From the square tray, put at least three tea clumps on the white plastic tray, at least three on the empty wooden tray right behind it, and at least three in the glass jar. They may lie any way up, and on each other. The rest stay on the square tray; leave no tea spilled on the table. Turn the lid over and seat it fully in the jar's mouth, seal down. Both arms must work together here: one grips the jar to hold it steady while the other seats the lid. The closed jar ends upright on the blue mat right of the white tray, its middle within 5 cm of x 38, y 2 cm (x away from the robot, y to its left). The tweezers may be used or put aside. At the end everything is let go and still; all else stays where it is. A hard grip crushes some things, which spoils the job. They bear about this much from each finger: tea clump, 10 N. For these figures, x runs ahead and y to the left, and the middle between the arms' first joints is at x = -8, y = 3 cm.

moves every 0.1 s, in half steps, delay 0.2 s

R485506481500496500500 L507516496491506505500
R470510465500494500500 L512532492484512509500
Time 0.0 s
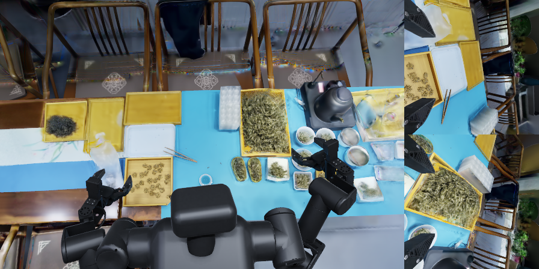C572 R601773334466561571591502542108e576761222 L412771304520558579597499476109e424733175

R447520432501490501500 L524558488471524516500e386474527
R428526408501484501500e451472385 L532580481461532523500e351474557
R421536391500484500500e447452366 L538590479455540525500
R419540384499482499500 L539590480455540525500
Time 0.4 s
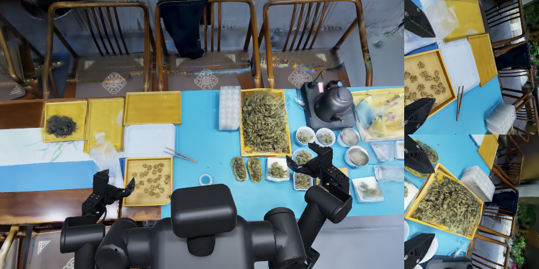C572 R592775325461559570588501548108e570759213 L415780301523571566593503465109e410732180

R415540382499482501500 L536586486458538525500
R417540381496482501500e507360357 L536582486459536524500
R414544378494482500500e509352380 L527560491470528517500
R411544378494480500500 L520538498481520512500
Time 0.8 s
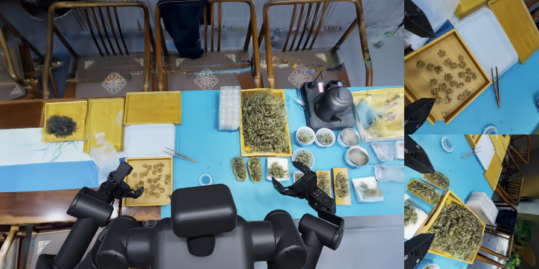C572 R576780305453557567581499558108e563744186 L422799296521592533580503440109e384731204

R411540381494482503500 L508518500491510505500
R418538388496484504500e502392455 L503504503
R435530413497488503500e514416474
R456524435496490501500
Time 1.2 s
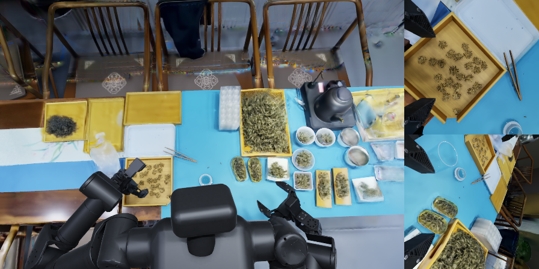C572 R558786283445557560573498569108e562720169 L425806295518597519572501431109e378733221

R477512467496494501500 Le493490510
R493506487e510488499 Le493490510
Re511492500 L493498507
hold
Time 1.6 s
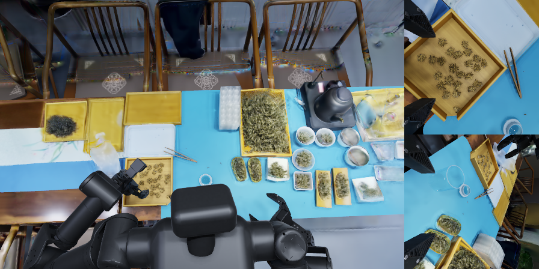C572 R551790273441558556569500572108e563709166 L425806295518597518572500431109e377732222

hold
hold
hold
hold
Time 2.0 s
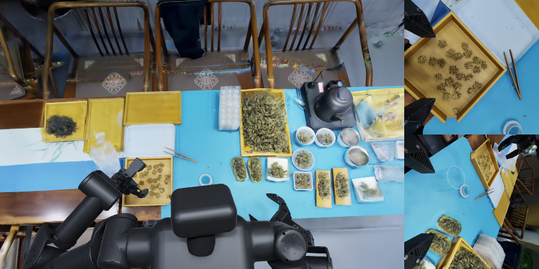C572 R551790273441558556569500573108e565709166 L425806295518597519572500431109e377732222

hold
hold
R478510491508500509500 L487510509498512504484
R455518481516500518500 L474518519497524506484
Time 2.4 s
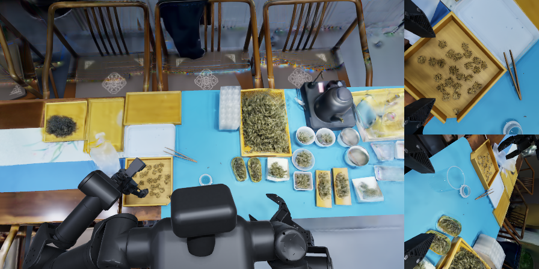C572 R551790273441558556569500573108e565709166 L425806295518597519572500431109e376730223

R426536465526502528500e505536512 L458528523494534508464
R405546457533502535500e515566525 L451532524493540510471
R420558457522498529495 L447534522494542511460
R446558477512500519495 L448534524494542511472
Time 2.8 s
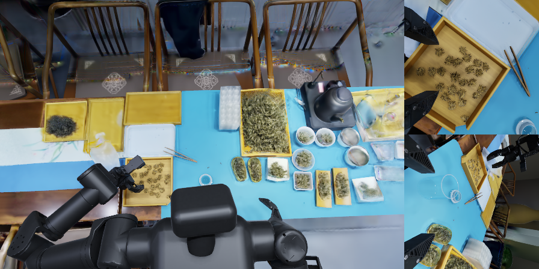C572 R540794268434539564569498572108e564714167 L420810300518597514558501418083e370720231

R476558495507500507489e523556533 L457532518493536510467
R490560501501500501491e537548534 L465526519495528507478
R496534501500496500494 L484514509497514503487
R494510503 L496506498499504501495
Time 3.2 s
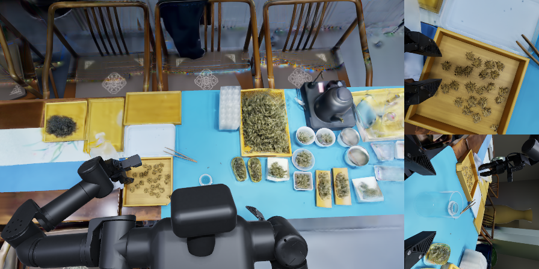C572 R531804263431526568570500571102e565726172 L411815305514599506534501406047e367713239

R498500504 L503502497
L503502497
L503502497
L503502497
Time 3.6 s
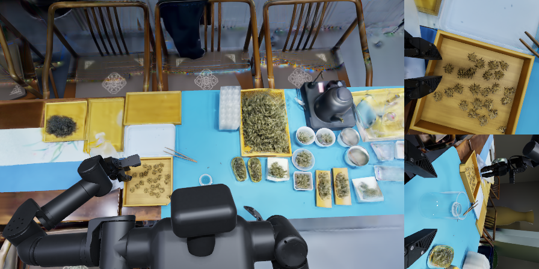C572 R531808263430526566569500573096e568729175 L409817306513599505528501404033e367714239

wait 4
R482508516 L518506505
R466516534 L537510507
R450516549501502501492e506526519 L532524505
R447516555501502501492e516528523 L511534503
R447512543501496501492 L499540499
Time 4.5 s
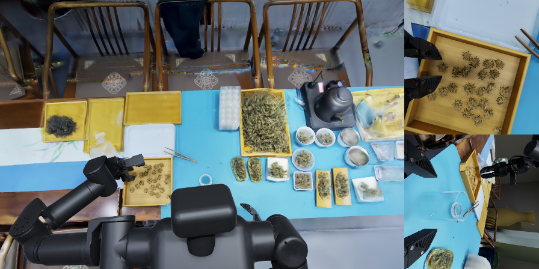C572 R526811267430527567569500572095e567732176 L413819307512599505528501404033e369719240

R455508539 L497540500
R476504525503500500471 L499526501499498499491
R491498511501502499472e541500514 L499514501499498499491
R499500501500502500479e557494515 L499504501500500500489
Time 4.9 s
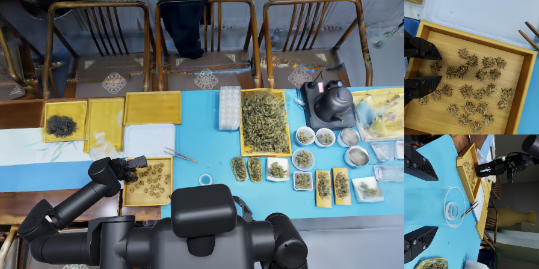C572 R518814275430526566569500573084e569736180 L413826307513599504528501404032e371724240

R496500493499496501486 L500502500500500500493
R496500496500498500486 L500500500500500500495
R499500499500500500486
R500500500 L500474500
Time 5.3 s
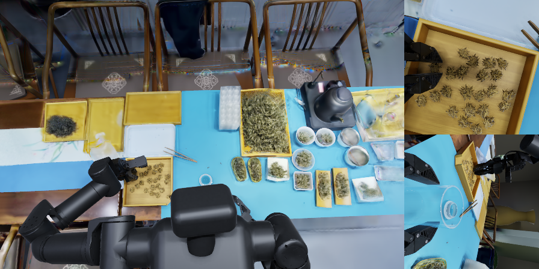C572 R517814276430526567569500572074e575736182 L413827307513599504528500404022e372725240

L500446500
Re533496513 L497426506
Re538496514 L497420503
L497450503
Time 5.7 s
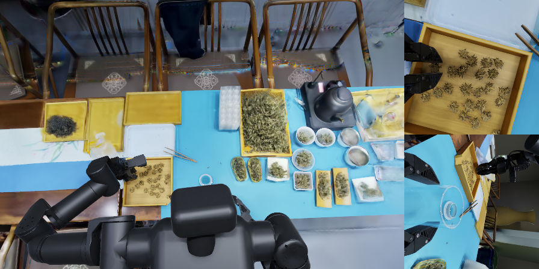C572 R517814276431526567570500572074e575737182 L414820307513599504529500404022e370721240

L497484503
hold
hold
hold
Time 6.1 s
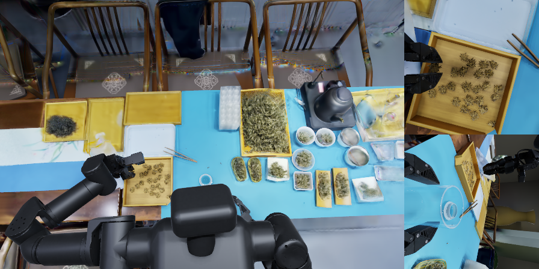C572 R517814276430526567569500572074e578736184 L414812307513599504528500404022e368715240

hold
hold
hold
hold
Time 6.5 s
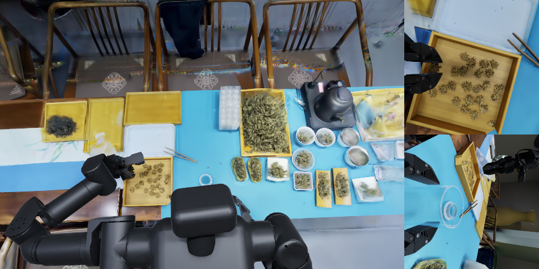C572 R517814276430526567569500572074e579736184 L413812307513599504528500404021e368715240

R501474501 L524488505503494494500
R501448501 L546478509506490489500
R494420514503500497490 L586458519513482482500
R486410526506500495490 L614446523518474475500
R463436569523500481490 L632436525520472468500
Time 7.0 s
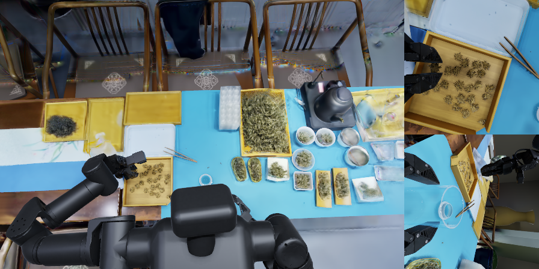C572 R516809277430526567569500572074e580733182 L418810308517598506532501405021e368716240

R445474606537500466490 L632436525520470468500
R433486633542502466490e464588552 L633434526518470470500
R430488639542500469490e473596574 L636432526520470468500
R424492636541498468490 L631434529521470470500
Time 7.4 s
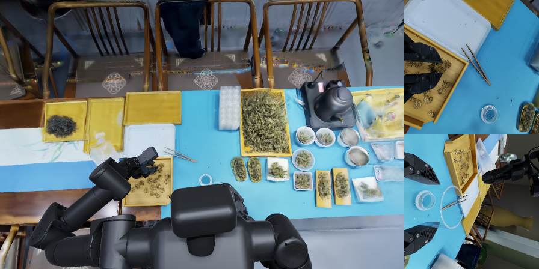C572 R510800288434528569567480572074e577733181 L442799312531592524552504415021e377734237

R427496636541500468490 L618442527515470472500e561550536
R427494633538500470490e472580611 L599464539512474481500e555540550
R430496630537500469490e484570624 L597478546509480483500e556538552
R443494597529496476490 L579502544506490489500e534520548
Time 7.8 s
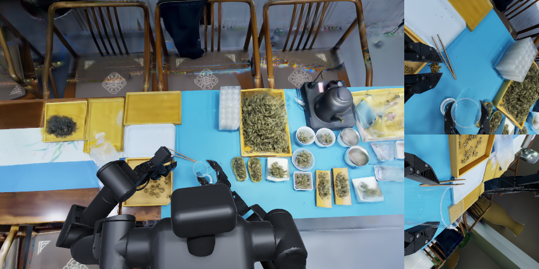C572 R496800315440523577557444561074e569751196 L464790315542582539566502425021e391749238

R458492569520498487490 L548524534
R480498535510500493490 L516520518
R492496512e511504520 L508508503
Re515500510
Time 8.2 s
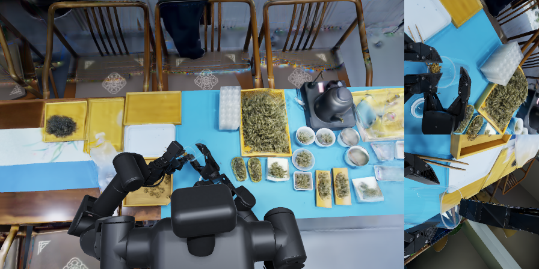C572 R485800336444518581545424548074e565762215 L478789324544576547573501431021e397753246

R497496500
R497494500
R500496500
hold
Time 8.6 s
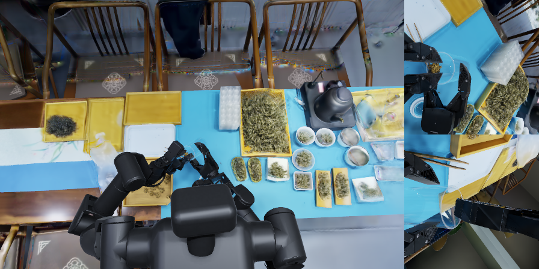C572 R484800337444517581544424547074e566762218 L479790324544577547572501431021e398753246

hold
hold
L499498501500500500512
L500498500500500500512
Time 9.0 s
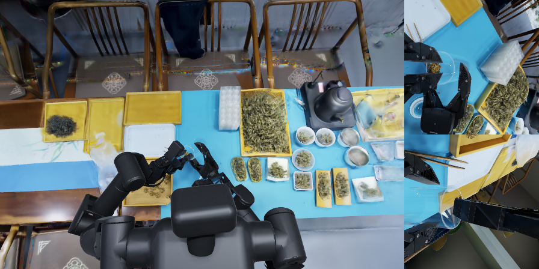C572 R484800337444517581544424547074e566762218 L479790324544577547572501431021e398753246

L500500500500500500509
Le490492507
L485484487e477484499
L471468472
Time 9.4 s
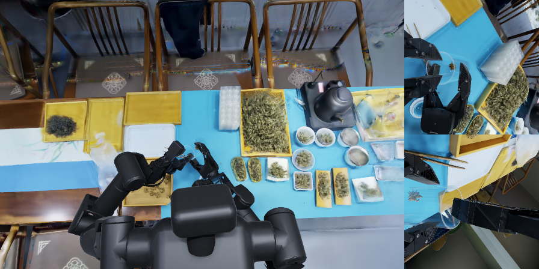C572 R484800337444517581544423547074e566762218 L480790324544576547572500431032e397753246

L438480459495504507500
L413500450491508514500e406416475
L389534448486512521500e388380476
L382558449483516526500
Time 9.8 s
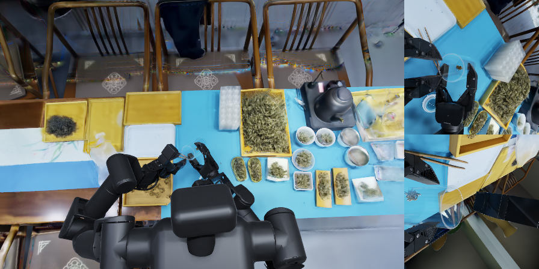C572 R484800337444517581544423547074e566762218 L471787317544579543570500429032e389747243

L378570444482518528500
L382570443481518526500e441380486
L379574437479518528500
L381572439478518526500
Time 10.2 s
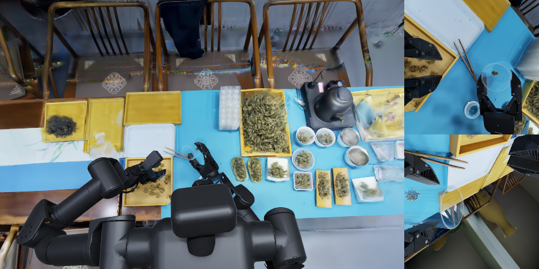C572 R484800337444517581544423547074e566762218 L451795309535588532562503422032e372726239

L383570439479518525500
L386566442481516523500
L415552453484512518500
L442536467488508514500e499498496
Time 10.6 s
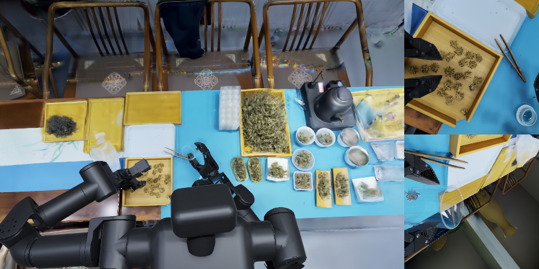C572 R484800337444517581544423547074e566762218 L424811297519597514549503413032e366707239

L475518482494502505500
L493508490
L502502496
hold
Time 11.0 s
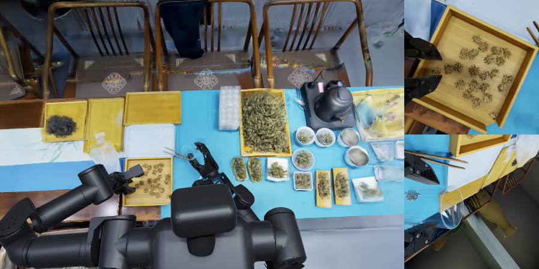C572 R484800337444517581544423547074e566762218 L413817292512599507545501410032e365705239

hold
L515516505
L531534512
L531546507
L515548502
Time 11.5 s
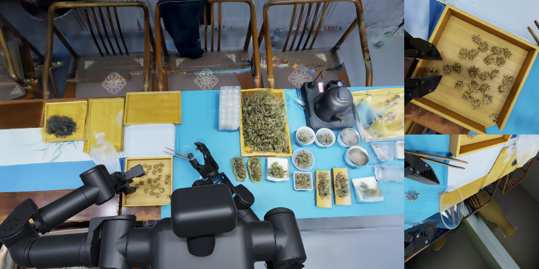C572 R484800337444517581544423547074e566762218 L414819293511599507545501411032e366709238

L503532500500502500492
L504514499499502499492
L503504500500500500489
L503502500500500500493
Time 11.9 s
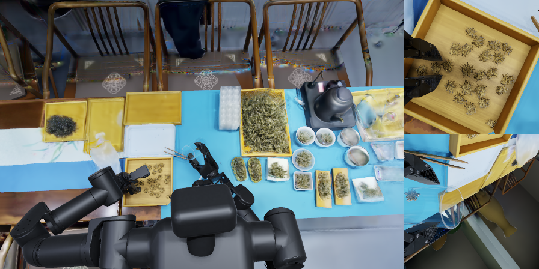C572 R484800337444517581544423547074e566762218 L417827293512599506544501410029e369719237

L503502500500500500495
hold
L501474499
L501446499
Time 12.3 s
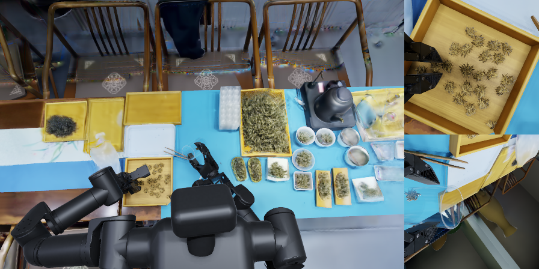C572 R484800337444517581544423547074e566762218 L417827294512599506544501410022e369718238

L497426506
L497420506
L497450506
L495484507
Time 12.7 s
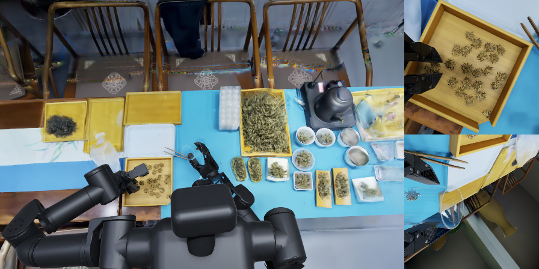C572 R484800337444517581544423547074e566762218 L418816293512599506545499411022e367712238

hold
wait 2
L521490508503496494500
L543478517507492490500
L581458537513488482500
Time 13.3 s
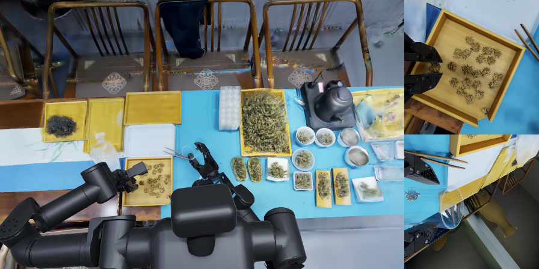C572 R484800337444517581544423547074e566762218 L418812294512599507545500411022e366709239

L609444549518482475500
L619434561524480473500
L619430561524480473500
L622430558522480471500
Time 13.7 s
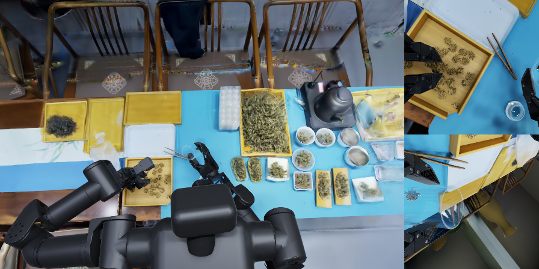C572 R484800337444517581544423547074e566762218 L435804300524595518554502416022e370720238

L625428561524480470500e590620517
L621434560522480471500e582590527
L610440559521480472500
L586474548512488481500
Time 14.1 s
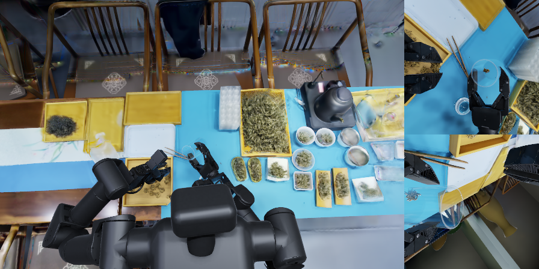C572 R484800337444517581544423547074e566762218 L460790312538585537567503426022e385743239

L569504539505496490500
L547524536e503496538
L539528530e483482538
L514522515
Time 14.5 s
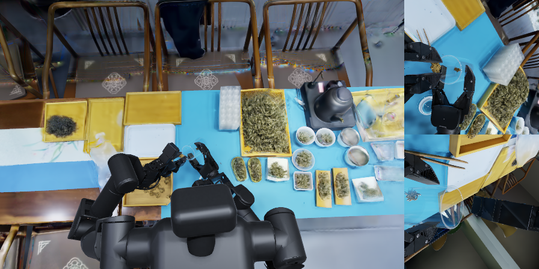C572 R484800337444517581544423547074e566762218 L476787322544577547573500431022e397754244

L506506503
hold
hold
L500500503500500500511
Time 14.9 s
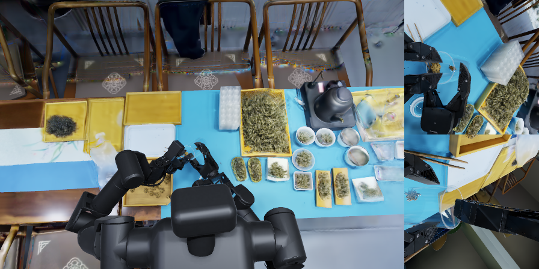C572 R484800337444517581544423547074e566762218 L479790324544577546572500431022e396752248

L500500500500500500511
L500500500500500500509e483486505
Le483486505
L485486490
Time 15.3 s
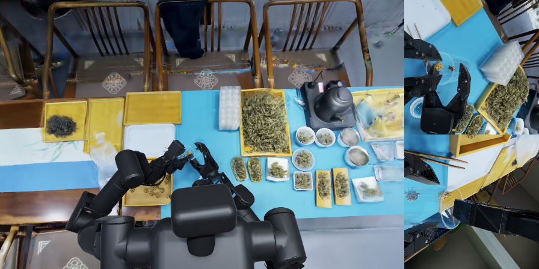C572 R484800337444517581544423547074e566762218 L480790324544577546573500431030e395751249

L476470474
L450478461500508506500e426434484
L432492451497518511500e397398483
L412528443494536522500
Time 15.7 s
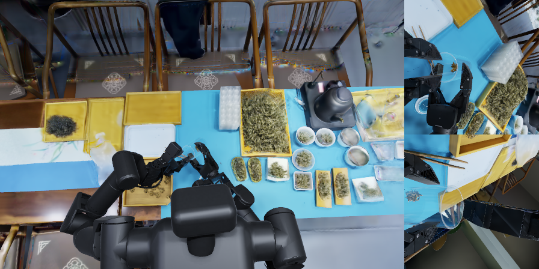C572 R484800337444517581544423547074e566762218 L476786321544577546571500430032e390747247

L403556443492548529500
L396572432487554533500
L395574431487554533500
L395574431487552533500
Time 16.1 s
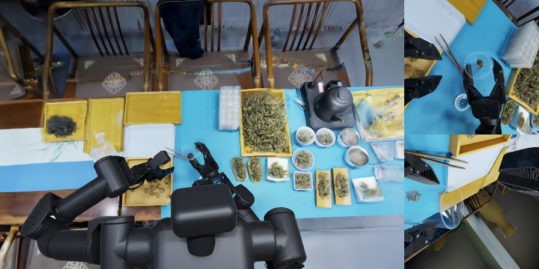C572 R484800337444517581544423547074e566762218 L458793310541586530549507413032e372724244

L395576428486552532500
L401572431486550529500
L402570433486546529500
L427552448489534521500
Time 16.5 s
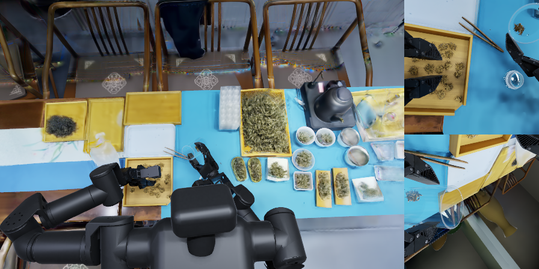C572 R484800337444517581544423547074e566762218 L440805300529595512514508401032e367710243

L451538459491524514500
L475520476495512507500
L492508486
L497502491
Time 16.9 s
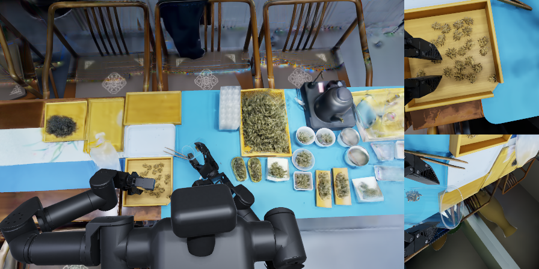C572 R484800337444517581544423547074e566762218 L425816291514599500485502401032e366707241

L497502494
L497502494
L499502493
L499500496
hold
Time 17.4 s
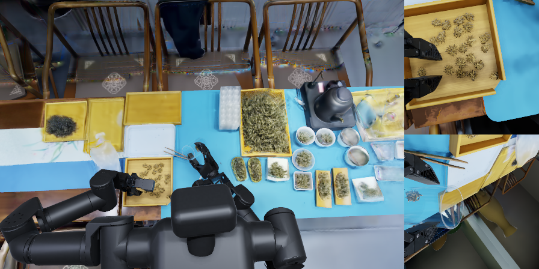C572 R484800337444517581544423547074e566762218 L424817290513599499485501401032e366707240

hold
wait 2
L513508496
L524518494
L530530488
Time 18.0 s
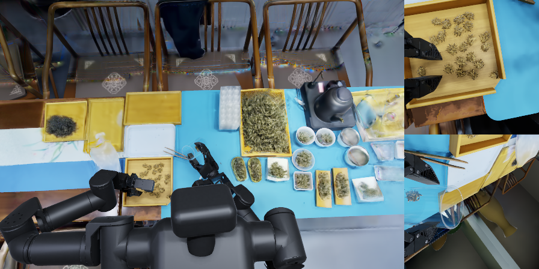C572 R484800337444517581544423547074e566762218 L424817289513599499485501401032e366708240

L524538488
L513538491
L505534493
L500522497497500500492
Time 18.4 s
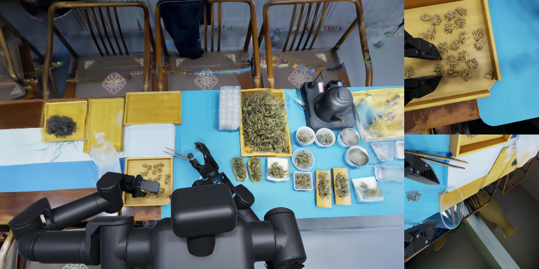C572 R484800337444517581544423547074e566762218 L429823288514599499485501401032e368714241

L501512499497500500492
L501504499500500500489
L503502500500500500492
L501502499500500500495
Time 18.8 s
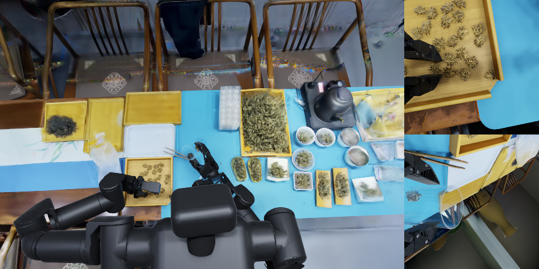C572 R484800337444517581544423547074e566762218 L429827288514599498485500401026e369717241

hold
L500474500
L500448500
L498426504
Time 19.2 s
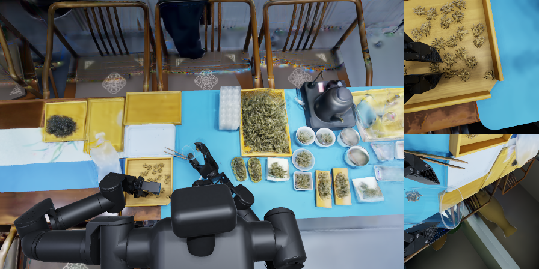C572 R484800337444517581544423547074e566762218 L429826288514599498485500401023e368716241

L500418506
L500448506
L501482507
hold
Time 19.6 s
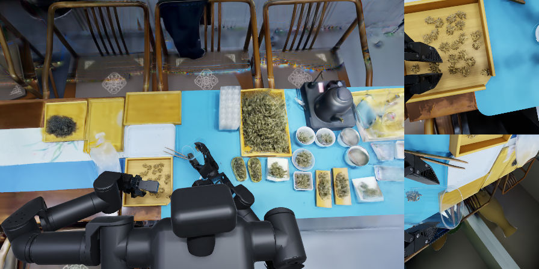C572 R484800337444517581544423547074e566762218 L429813287514599498485500401023e366709241

hold
L519486515503488494500
L539474527505478487500
L570452549511462476500
L589438567512448469500
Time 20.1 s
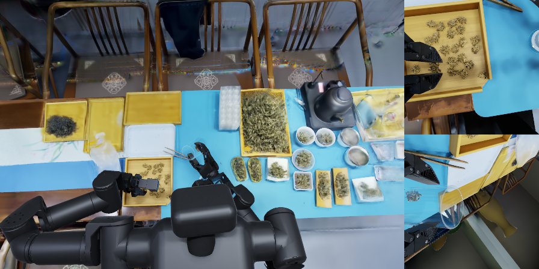C572 R484800337444517581544423547074e566762218 L431811289517599499491501400023e366709241

L598430576515444467500
L600430576515444467500
L599428574514444465500
L602428575514442465500
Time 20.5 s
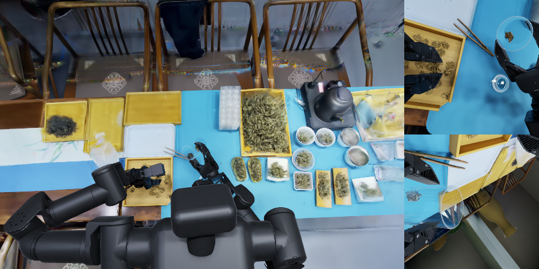C572 R484800337444517581544423547074e566762218 L449799301534592517530506405023e370717244

L588440568513446467500e624674481
L581450561511452468500
L563482548505470479500
L552506542502488490500
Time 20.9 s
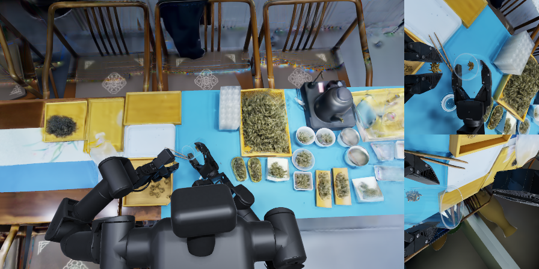C572 R484800337444517581544423547074e566762218 L469786315543580541565504424023e386744243

L535524535e504498537
L534530528e485484536
L514524515
L506508503
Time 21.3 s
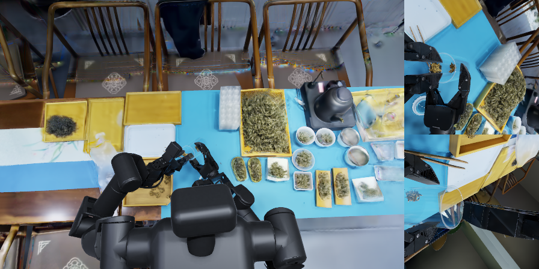C572 R484800337444517581544423547074e566762218 L478788323544576547573501431023e398754245

hold
hold
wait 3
L499500501500500500511
L499500501500500500511
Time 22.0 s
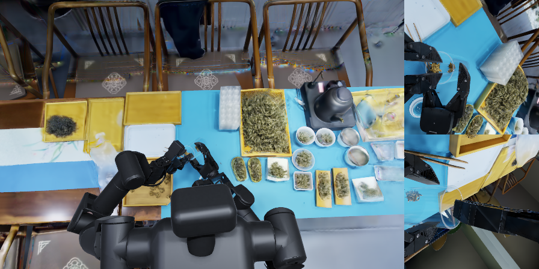C572 R484800337444517581544423547074e566762218 L480790324544577547572501431023e397753248

L500500500500500500508
Le486488505
L489484485e472480499
L474472475
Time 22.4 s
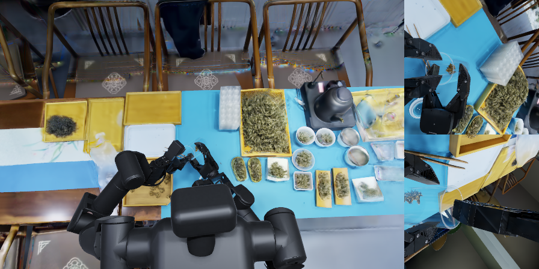C572 R484800337444517581544423547074e566762218 L479790325544577547573501431032e397753248

L446476463498506504500
L423490452495514510500e401404472
L400520451494524520500e383366474
L387548449491532525500
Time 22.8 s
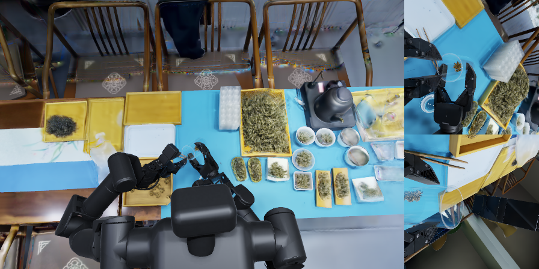C572 R484800337444517581544423547074e566762218 L475786319544577545571500429032e390747246

L387560443486536526500
L388564441486536526500
L386564442486534526500
L386566439486534526500
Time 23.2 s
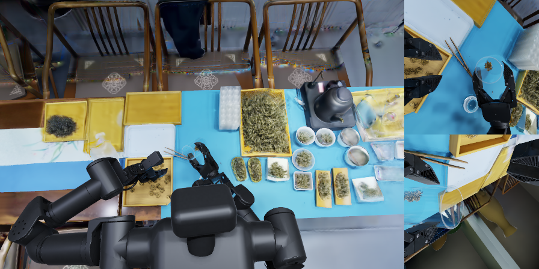C572 R484800337444517581544423547074e566762218 L451794309540587529550506414032e369716241

L386564442486534526500
L386564439485534525500
L392560442486532524500
L394558445486530524500
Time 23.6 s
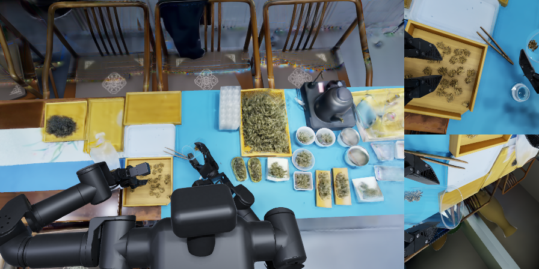C572 R484800337444517581544423547074e566762218 L427806299528595513524507403032e364697240

L422544457490522515500
L447530470493514510500e501486510
L475514482497506506500
L493504493
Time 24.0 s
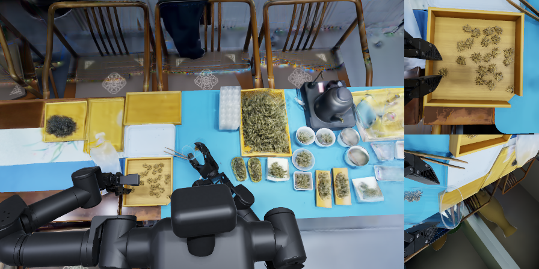C572 R484800337444517581544423547074e566762218 L409816291515599502504502400032e364692241

hold
hold
hold
R503502509491500508490 L520504498
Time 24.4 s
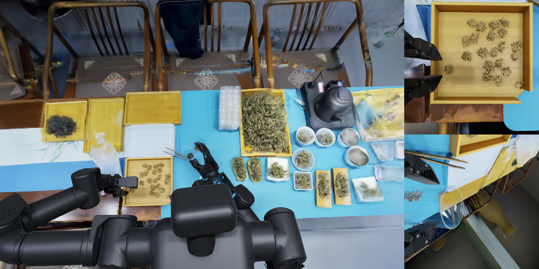C572 R484800337444517581544423547074e566762218 L407817289513599501503501400032e364692242

R506504516481500518490 L538508497
R514506533469500531490 L534522496
R520508545459502541490e520506542 L516536499
R525510550455502542490e524506549 L501542499
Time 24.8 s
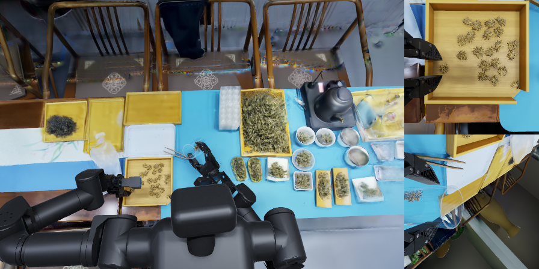C572 R484801338442519579549430552074e566762218 L410818289513599501503501400032e364695240

R519508547455498542490 L502540496
R518508543457500542490 L503526494496500498492
R518510540459502541490 L503514497499500499492
R516518532474502527490e514502542 L503506503501500499489
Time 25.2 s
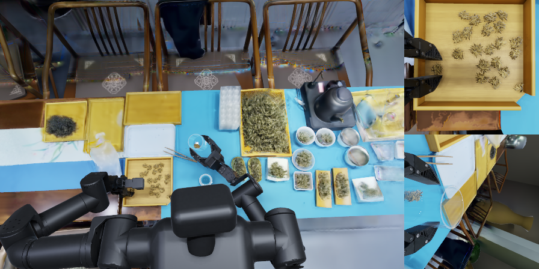C572 R488804345435525571565471570074e568764225 L411825289513599502503501400032e366707236

R514524530488502511490e525500545 L501504499500500500493
R505534514
R497532506
R497528500 L502474496
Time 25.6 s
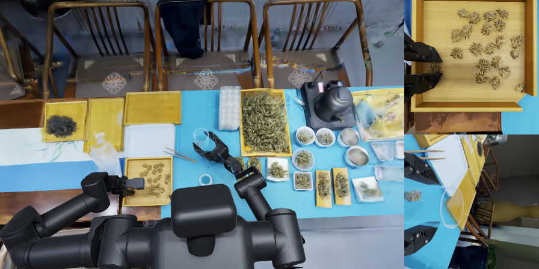C572 R491808352431526567569499572074e569764232 L412827289514599501502501400022e366709235

R497522500e512498522 L502448496
R497508503e520496522 L498426504
L498420504
L497450506
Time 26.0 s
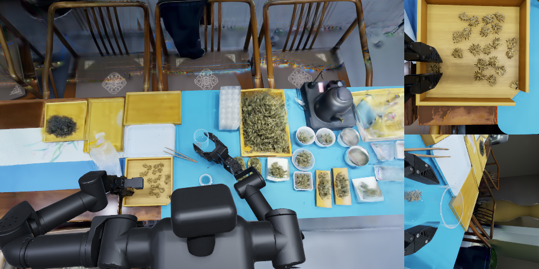C572 R491814352430526567569500572074e569764236 L412820288514599500503500400022e365701238

L498484507
L501500499
hold
hold
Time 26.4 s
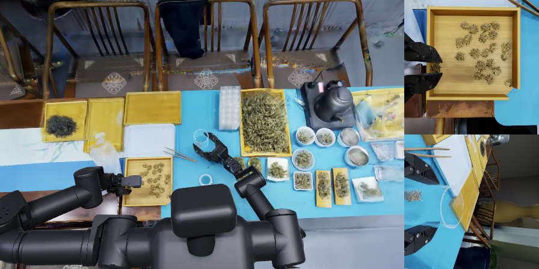C572 R491814352430526567569500572074e571764237 L411812289513599501503501400022e364689243

hold
R500500500501500501526 L502498526502492496500
R500500500500500500526 L502498552503482494500
R499502499497500500522 L502498602507468490500
R499500499500500500509 L505498635512460486500
R516496482e530492494 L504496654515454484500
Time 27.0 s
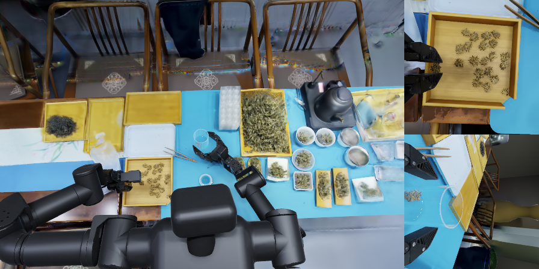C572 R491813353430526567569500572094e571764237 L412812296516599502511501401022e365696241

R532492467e546486479 L507494657515452484500
R557484438 L505494659513452485500
R575476416 L508492656512454483500
R560490398482508487500 L507492655512454483500e572588575
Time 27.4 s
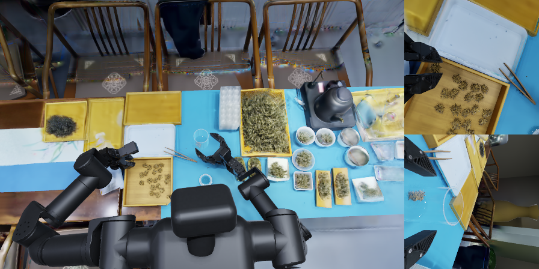C572 R495811349430525567569499573100e577762234 L412813325523596517543505410022e372724241

R528500386467514476500 L504494654512454483500e580576584
R495494371459516470495e515462410 L507494652512452483500
R486498371456518467495e479484424 L503490656513452485500
R486490415472514479500 L504492595507472490500
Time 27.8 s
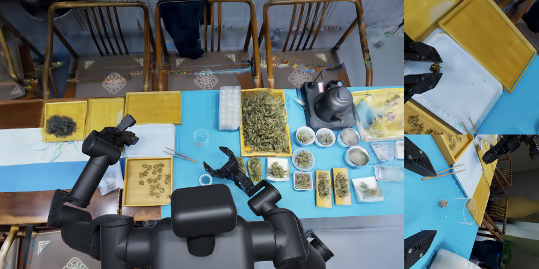C572 R505810332437539567573501568100e589754220 L414813351526592530567505426022e385740253

R482488416474512481500 L501496584505472490500
R490502395461518470500 L496502607508462488500
R475492406467514479500 L505518596508470488500
R477488440478510488500 L502536564505482493500
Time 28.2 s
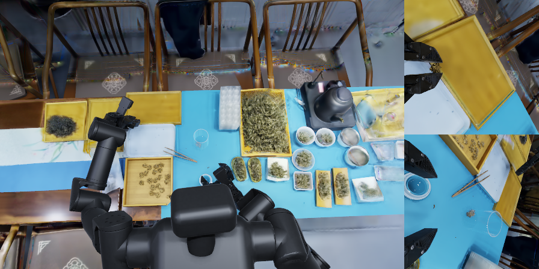C572 R505812308460571557582500557095e582753209 L414813377522587544586503450022e399746269

R491492476490504493500 L498554527500492497500
R492492497 L500556508
L496536498
L500514497
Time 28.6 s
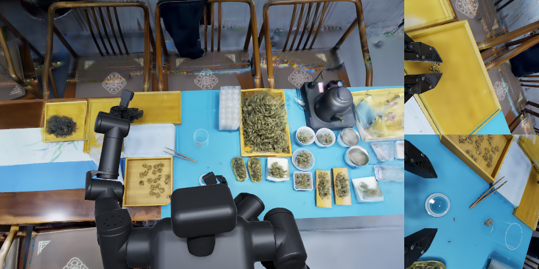C572 R502811297470582549585500552095e569757206 L415820389522585549591500460022e410746279

hold
hold
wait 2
R493518510 L500498500500500500511
R486538521 L500498500500500500511
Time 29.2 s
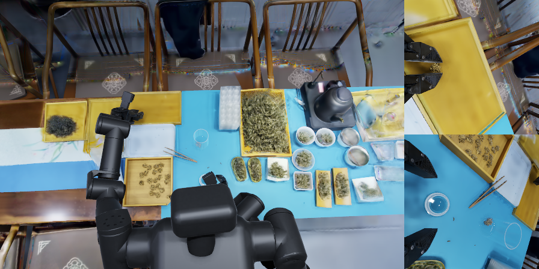C572 R502811297470582549585500552095e569758207 L414823388521585548592500460022e411746279

R485556522 L500472500500500500509
R486564521 L499448499
R493558510 L501442469497500503500
R499548501 L502450435493502504500
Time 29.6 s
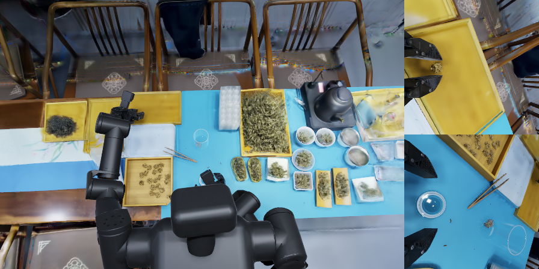C572 R500817301470582549585500552095e568759209 L415822388521585548592500460032e410746279

R500534497 L508476391488504505500
R502526496e518500511 L508494364487504507500
R501512499500500500460e518500513 L513506349484504506500
R504506502500500500460 L511504350483504508500
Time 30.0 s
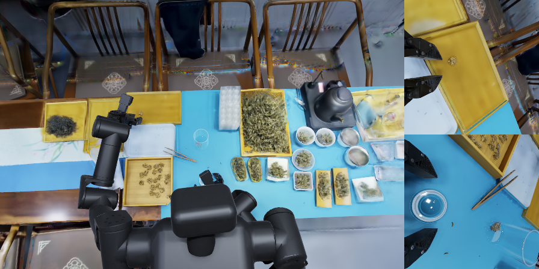C572 R499826302470582549585500552095e568759211 L415811377519588544591501459033e404748271

R500502500499500501466 L513502352483506508500
R501502499500500500484 L510506352490512501500
R501502499500500500484 L503498407488502505500
R501504499500500500484 L501502463490496507500e427430519
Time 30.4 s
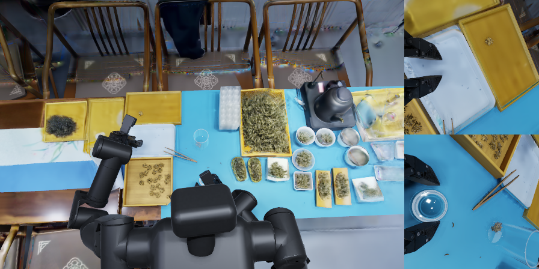C572 R499827302470582549585500552071e570759212 L417812347515593534590501456033e397751253

L498494439488494511500e422420515
R500502497e512500510 L500490383483496514500e421420483
R500484497e510500510 L502488332477500513500e427424451
R501468499 L503486298474502513500e436432425
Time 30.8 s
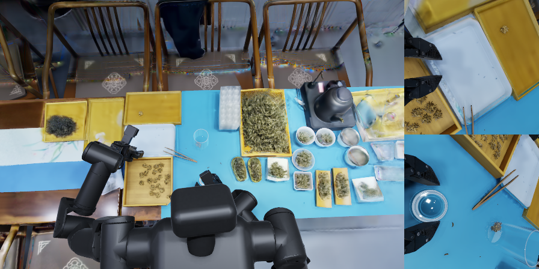C572 R499827303470581550585500552071e571759212 L419814334515594529589500454033e388746247

R497434503 L505490302474504513500e448440423
R497412506 L504496319477504513500e456442432
R495422507 L500516388486502508500e472458455
R497444508 L499534452494502503500
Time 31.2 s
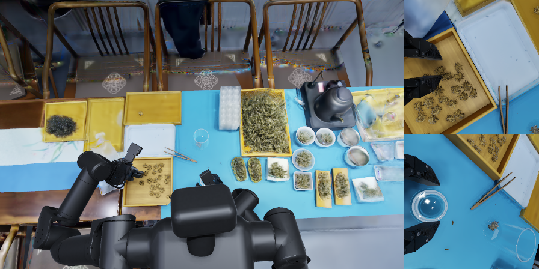C572 R499820301471583548585500553071e571760213 L420813304508598517588501453033e378736237

R498470507 L501522483
R495484507 L506508489e494492497
R498492504 L504500496e494490503
R498492504 L502500496
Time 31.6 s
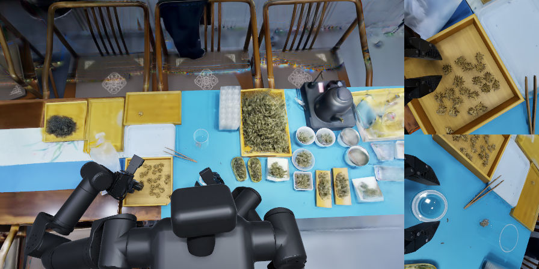C572 R499811301470582549585500552071e567760213 L420817294505599513588502452033e375731232

R498494504
R498494504
R498496504
R500498503
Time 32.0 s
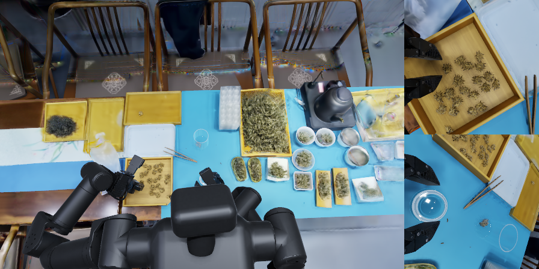C572 R499811302470582549585500552071e567760213 L420817294506599513588501452033e375730232

hold
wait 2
R498490504495502510490 L508516514499510499500
R494482508492504521490 L515534527499520499500
R497470517486508538490 L513542523501514499500e499498537
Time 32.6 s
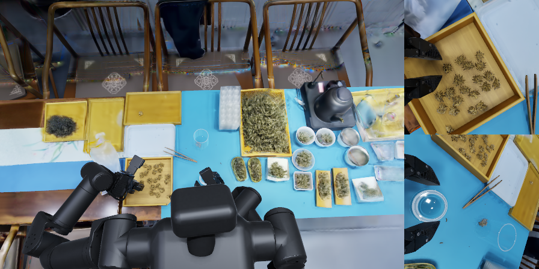C572 R499811302470582549585500552071e567760213 L420817294506599513588501452033e375730232

R496462520481512550490 L508544509e496492523
R506456530481516556490e496496487 L497530500499500501492
R503458527479516557490e496498496 L500514500499500501492
R512464530478516553490 L501504504500500500488e492488512
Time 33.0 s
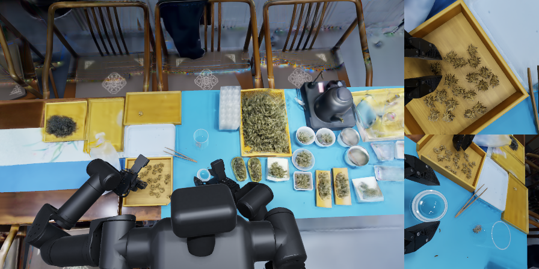C572 R495802305446573542582534547071e565760211 L422826297508599512583500444032e375731238

R505462528478514556490 L500502503500500500492e490482512
R503458530479514557490e481508512 L493500504501500501495
R503460530479514557490e490508515 L497500503
R502460528477514557490 L497472503
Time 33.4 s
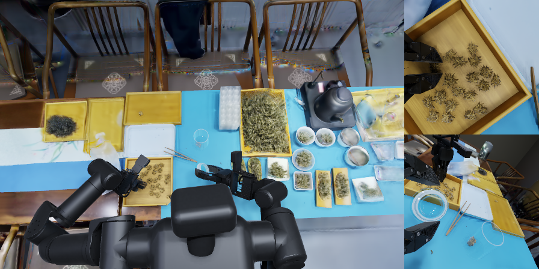C572 R493794309425554538565567534071e562761211 L423827297508599511583500444022e374729239

R499458528477512557490 L499446501
R496456531479512560490e499504514 L497426508e477452513
R496460528478514559490e508502509 L495422507e475442517
R494464520478510556490 L493452510
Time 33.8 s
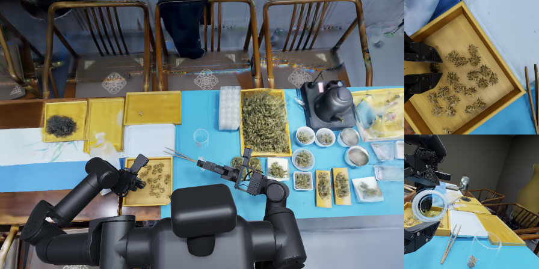C572 R492783314411524538532593517071e557763215 L423822297508599511583499444022e373727240

R491462519478508556490 L495484510
R492470518483508543490e507500505 L500498506
R493484510488504528490e517498498 L500498503
R494496497494500514490 Le495486507
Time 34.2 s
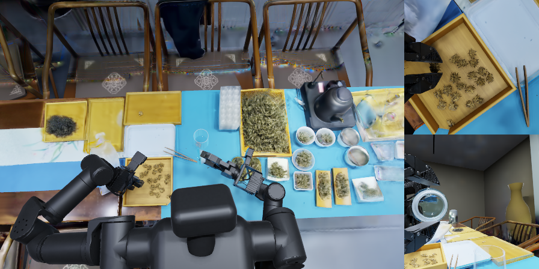C572 R492772320412489546488599501071e557763217 L422812297508599511583500444022e370720242

R496504496 Le495486507
R496504496
R496504496
R499502496
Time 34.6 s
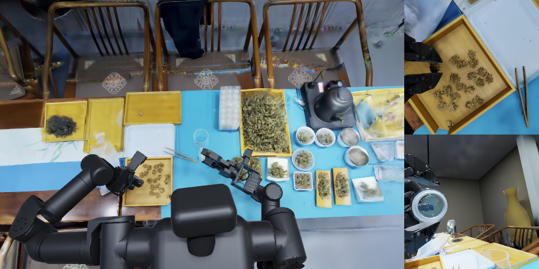C572 R491771321414483548479598498071e559763217 L422812297507599512583500444022e369718242

R499502496
R497502497
hold
hold
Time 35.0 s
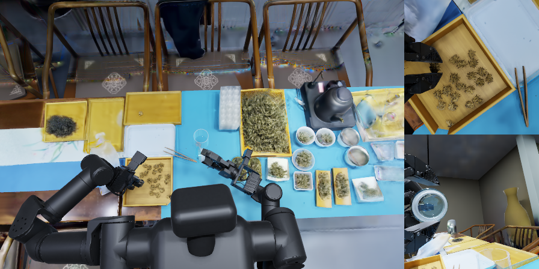C572 R491771321414483548479598498071e559763217 L422812297508599512583500444022e369718242

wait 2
L503500524501498499500
L504500548506496497500
L507498589512494495500
L507500616513494493500
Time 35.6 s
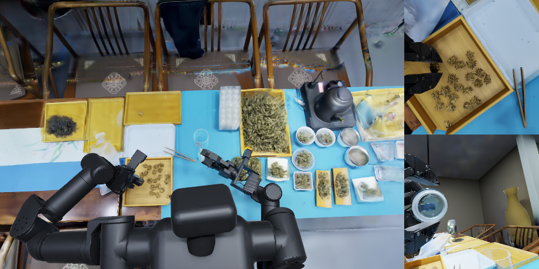C572 R491771321414483548479598497071e559763217 L422812300508599513583500445022e370720244

L512498636516492491500
L512496639517492492500e530526562
L509496639516492494500e530516565
L510496640516492494500
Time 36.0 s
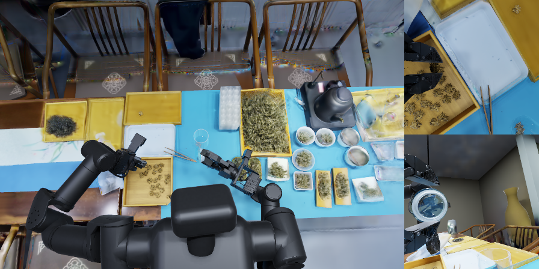C572 R491771321414483548479598497071e559763217 L424812324513597522586501449022e376728252

L512496642516492491500
L512498639516492491500
L509498639517492492500
L512498636514492492500
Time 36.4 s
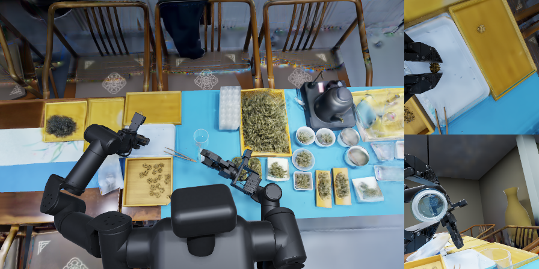C572 R491771321414483548479598497071e559763217 L426812348516593532588501453022e382731264

L509502628514492492500
L508504621514492492500
L504528581510494496500
L504548551e550518530
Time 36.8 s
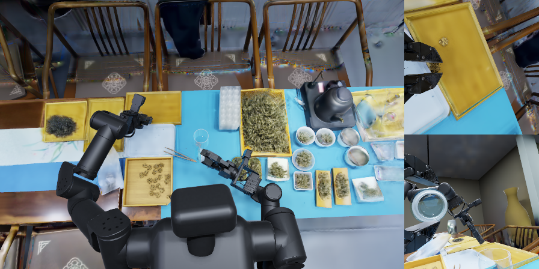C572 R491771321414483548479598497071e559763217 L429812377520587544591500458022e392733277

L501560518
L503556503
L496536496
L500518494
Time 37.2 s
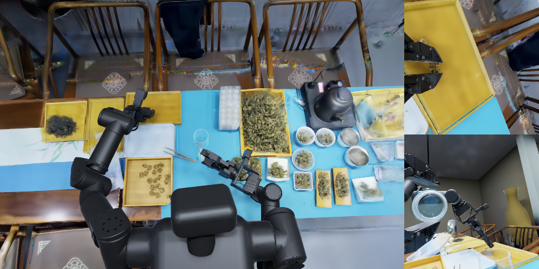C572 R491771321414483548479598497071e559763217 L430819389521585549592501460022e401735284

hold
hold
hold
hold
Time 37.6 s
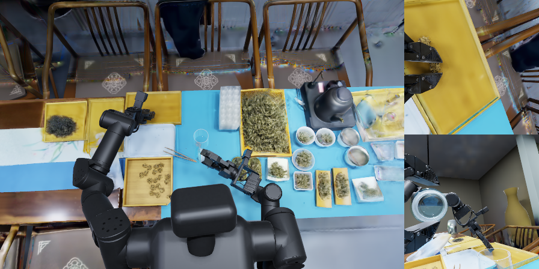C572 R491771321414483548479598497071e559763217 L429823389520585549592501460022e403736284

L500500500500500500511
L500498500500500500511
L500476500500500500509
L500454500
L492442480500506503500
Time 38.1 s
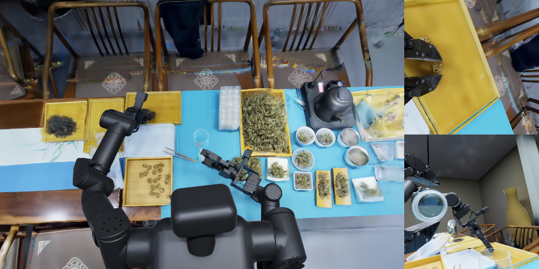C572 R491771321414483548479598497071e559763217 L430823389521585548592500460030e402736283

L490442454497514506500
L483468412493526510500
L485490381488536514500
L481508359485540516500
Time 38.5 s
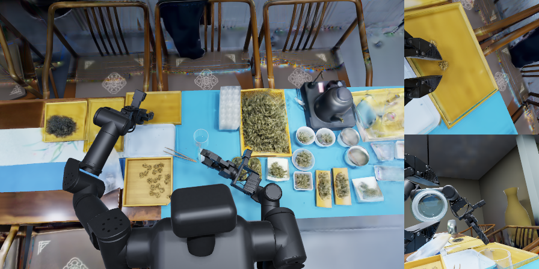C572 R491771321414483548479598497071e559763217 L428812382522587545588502453032e394732280

L483506361487540515500
L480506361485538516500e444468437
L481504362485540516500e451466439
L484504359485540514500
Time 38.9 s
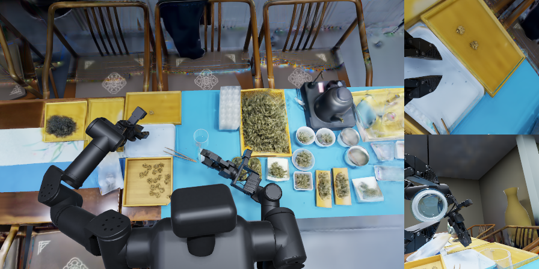C572 R491771321414483548479598497071e559763217 L425812355523592531572505431032e380725268

L480504361487538515500
L483504361487538515500
L484502362485538514500
L486506385487532512500
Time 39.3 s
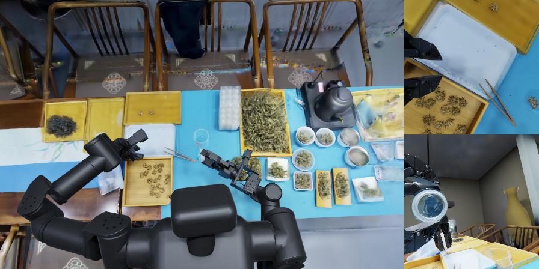C572 R491771321414483548479598497071e559763217 L420812328519597516549505413032e371716257

L489510409490526510500
L496522446494514505500
L498532472
L499522490
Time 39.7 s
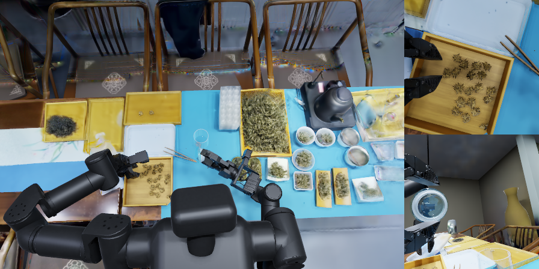C572 R491771321414483548479598497071e559763217 L418813309513599506530502405032e367709250

L497510494
hold
hold
hold
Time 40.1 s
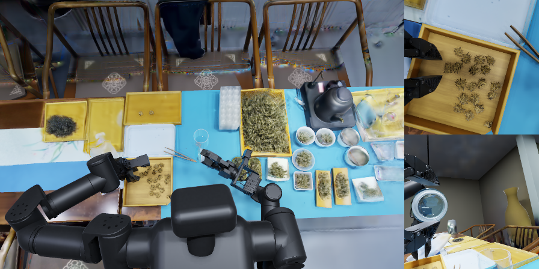C572 R491771321414483548479598497071e559763217 L418817306513599504529500404032e368711249

L517518503
L532534508500502500500
L530544503
L510548499
L500534497499498499492
L500516497499498499492
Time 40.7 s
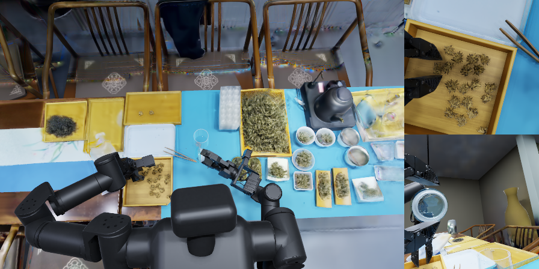C572 R491771321414483548479598497071e559763217 L422823307513599505528501404032e370716252

L500506500500500500489
L503502500500500500492
L501500499500500500495
hold
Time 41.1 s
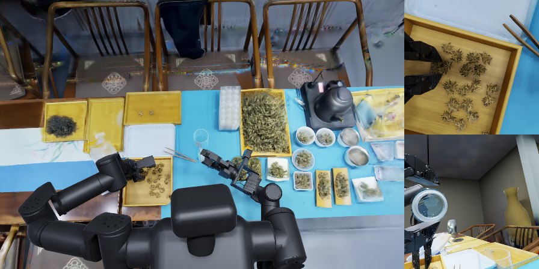C572 R491771321414483548479598497071e559763217 L422827307513599504528500404023e371718253

L500474500
L500446500
L498424507
L500418506
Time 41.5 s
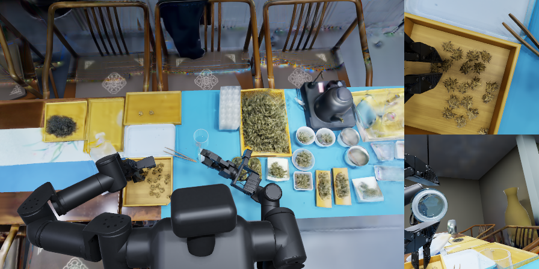C572 R491771321414483548479598497071e559763217 L422824306513599503528500404022e370717252

L500448506
L500480508
L499496501
hold
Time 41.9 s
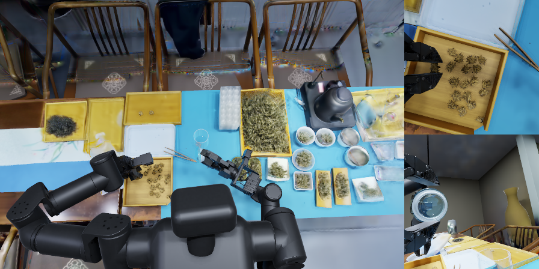C572 R491771321414483548479598497071e559763217 L422812307513599504528500404022e368711251

hold
L506498527503492497500
L512498551506484495500
L525496597510472490500
L533498627512464486500
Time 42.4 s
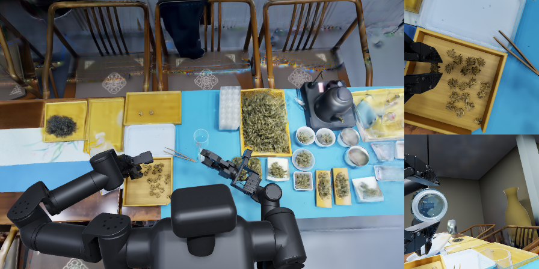C572 R491771321414483548479598497071e559763217 L423812309514599505532501405022e369713253

L539496644515460484500
L536498644515458484500
L536498644515458484500e568578549
L537498643513458485500e579576550
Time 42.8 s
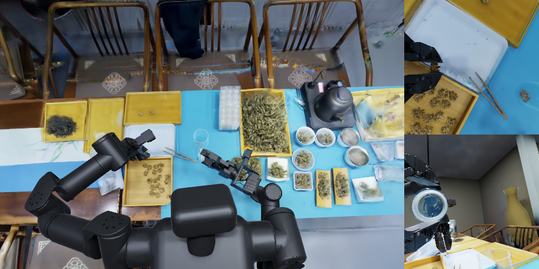C572 R491771321414483548479598497071e559763217 L430812335521596519555504417022e377723262

L540500640513456482500
L540498640513458482500
L536500636513458482500
L536500633515458484500
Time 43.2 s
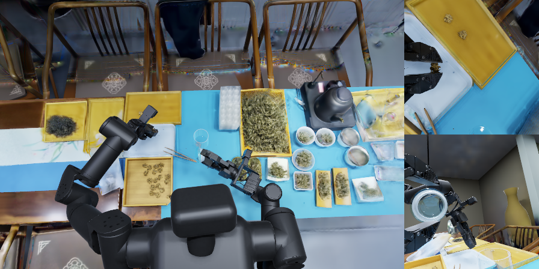C572 R491771321414483548479598497071e559763217 L438812364523591535578505437022e393737273

L526522596509470489500
L519544562503484492500
L502556528500492497500
L501560507
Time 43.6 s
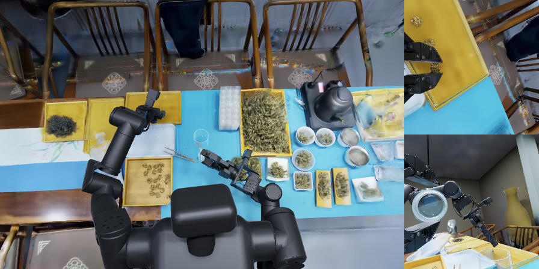C572 R491771321414483548479598497071e559763217 L444815387521585548591501458022e409742282

L500538497
L503514494
hold
hold
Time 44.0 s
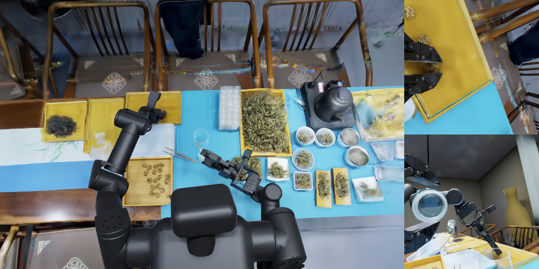C572 R491771321414483548479598497071e559763217 L444823389521585548592500460022e414743284

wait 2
L501500499500500500511
L500500500500500500511
L500476500500500500509
L500450500
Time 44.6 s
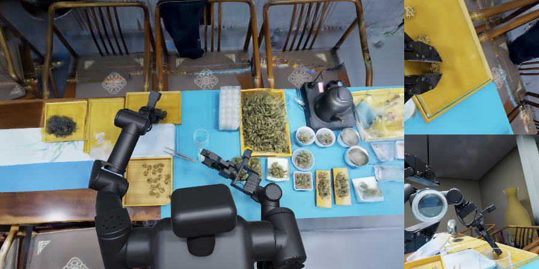C572 R491771321414483548479598497071e559763217 L444823389521585548592500460024e414743284

L492440480500512503500
L486446456500524506500
L477472407497544514500
L475494370494560520500
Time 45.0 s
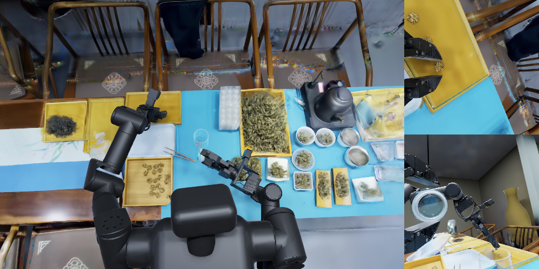C572 R491771321414483548479598497071e559763217 L444814386523586546589501455032e408741282

L469506354491566522500
L471506355492568521500
L470502356492568521500
L470504353491566522500
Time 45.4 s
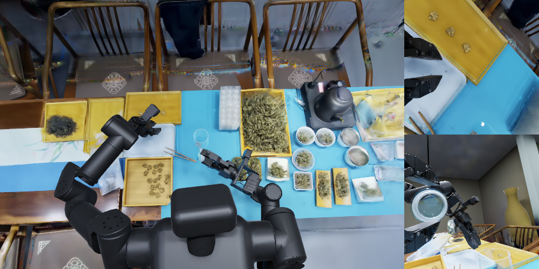C572 R491771321414483548479598497071e559763217 L439812361529591531562507422032e388732272

L470502356491566519500e444446440
L471502355491566519500e453452437
L472504352491564519500
L474504349489566518500
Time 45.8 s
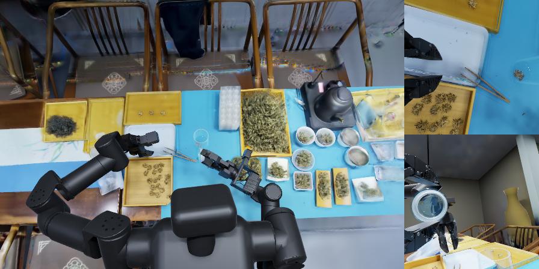C572 R491771321414483548479598497071e559763217 L433812332525596513517509402032e374720261

L476506380490554515500
L482508410492542512500
L490520452497522506500
L495532472499506501500
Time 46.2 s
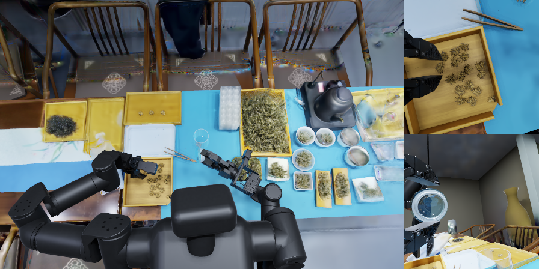C572 R491771321414483548479598497071e559763217 L428813306515599498474502403032e368711251

L495522488
L499508493
hold
hold
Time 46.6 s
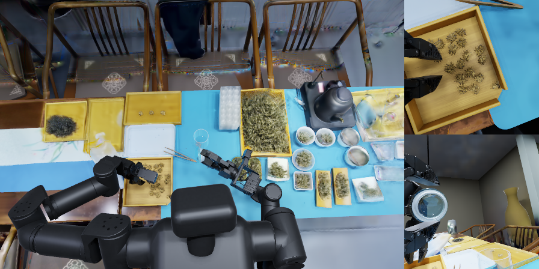C572 R491771321414483548479598497071e559763217 L427817301513599497468501405032e368711249

L519518494
L534534487
L527546485
L509550492
L499534496497498500492
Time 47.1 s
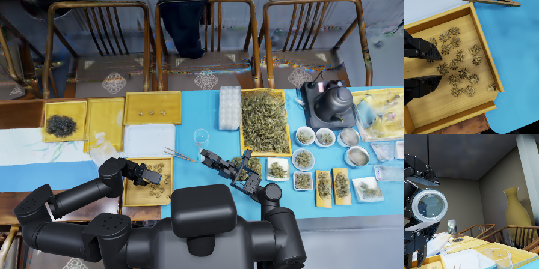C572 R491771321414483548479598497071e559763217 L431821301514599497468502405032e369715251

L500516494497500500492
L500504500499500501489
L500502500500500500492
L499502499500500500495
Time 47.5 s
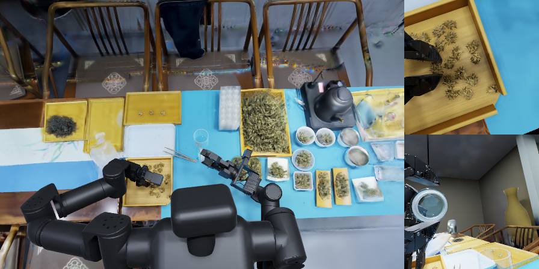C572 R491771321414483548479598497071e559763217 L432827300513599496468500405026e371718252

hold
L499474499
L499446499
L500424506
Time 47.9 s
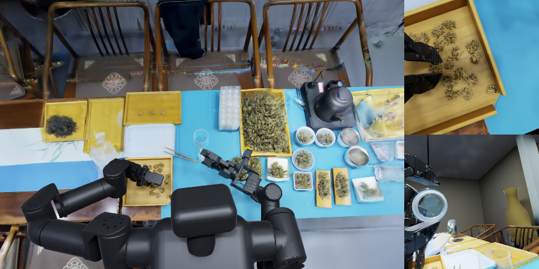C572 R491771321414483548479598497071e559763217 L432826299513599496468500405023e371718252

L500418508
L501450507
L501482507
L500496503
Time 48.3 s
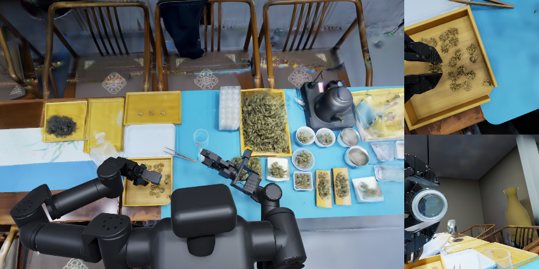C572 R491771321414483548479598497071e559763217 L432813299513599495468500405023e368712250

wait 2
L492498518501488499500
L487498536502476496500
L475498567503458492500
L468498589506446489500
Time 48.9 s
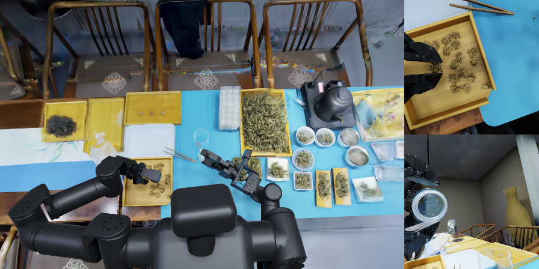C572 R491771321414483548479598497071e559763217 L431812301515599496473500404023e368711250

L462498603506440489500
L465498601505438487500
L462498603505436487500
L461498602505438487500
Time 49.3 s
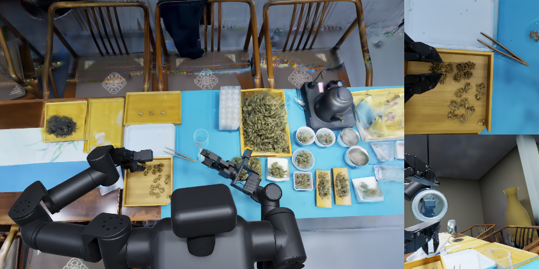C572 R491771321414483548479598497071e559763217 L425812318523597506513503401023e369713253

L462498600505438487500e522546521
L464498599505436487500e528554521
L475508575503444489500
L479512557503454492500
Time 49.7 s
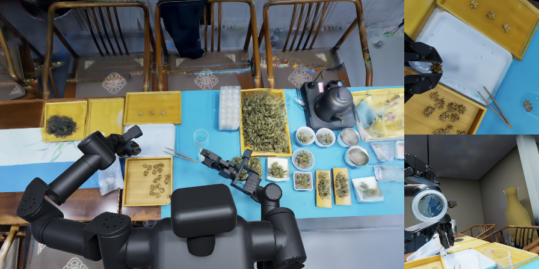C572 R491771321414483548479598497071e559763217 L418812339525595520556503417023e372719257

L487536536502474493500
L489558526500492497500
L495566510
L503558500
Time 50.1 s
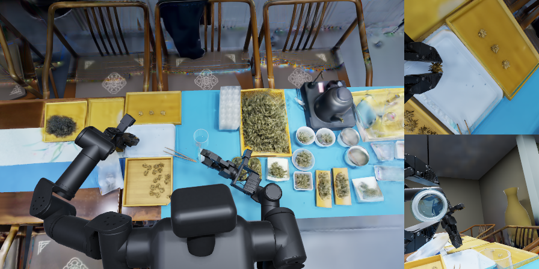C572 R491771321414483548479598497071e559763217 L414816350524593529576501435023e377727260

L501532499
L500514494
hold
hold
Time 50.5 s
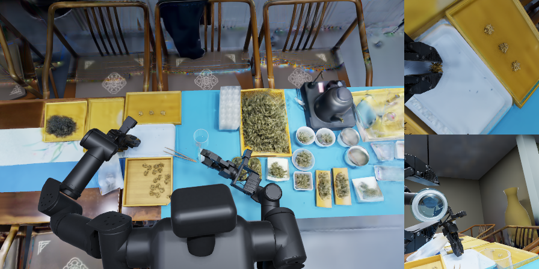C572 R491771321414483548479598497071e559763217 L413825351524593529576500435023e380730261

L501500499500500500511
L501498499500500500511
L500474500500500500508
L499452501
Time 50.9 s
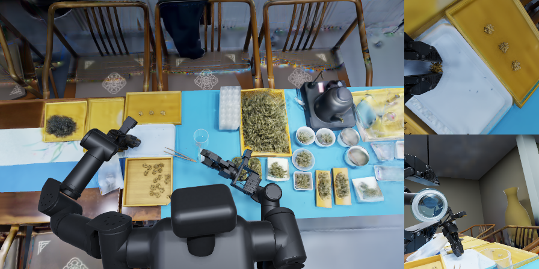C572 R491771321414483548479598497071e559763217 L413825351524593528576500435027e380730261

L503436483500498503500
L511432459496496504500
L522458414491494508500
L528484384487492512500
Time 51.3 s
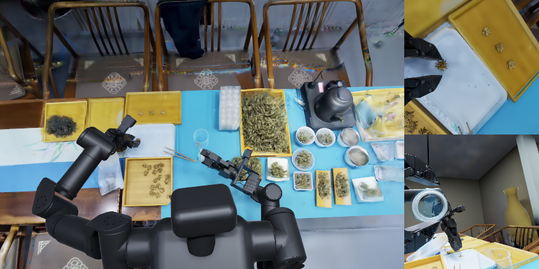C572 R491771321414483548479598497071e559763217 L414816347523594527577500436032e377727259

L535502361483492511500
L536500365484492509500
L531504378484492509500
L529506394487492509500
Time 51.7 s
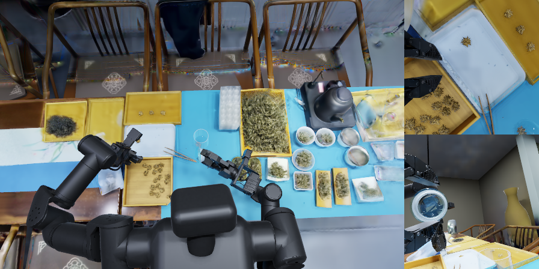C572 R491771321414483548479598497071e559763217 L419812323513597519581501441032e376728252

L516520438491496505500
L505534470e489486494
L503522489e486480499
L497506494
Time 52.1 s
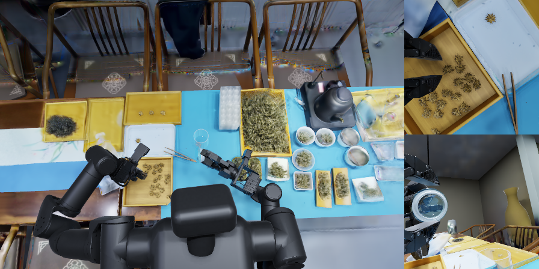C572 R491771321414483548479598497071e559763217 L424814307507599512583501444032e378734246

hold
hold
hold
hold
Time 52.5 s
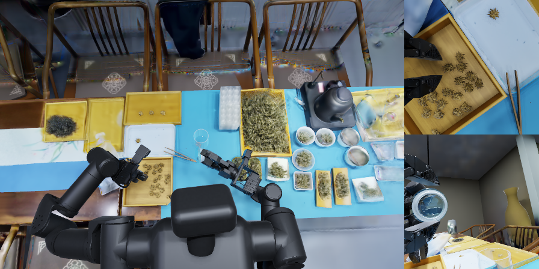C572 R491771321414483548479598497071e559763217 L424817305507599511583500444032e377732246

L508516514
L517534528
L516544518
L508548506e498494513
L503532500500500500493e490480512
L494516497500500503493
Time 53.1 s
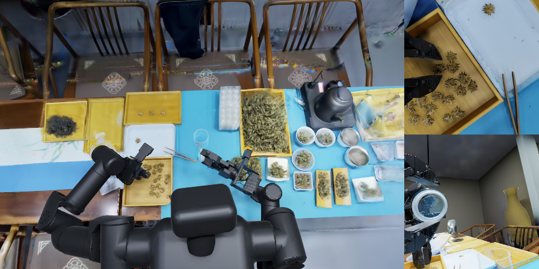C572 R491771321414483548479598497071e559763217 L427824309507599512583500444032e380735249

L497504500500500500489
L500502500500500500492
L499500501500500500495
Le493488507
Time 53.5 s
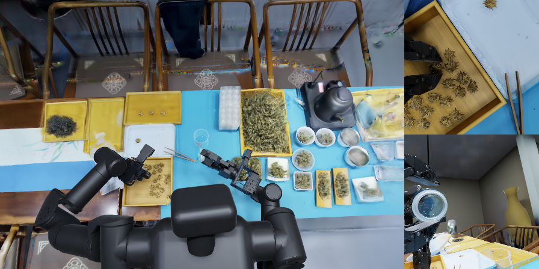C572 R491771321414483548479598497071e559763217 L427827309507599512583500444023e378733250

L500474500e487476509
L496448501
L498426504
L498420507
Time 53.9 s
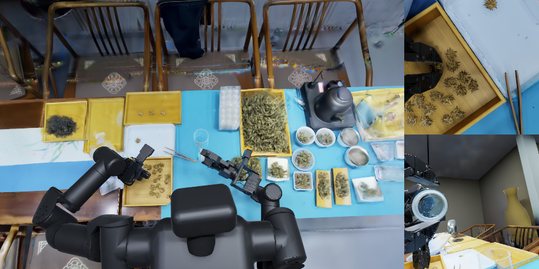C572 R491771321414483548479598497071e559763217 L427824308507599511583500445022e377731251

L497450508
L497484508e490478507
Le493484504
hold
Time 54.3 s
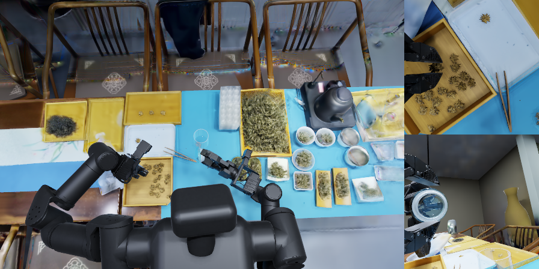C572 R491771321414483548479598497071e559763217 L426812309507599512583500445022e375727252

hold
hold
L502498526503502497500
L501498554509504495500
L498498600515506489500
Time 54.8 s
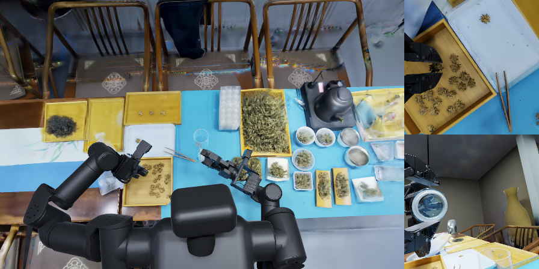C572 R491771321414483548479598497071e559763217 L426812310508599512583500444022e374725253

L496496634517510486500e510494543
L497496647520510487500e512490549
L497500644520512487500
L496530605513508491500
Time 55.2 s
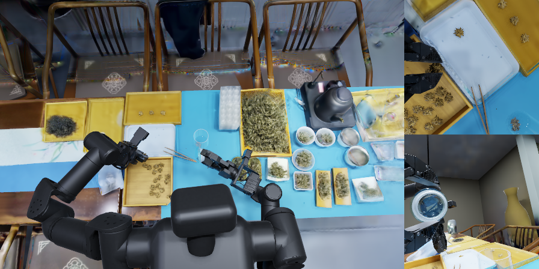C572 R491771321414483548479598497071e559763217 L426812327515597519580499440022e376725258

L493556566507504496500
L501570524
L500564506
L500540494
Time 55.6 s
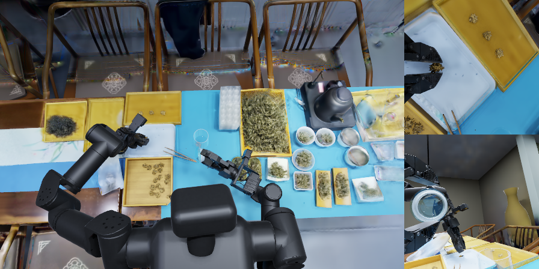C572 R491771321414483548479598497071e559763217 L425819351524593529576501435022e380727266

L499516493
hold
hold
hold
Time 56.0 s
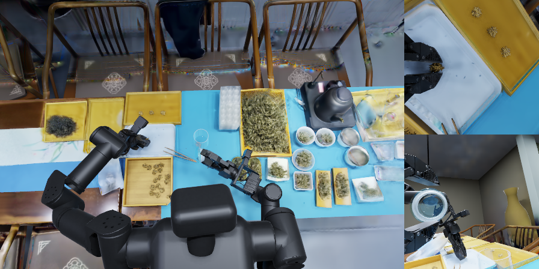C572 R491771321414483548479598497071e559763217 L425825351524593529576500435022e382730266

L500500500500500500512
L500498500500500500512
L500478500500500500509
L500456500
L500436489501502501500
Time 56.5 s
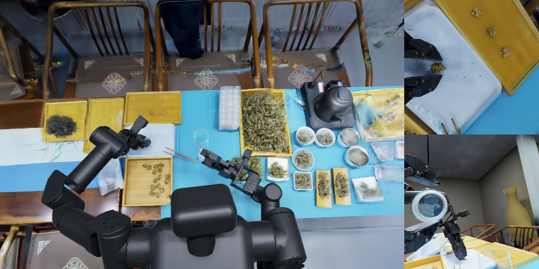C572 R491771321414483548479598497071e559763217 L426825350524593528576500435031e382729266

L501430469
L507454425497508506500
L508482389493512510500
L513498367490514510500
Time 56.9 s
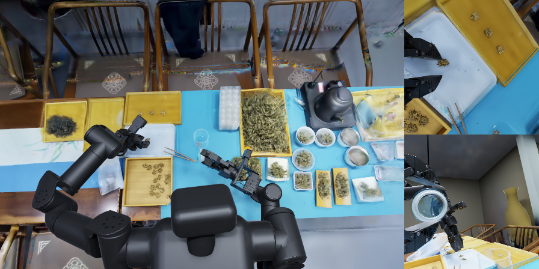C572 R491771321414483548479598497071e559763217 L426813345523593527575501434032e377724263

L512500366490514510500e477484445
L511500365490512510500e479484448
L514500365490512510500
L511500365490514510500
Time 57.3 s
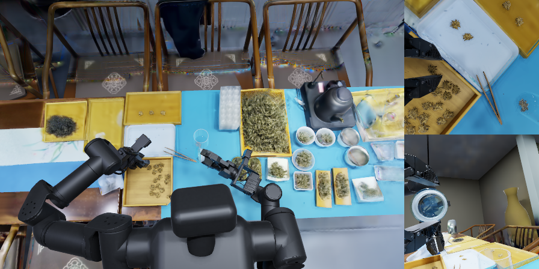C572 R491771321414483548479598497071e559763217 L428812319519596519569501427032e372720253

L512500366490514510500
L510504384491512508500
L509508401491510508500
L505520441496506504500
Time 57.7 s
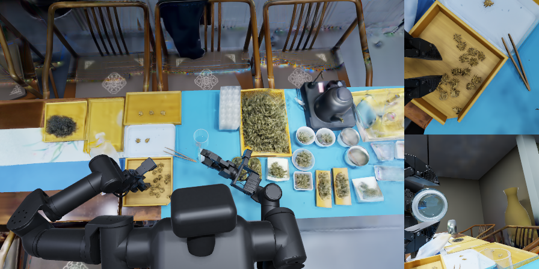C572 R491771321414483548479598497071e559763217 L430812293513598512562501422032e368715246

L503530470
L499520487
L500508492
hold
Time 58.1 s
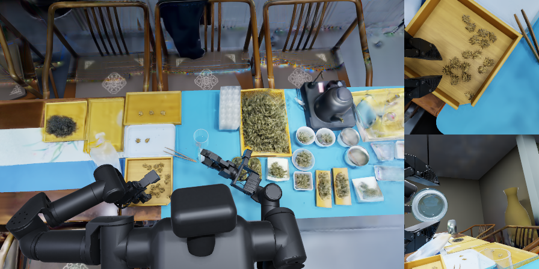C572 R491771321414483548479598497071e559763217 L431816284511599510559501419032e368714243

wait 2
L508520503
L517538509
L513546502
L504544499
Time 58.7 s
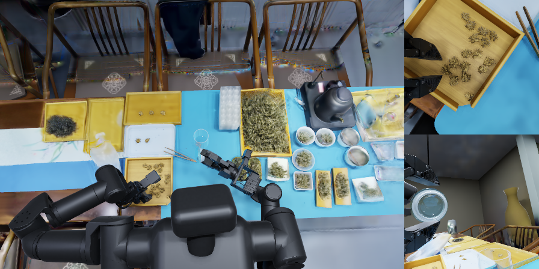C572 R491771321414483548479598497071e559763217 L432819284511599510559501419032e369717244

L507528499
L513512502
L507504505499500501492
L501502504499500501492
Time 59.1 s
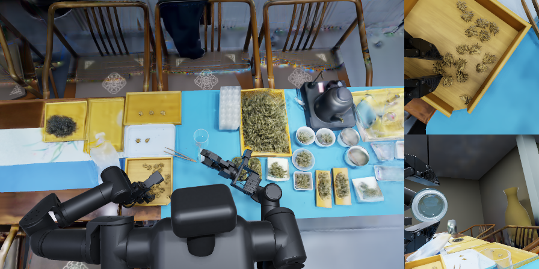C572 R491771321414483548479598497071e559763217 L434826284511599509559501419032e371723244

L500500506500500500489
L500500503500500500493
L499500501500500500495
Le497492506
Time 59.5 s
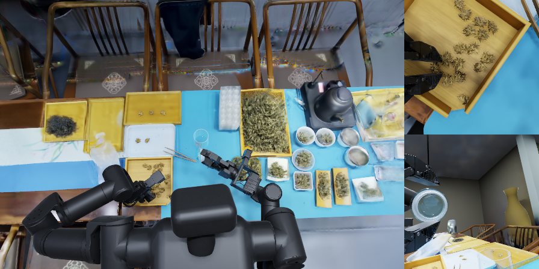C572 R491771321414483548479598497071e559763217 L435827285511599508559500419023e372725245

L499472501
L499446501
L500426508
L498420510
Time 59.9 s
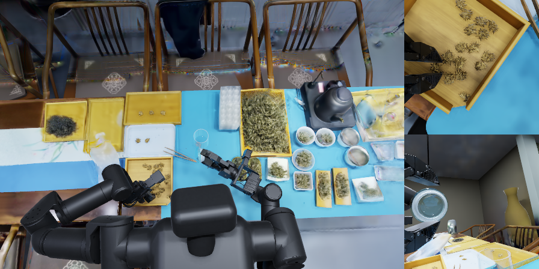C572 R491771321414483548479598497071e559763217 L435824284511599507559499419022e371723246

L497450511
L497482511
hold
hold
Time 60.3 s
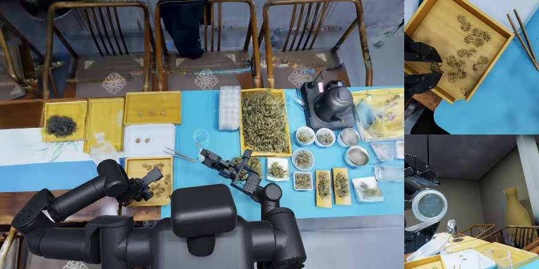C572 R491771321414483548479598497071e559763217 L435812285511599508559500419022e370718247

hold
L500498527503498497500
L502500550504494496500
L504500595509490495500
L505498626510488490500
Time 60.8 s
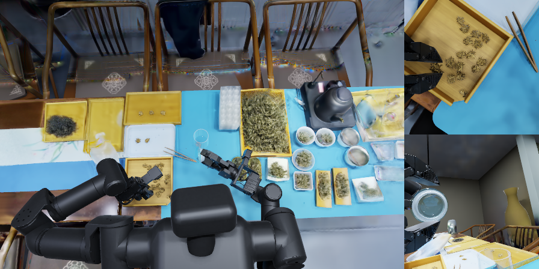C572 R491771321414483548479598497071e559763217 L435812288512599509560500420022e370718248

L504496646512486489500
L504496649512484489500
L506496647512484489500
L506498645512486489500
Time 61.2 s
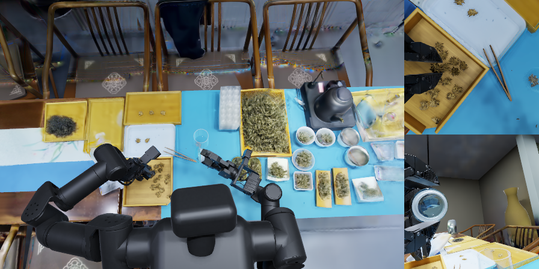C572 R491771321414483548479598497071e559763217 L436812312517597516567501425022e374724255

L506502636510486490500
L507506628510486490500
L507534589506492492500
L504558554502496496500
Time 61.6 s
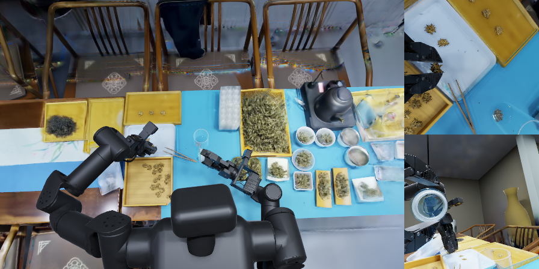C572 R491771321414483548479598497071e559763217 L437812341522594526574501433022e381729265

L501568516
L500560503
L499536496
L502516493
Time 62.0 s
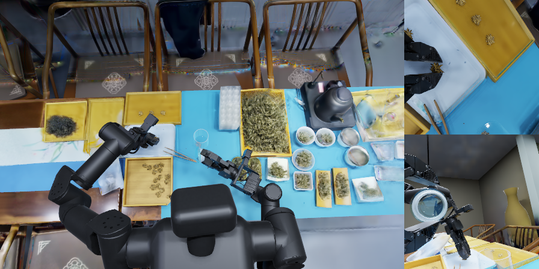C572 R491771321414483548479598497071e559763217 L437820352524593529576501435022e386732270

L503504497
hold
hold
hold
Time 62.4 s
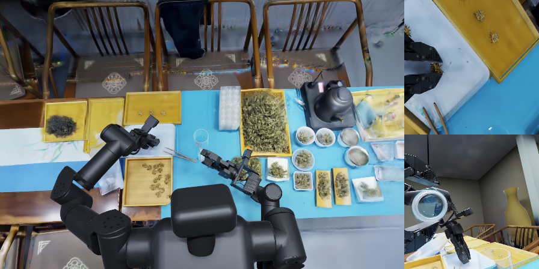C572 R491771321414483548479598497071e559763217 L437825351524593529576500435022e387733270

hold
L500500500500500500511
L500498500500500500511
L500474500500500500509
L500452500
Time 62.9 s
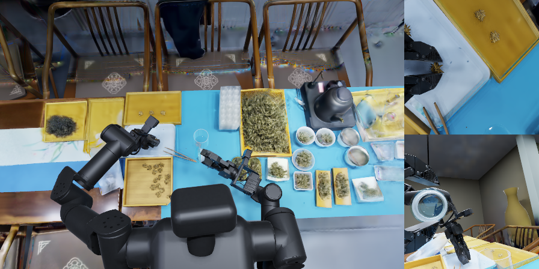C572 R491771321414483548479598497071e559763217 L437825351524593528576500435027e387733270

L507424502507502493500
L514410492510506488500
L529416473518516470512
L547422459526526454512
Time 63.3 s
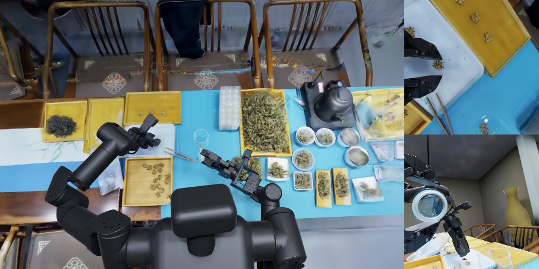C572 R491771321414483548479598497071e559763217 L439815350527592529575499434033e383730267

L543434441526528451518
L548436437527526450513e461460414
L548438437526526451518e477476431
L551438434525528450513
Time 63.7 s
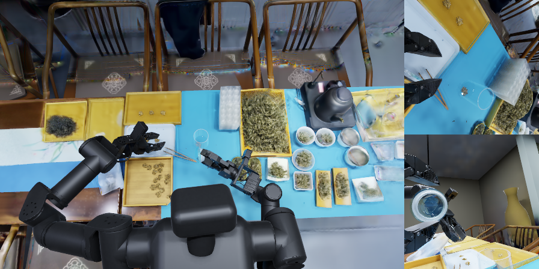C572 R491771321414483548479598497071e559763217 L450797342561570537560490420048e372721252

L548438439525526450517
L546440441525526450512
L552440441526526449517
L552438444526526449513
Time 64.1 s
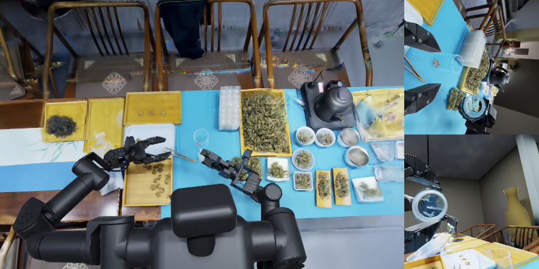C572 R491771321414483548479598497071e559763217 L462782330589534531537489408067e370721243

L547448454522522453516
L545458466520520457510
L554478482512512475507
L564492498505502490500
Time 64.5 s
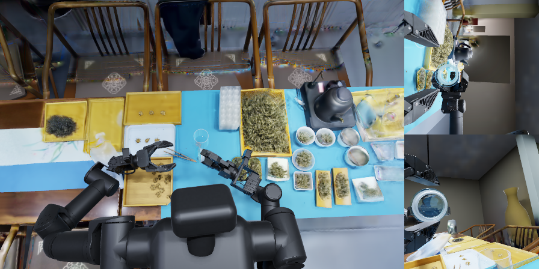C572 R491771321414483548479598497071e559763217 L471770319598499518518496402083e377733241

L558498504e531534498
L554504505e534534498
L528500507
L507498505
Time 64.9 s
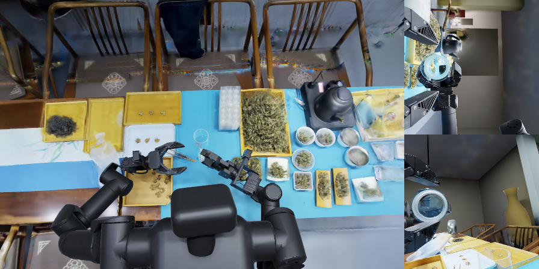C572 R491771321414483548479598497071e559763217 L483768316598487511511500401089e385744242

L498498504
L498498504
L498498504
L498498504
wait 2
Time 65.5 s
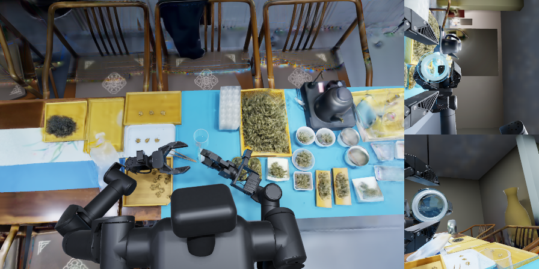C572 R491771321414483548479598497071e559763217 L487768317598486512512500401089e388746242

hold
L520502504
L538506506
L544506503
L541508503
L524504502500500500469
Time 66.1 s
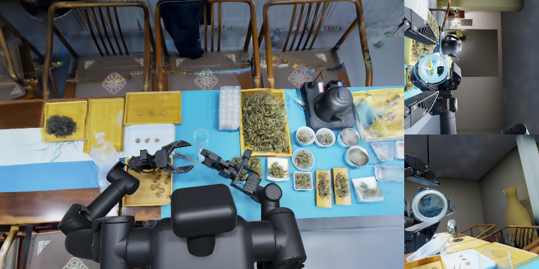C572 R491771321414483548479598497071e559763217 L491769318598486512512500401089e390748243

L510502499500500500469
L501502499501500501475
L500500500500500500487
L501500499500500500487
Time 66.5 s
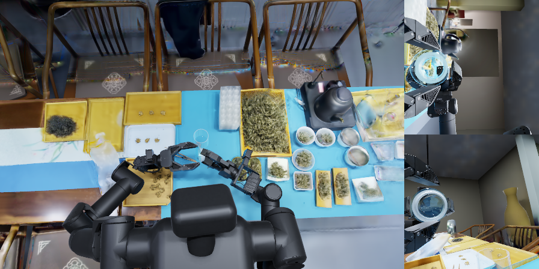C572 R491771321414483548479598497071e559763217 L495769318598486512512500401072e392750244

L501500499500500500487
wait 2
R500500497500500500521
R500500497500500500521
R524506502500500500518e549494503
R549510509501500499507e576490508
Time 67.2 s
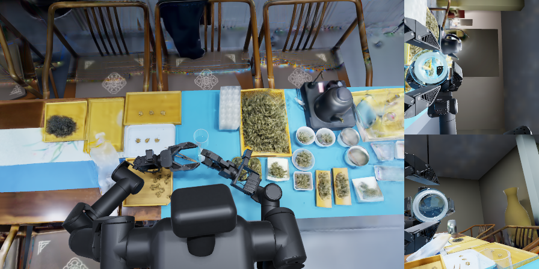C572 R491771321414483548479598497073e559763217 L495769318598487512512500401072e392750244

R566532510502500493500 L498504507495496513490
R570536517505502493500 L495508515491492522490
R554536520521504475500e560486512 L489508524484488539490
R533532518535506459500e555482501 L487510533480482552490
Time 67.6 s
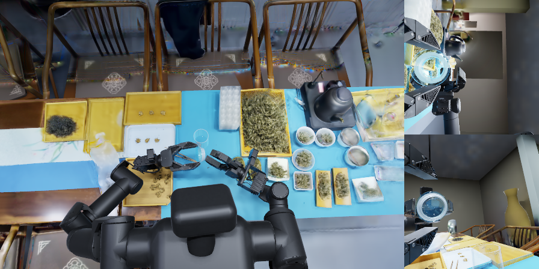C572 R500774321414482547479598499091e570761218 L495771320599493515515498401072e389747244

R514528512543502452500 L485502536479480557490
R510532510543502452500 L489502535479482557490
R508532514546504452504 L489500538479482557490e503486560
R507534513546504452505 L491496541481482553490e534512581
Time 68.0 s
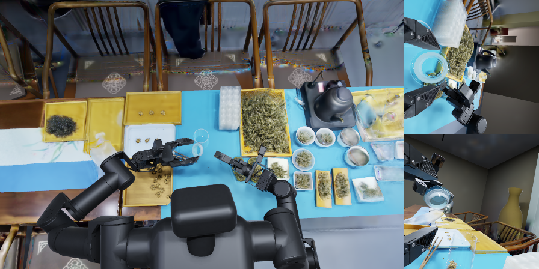C572 R506782325412496547509597524091e579759218 L492777326590534526532489406072e379735248

R501518504526502473500 L496490528490488534490
R501518504528502474500 L495490532492488538490
R507532513541504459500 L487506539480482552490
R505536512544504454500 L493494548479482557490
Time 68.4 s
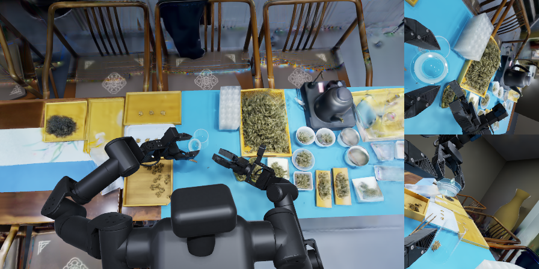C572 R507787327413507549532583545095e581757216 L490778331573562529544490411072e382734259

R504534510544504454500 L491494552479480557490e613442660
R502536511546504452500 L488500543481484550490e576408634
R502538511543502452500 L485502536483486549490e558392615
R500534508538502456505 L483498532490490534490e531414575
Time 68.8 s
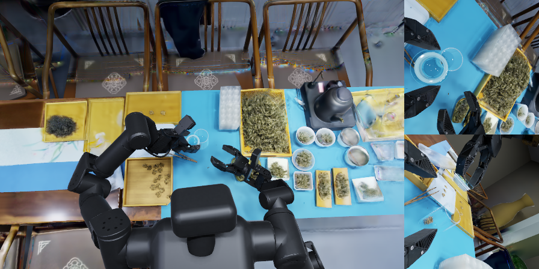C572 R510795331421520558560544567096e581756213 L488781337543587525559494419072e401735283

R498528510538502459505 L486498521499496514490
R488536517524502475500 L493500507
R481542526510500490500
R475538534506500497495 Le484466506
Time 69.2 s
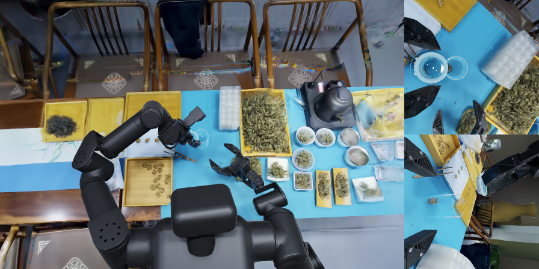C572 R510801333429526565569506572099e580756212 L486781341526594522563501423072e407722296

R472532534503500500495 Le481460509
R482516522 L494496505
R495500513e505502514
R501496504e511498506 L504500499
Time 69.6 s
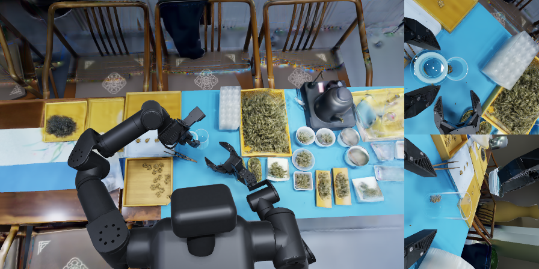C572 R505811339430527566569501573097e575760219 L485781342525594523563501423072e405718297

hold
hold
R503496503
R503498503
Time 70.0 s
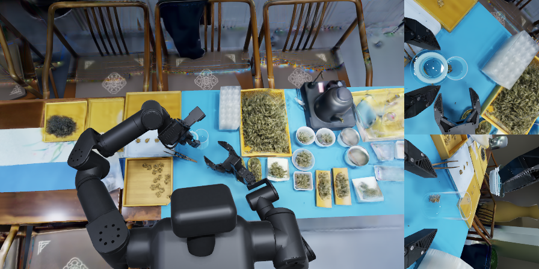C572 R504811339430526566569501573096e576760221 L486781341526594522563501423072e405718297

hold
hold
hold
R484506518 L515508510
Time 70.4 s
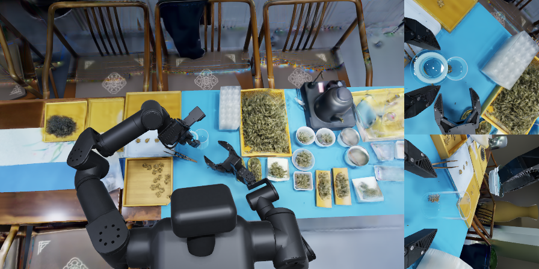C572 R504810340430526566569500573096e575761222 L486781342526594522563501423072e405717298

R466514534 L529516522
R447516546500500500493 L540522526
R443518550500500500493 L541526527e540484526
R447514546500500500492e482510563 L539532524e535480523
R455510539500500500495e494506561 L527534526
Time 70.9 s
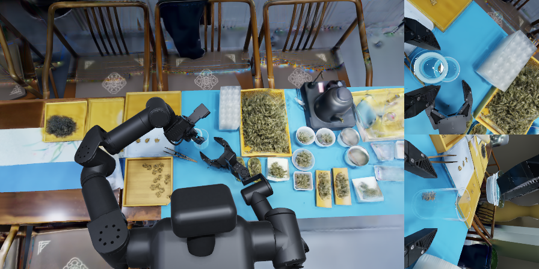C572 R498814346430527567569500572093e571763228 L492785346526594522564501423072e410718300

R472506520501496499471 L515540513
R488500505503498500472 L508542503
R496500498500500500479 L502528496
R497502497500500500486e510498505 L503510494
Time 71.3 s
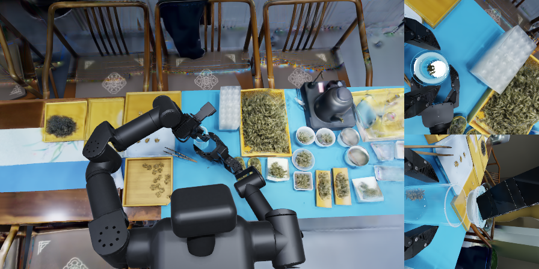C572 R492815353430526567569500572078e569765237 L497791351526594523564501423072e416717303

R497502497500500500486e510498505 L503502497
R496502496500498500486
R497500497 Le501492504
Le501492504
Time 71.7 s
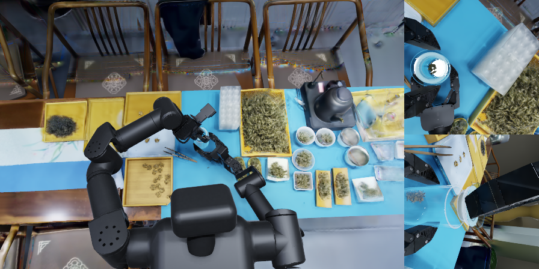C572 R492815353430526567569500572074e569764238 L497794350526594523564501423072e416718302

hold
hold
hold
L500514503
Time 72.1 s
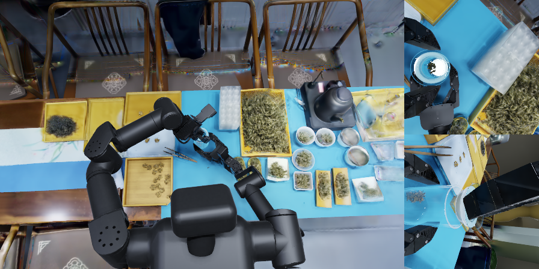C572 R491815353430526567569500572074e569764238 L497794350526594522563501423072e416717302

L500528503
L500534500
L502530496
L503522497
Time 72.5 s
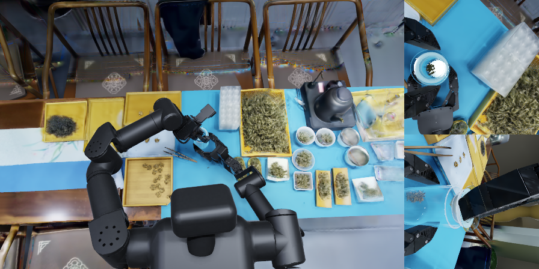C572 R491815353430526567569500572074e570764238 L497797351526594523564501423072e416718302

L503520497
L501512499
L500506500
L500504500
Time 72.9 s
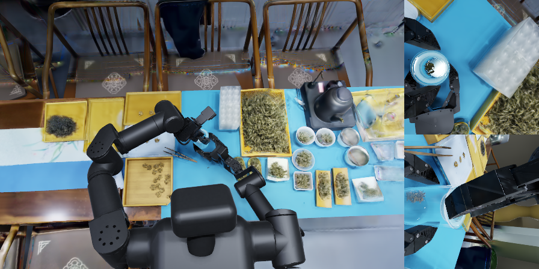C572 R491815353430526567569500572074e570764238 L497801350526594522563501423072e417720302

L500504500
L500506500
L500504500
L500504500
L500504500
L500502500499500501519
L500498500499500501519
L500496500500500500515
Re515496510 L500494500500500500507
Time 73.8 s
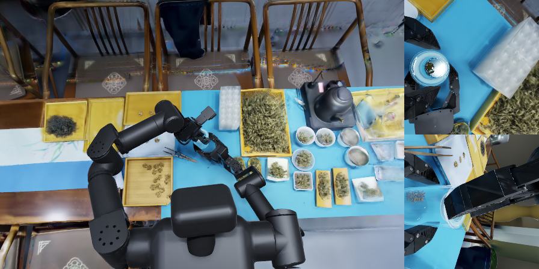C572 R491815353430526567569500572074e570764238 L497801351526594522564501423079e417720302

R500500500500500500528e518494513 L500476500
R499500501500498500528 L499456501
R501500504500500500523 L483434491
R505498506500502500510 L464426476
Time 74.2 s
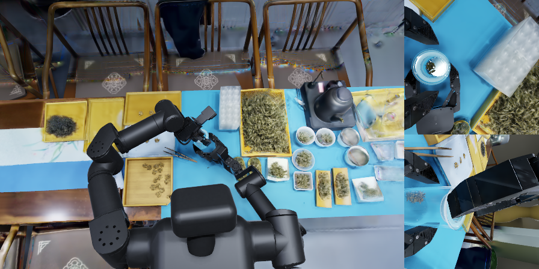C572 R491816352430526566568500573084e572764239 L497799350526594521564500423090e416719302

R520490489 L460446474
R534482472 L465466477e454472488
R557476444e567474449 L481484485e473476495
R575466428 L492494497
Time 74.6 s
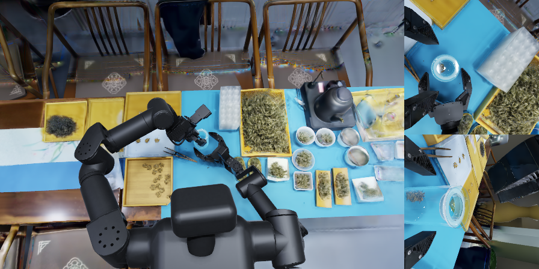C572 R492814352430525566569500573102e573763238 L492788346526594522564500423090e410715301

R565474434
R544484451
R522492474
R509500492
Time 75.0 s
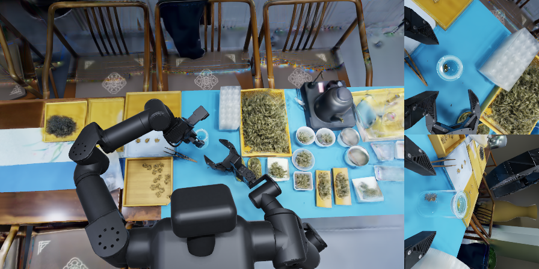C572 R505808340430526567569500573102e586757227 L489786344526594522564501423090e407712300

hold
hold
hold
hold
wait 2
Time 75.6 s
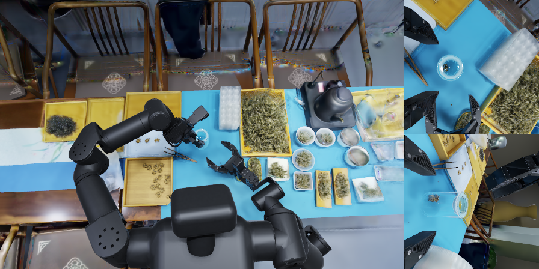C572 R507807338430526566569500573102e589756225 L489786344526594522564500423090e406712300

hold
hold
hold
hold
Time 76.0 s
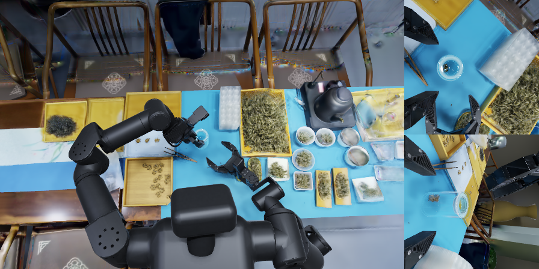C572 R507807338430526566569500573102e589755225 L489786344526594522564500423090e406712300

hold
hold
hold
hold
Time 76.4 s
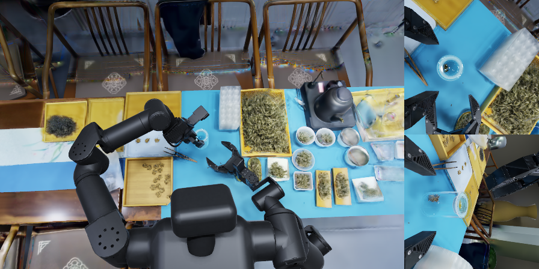C572 R507807338430526566569500573102e589755225 L489786344526594522564500423090e406712300

done
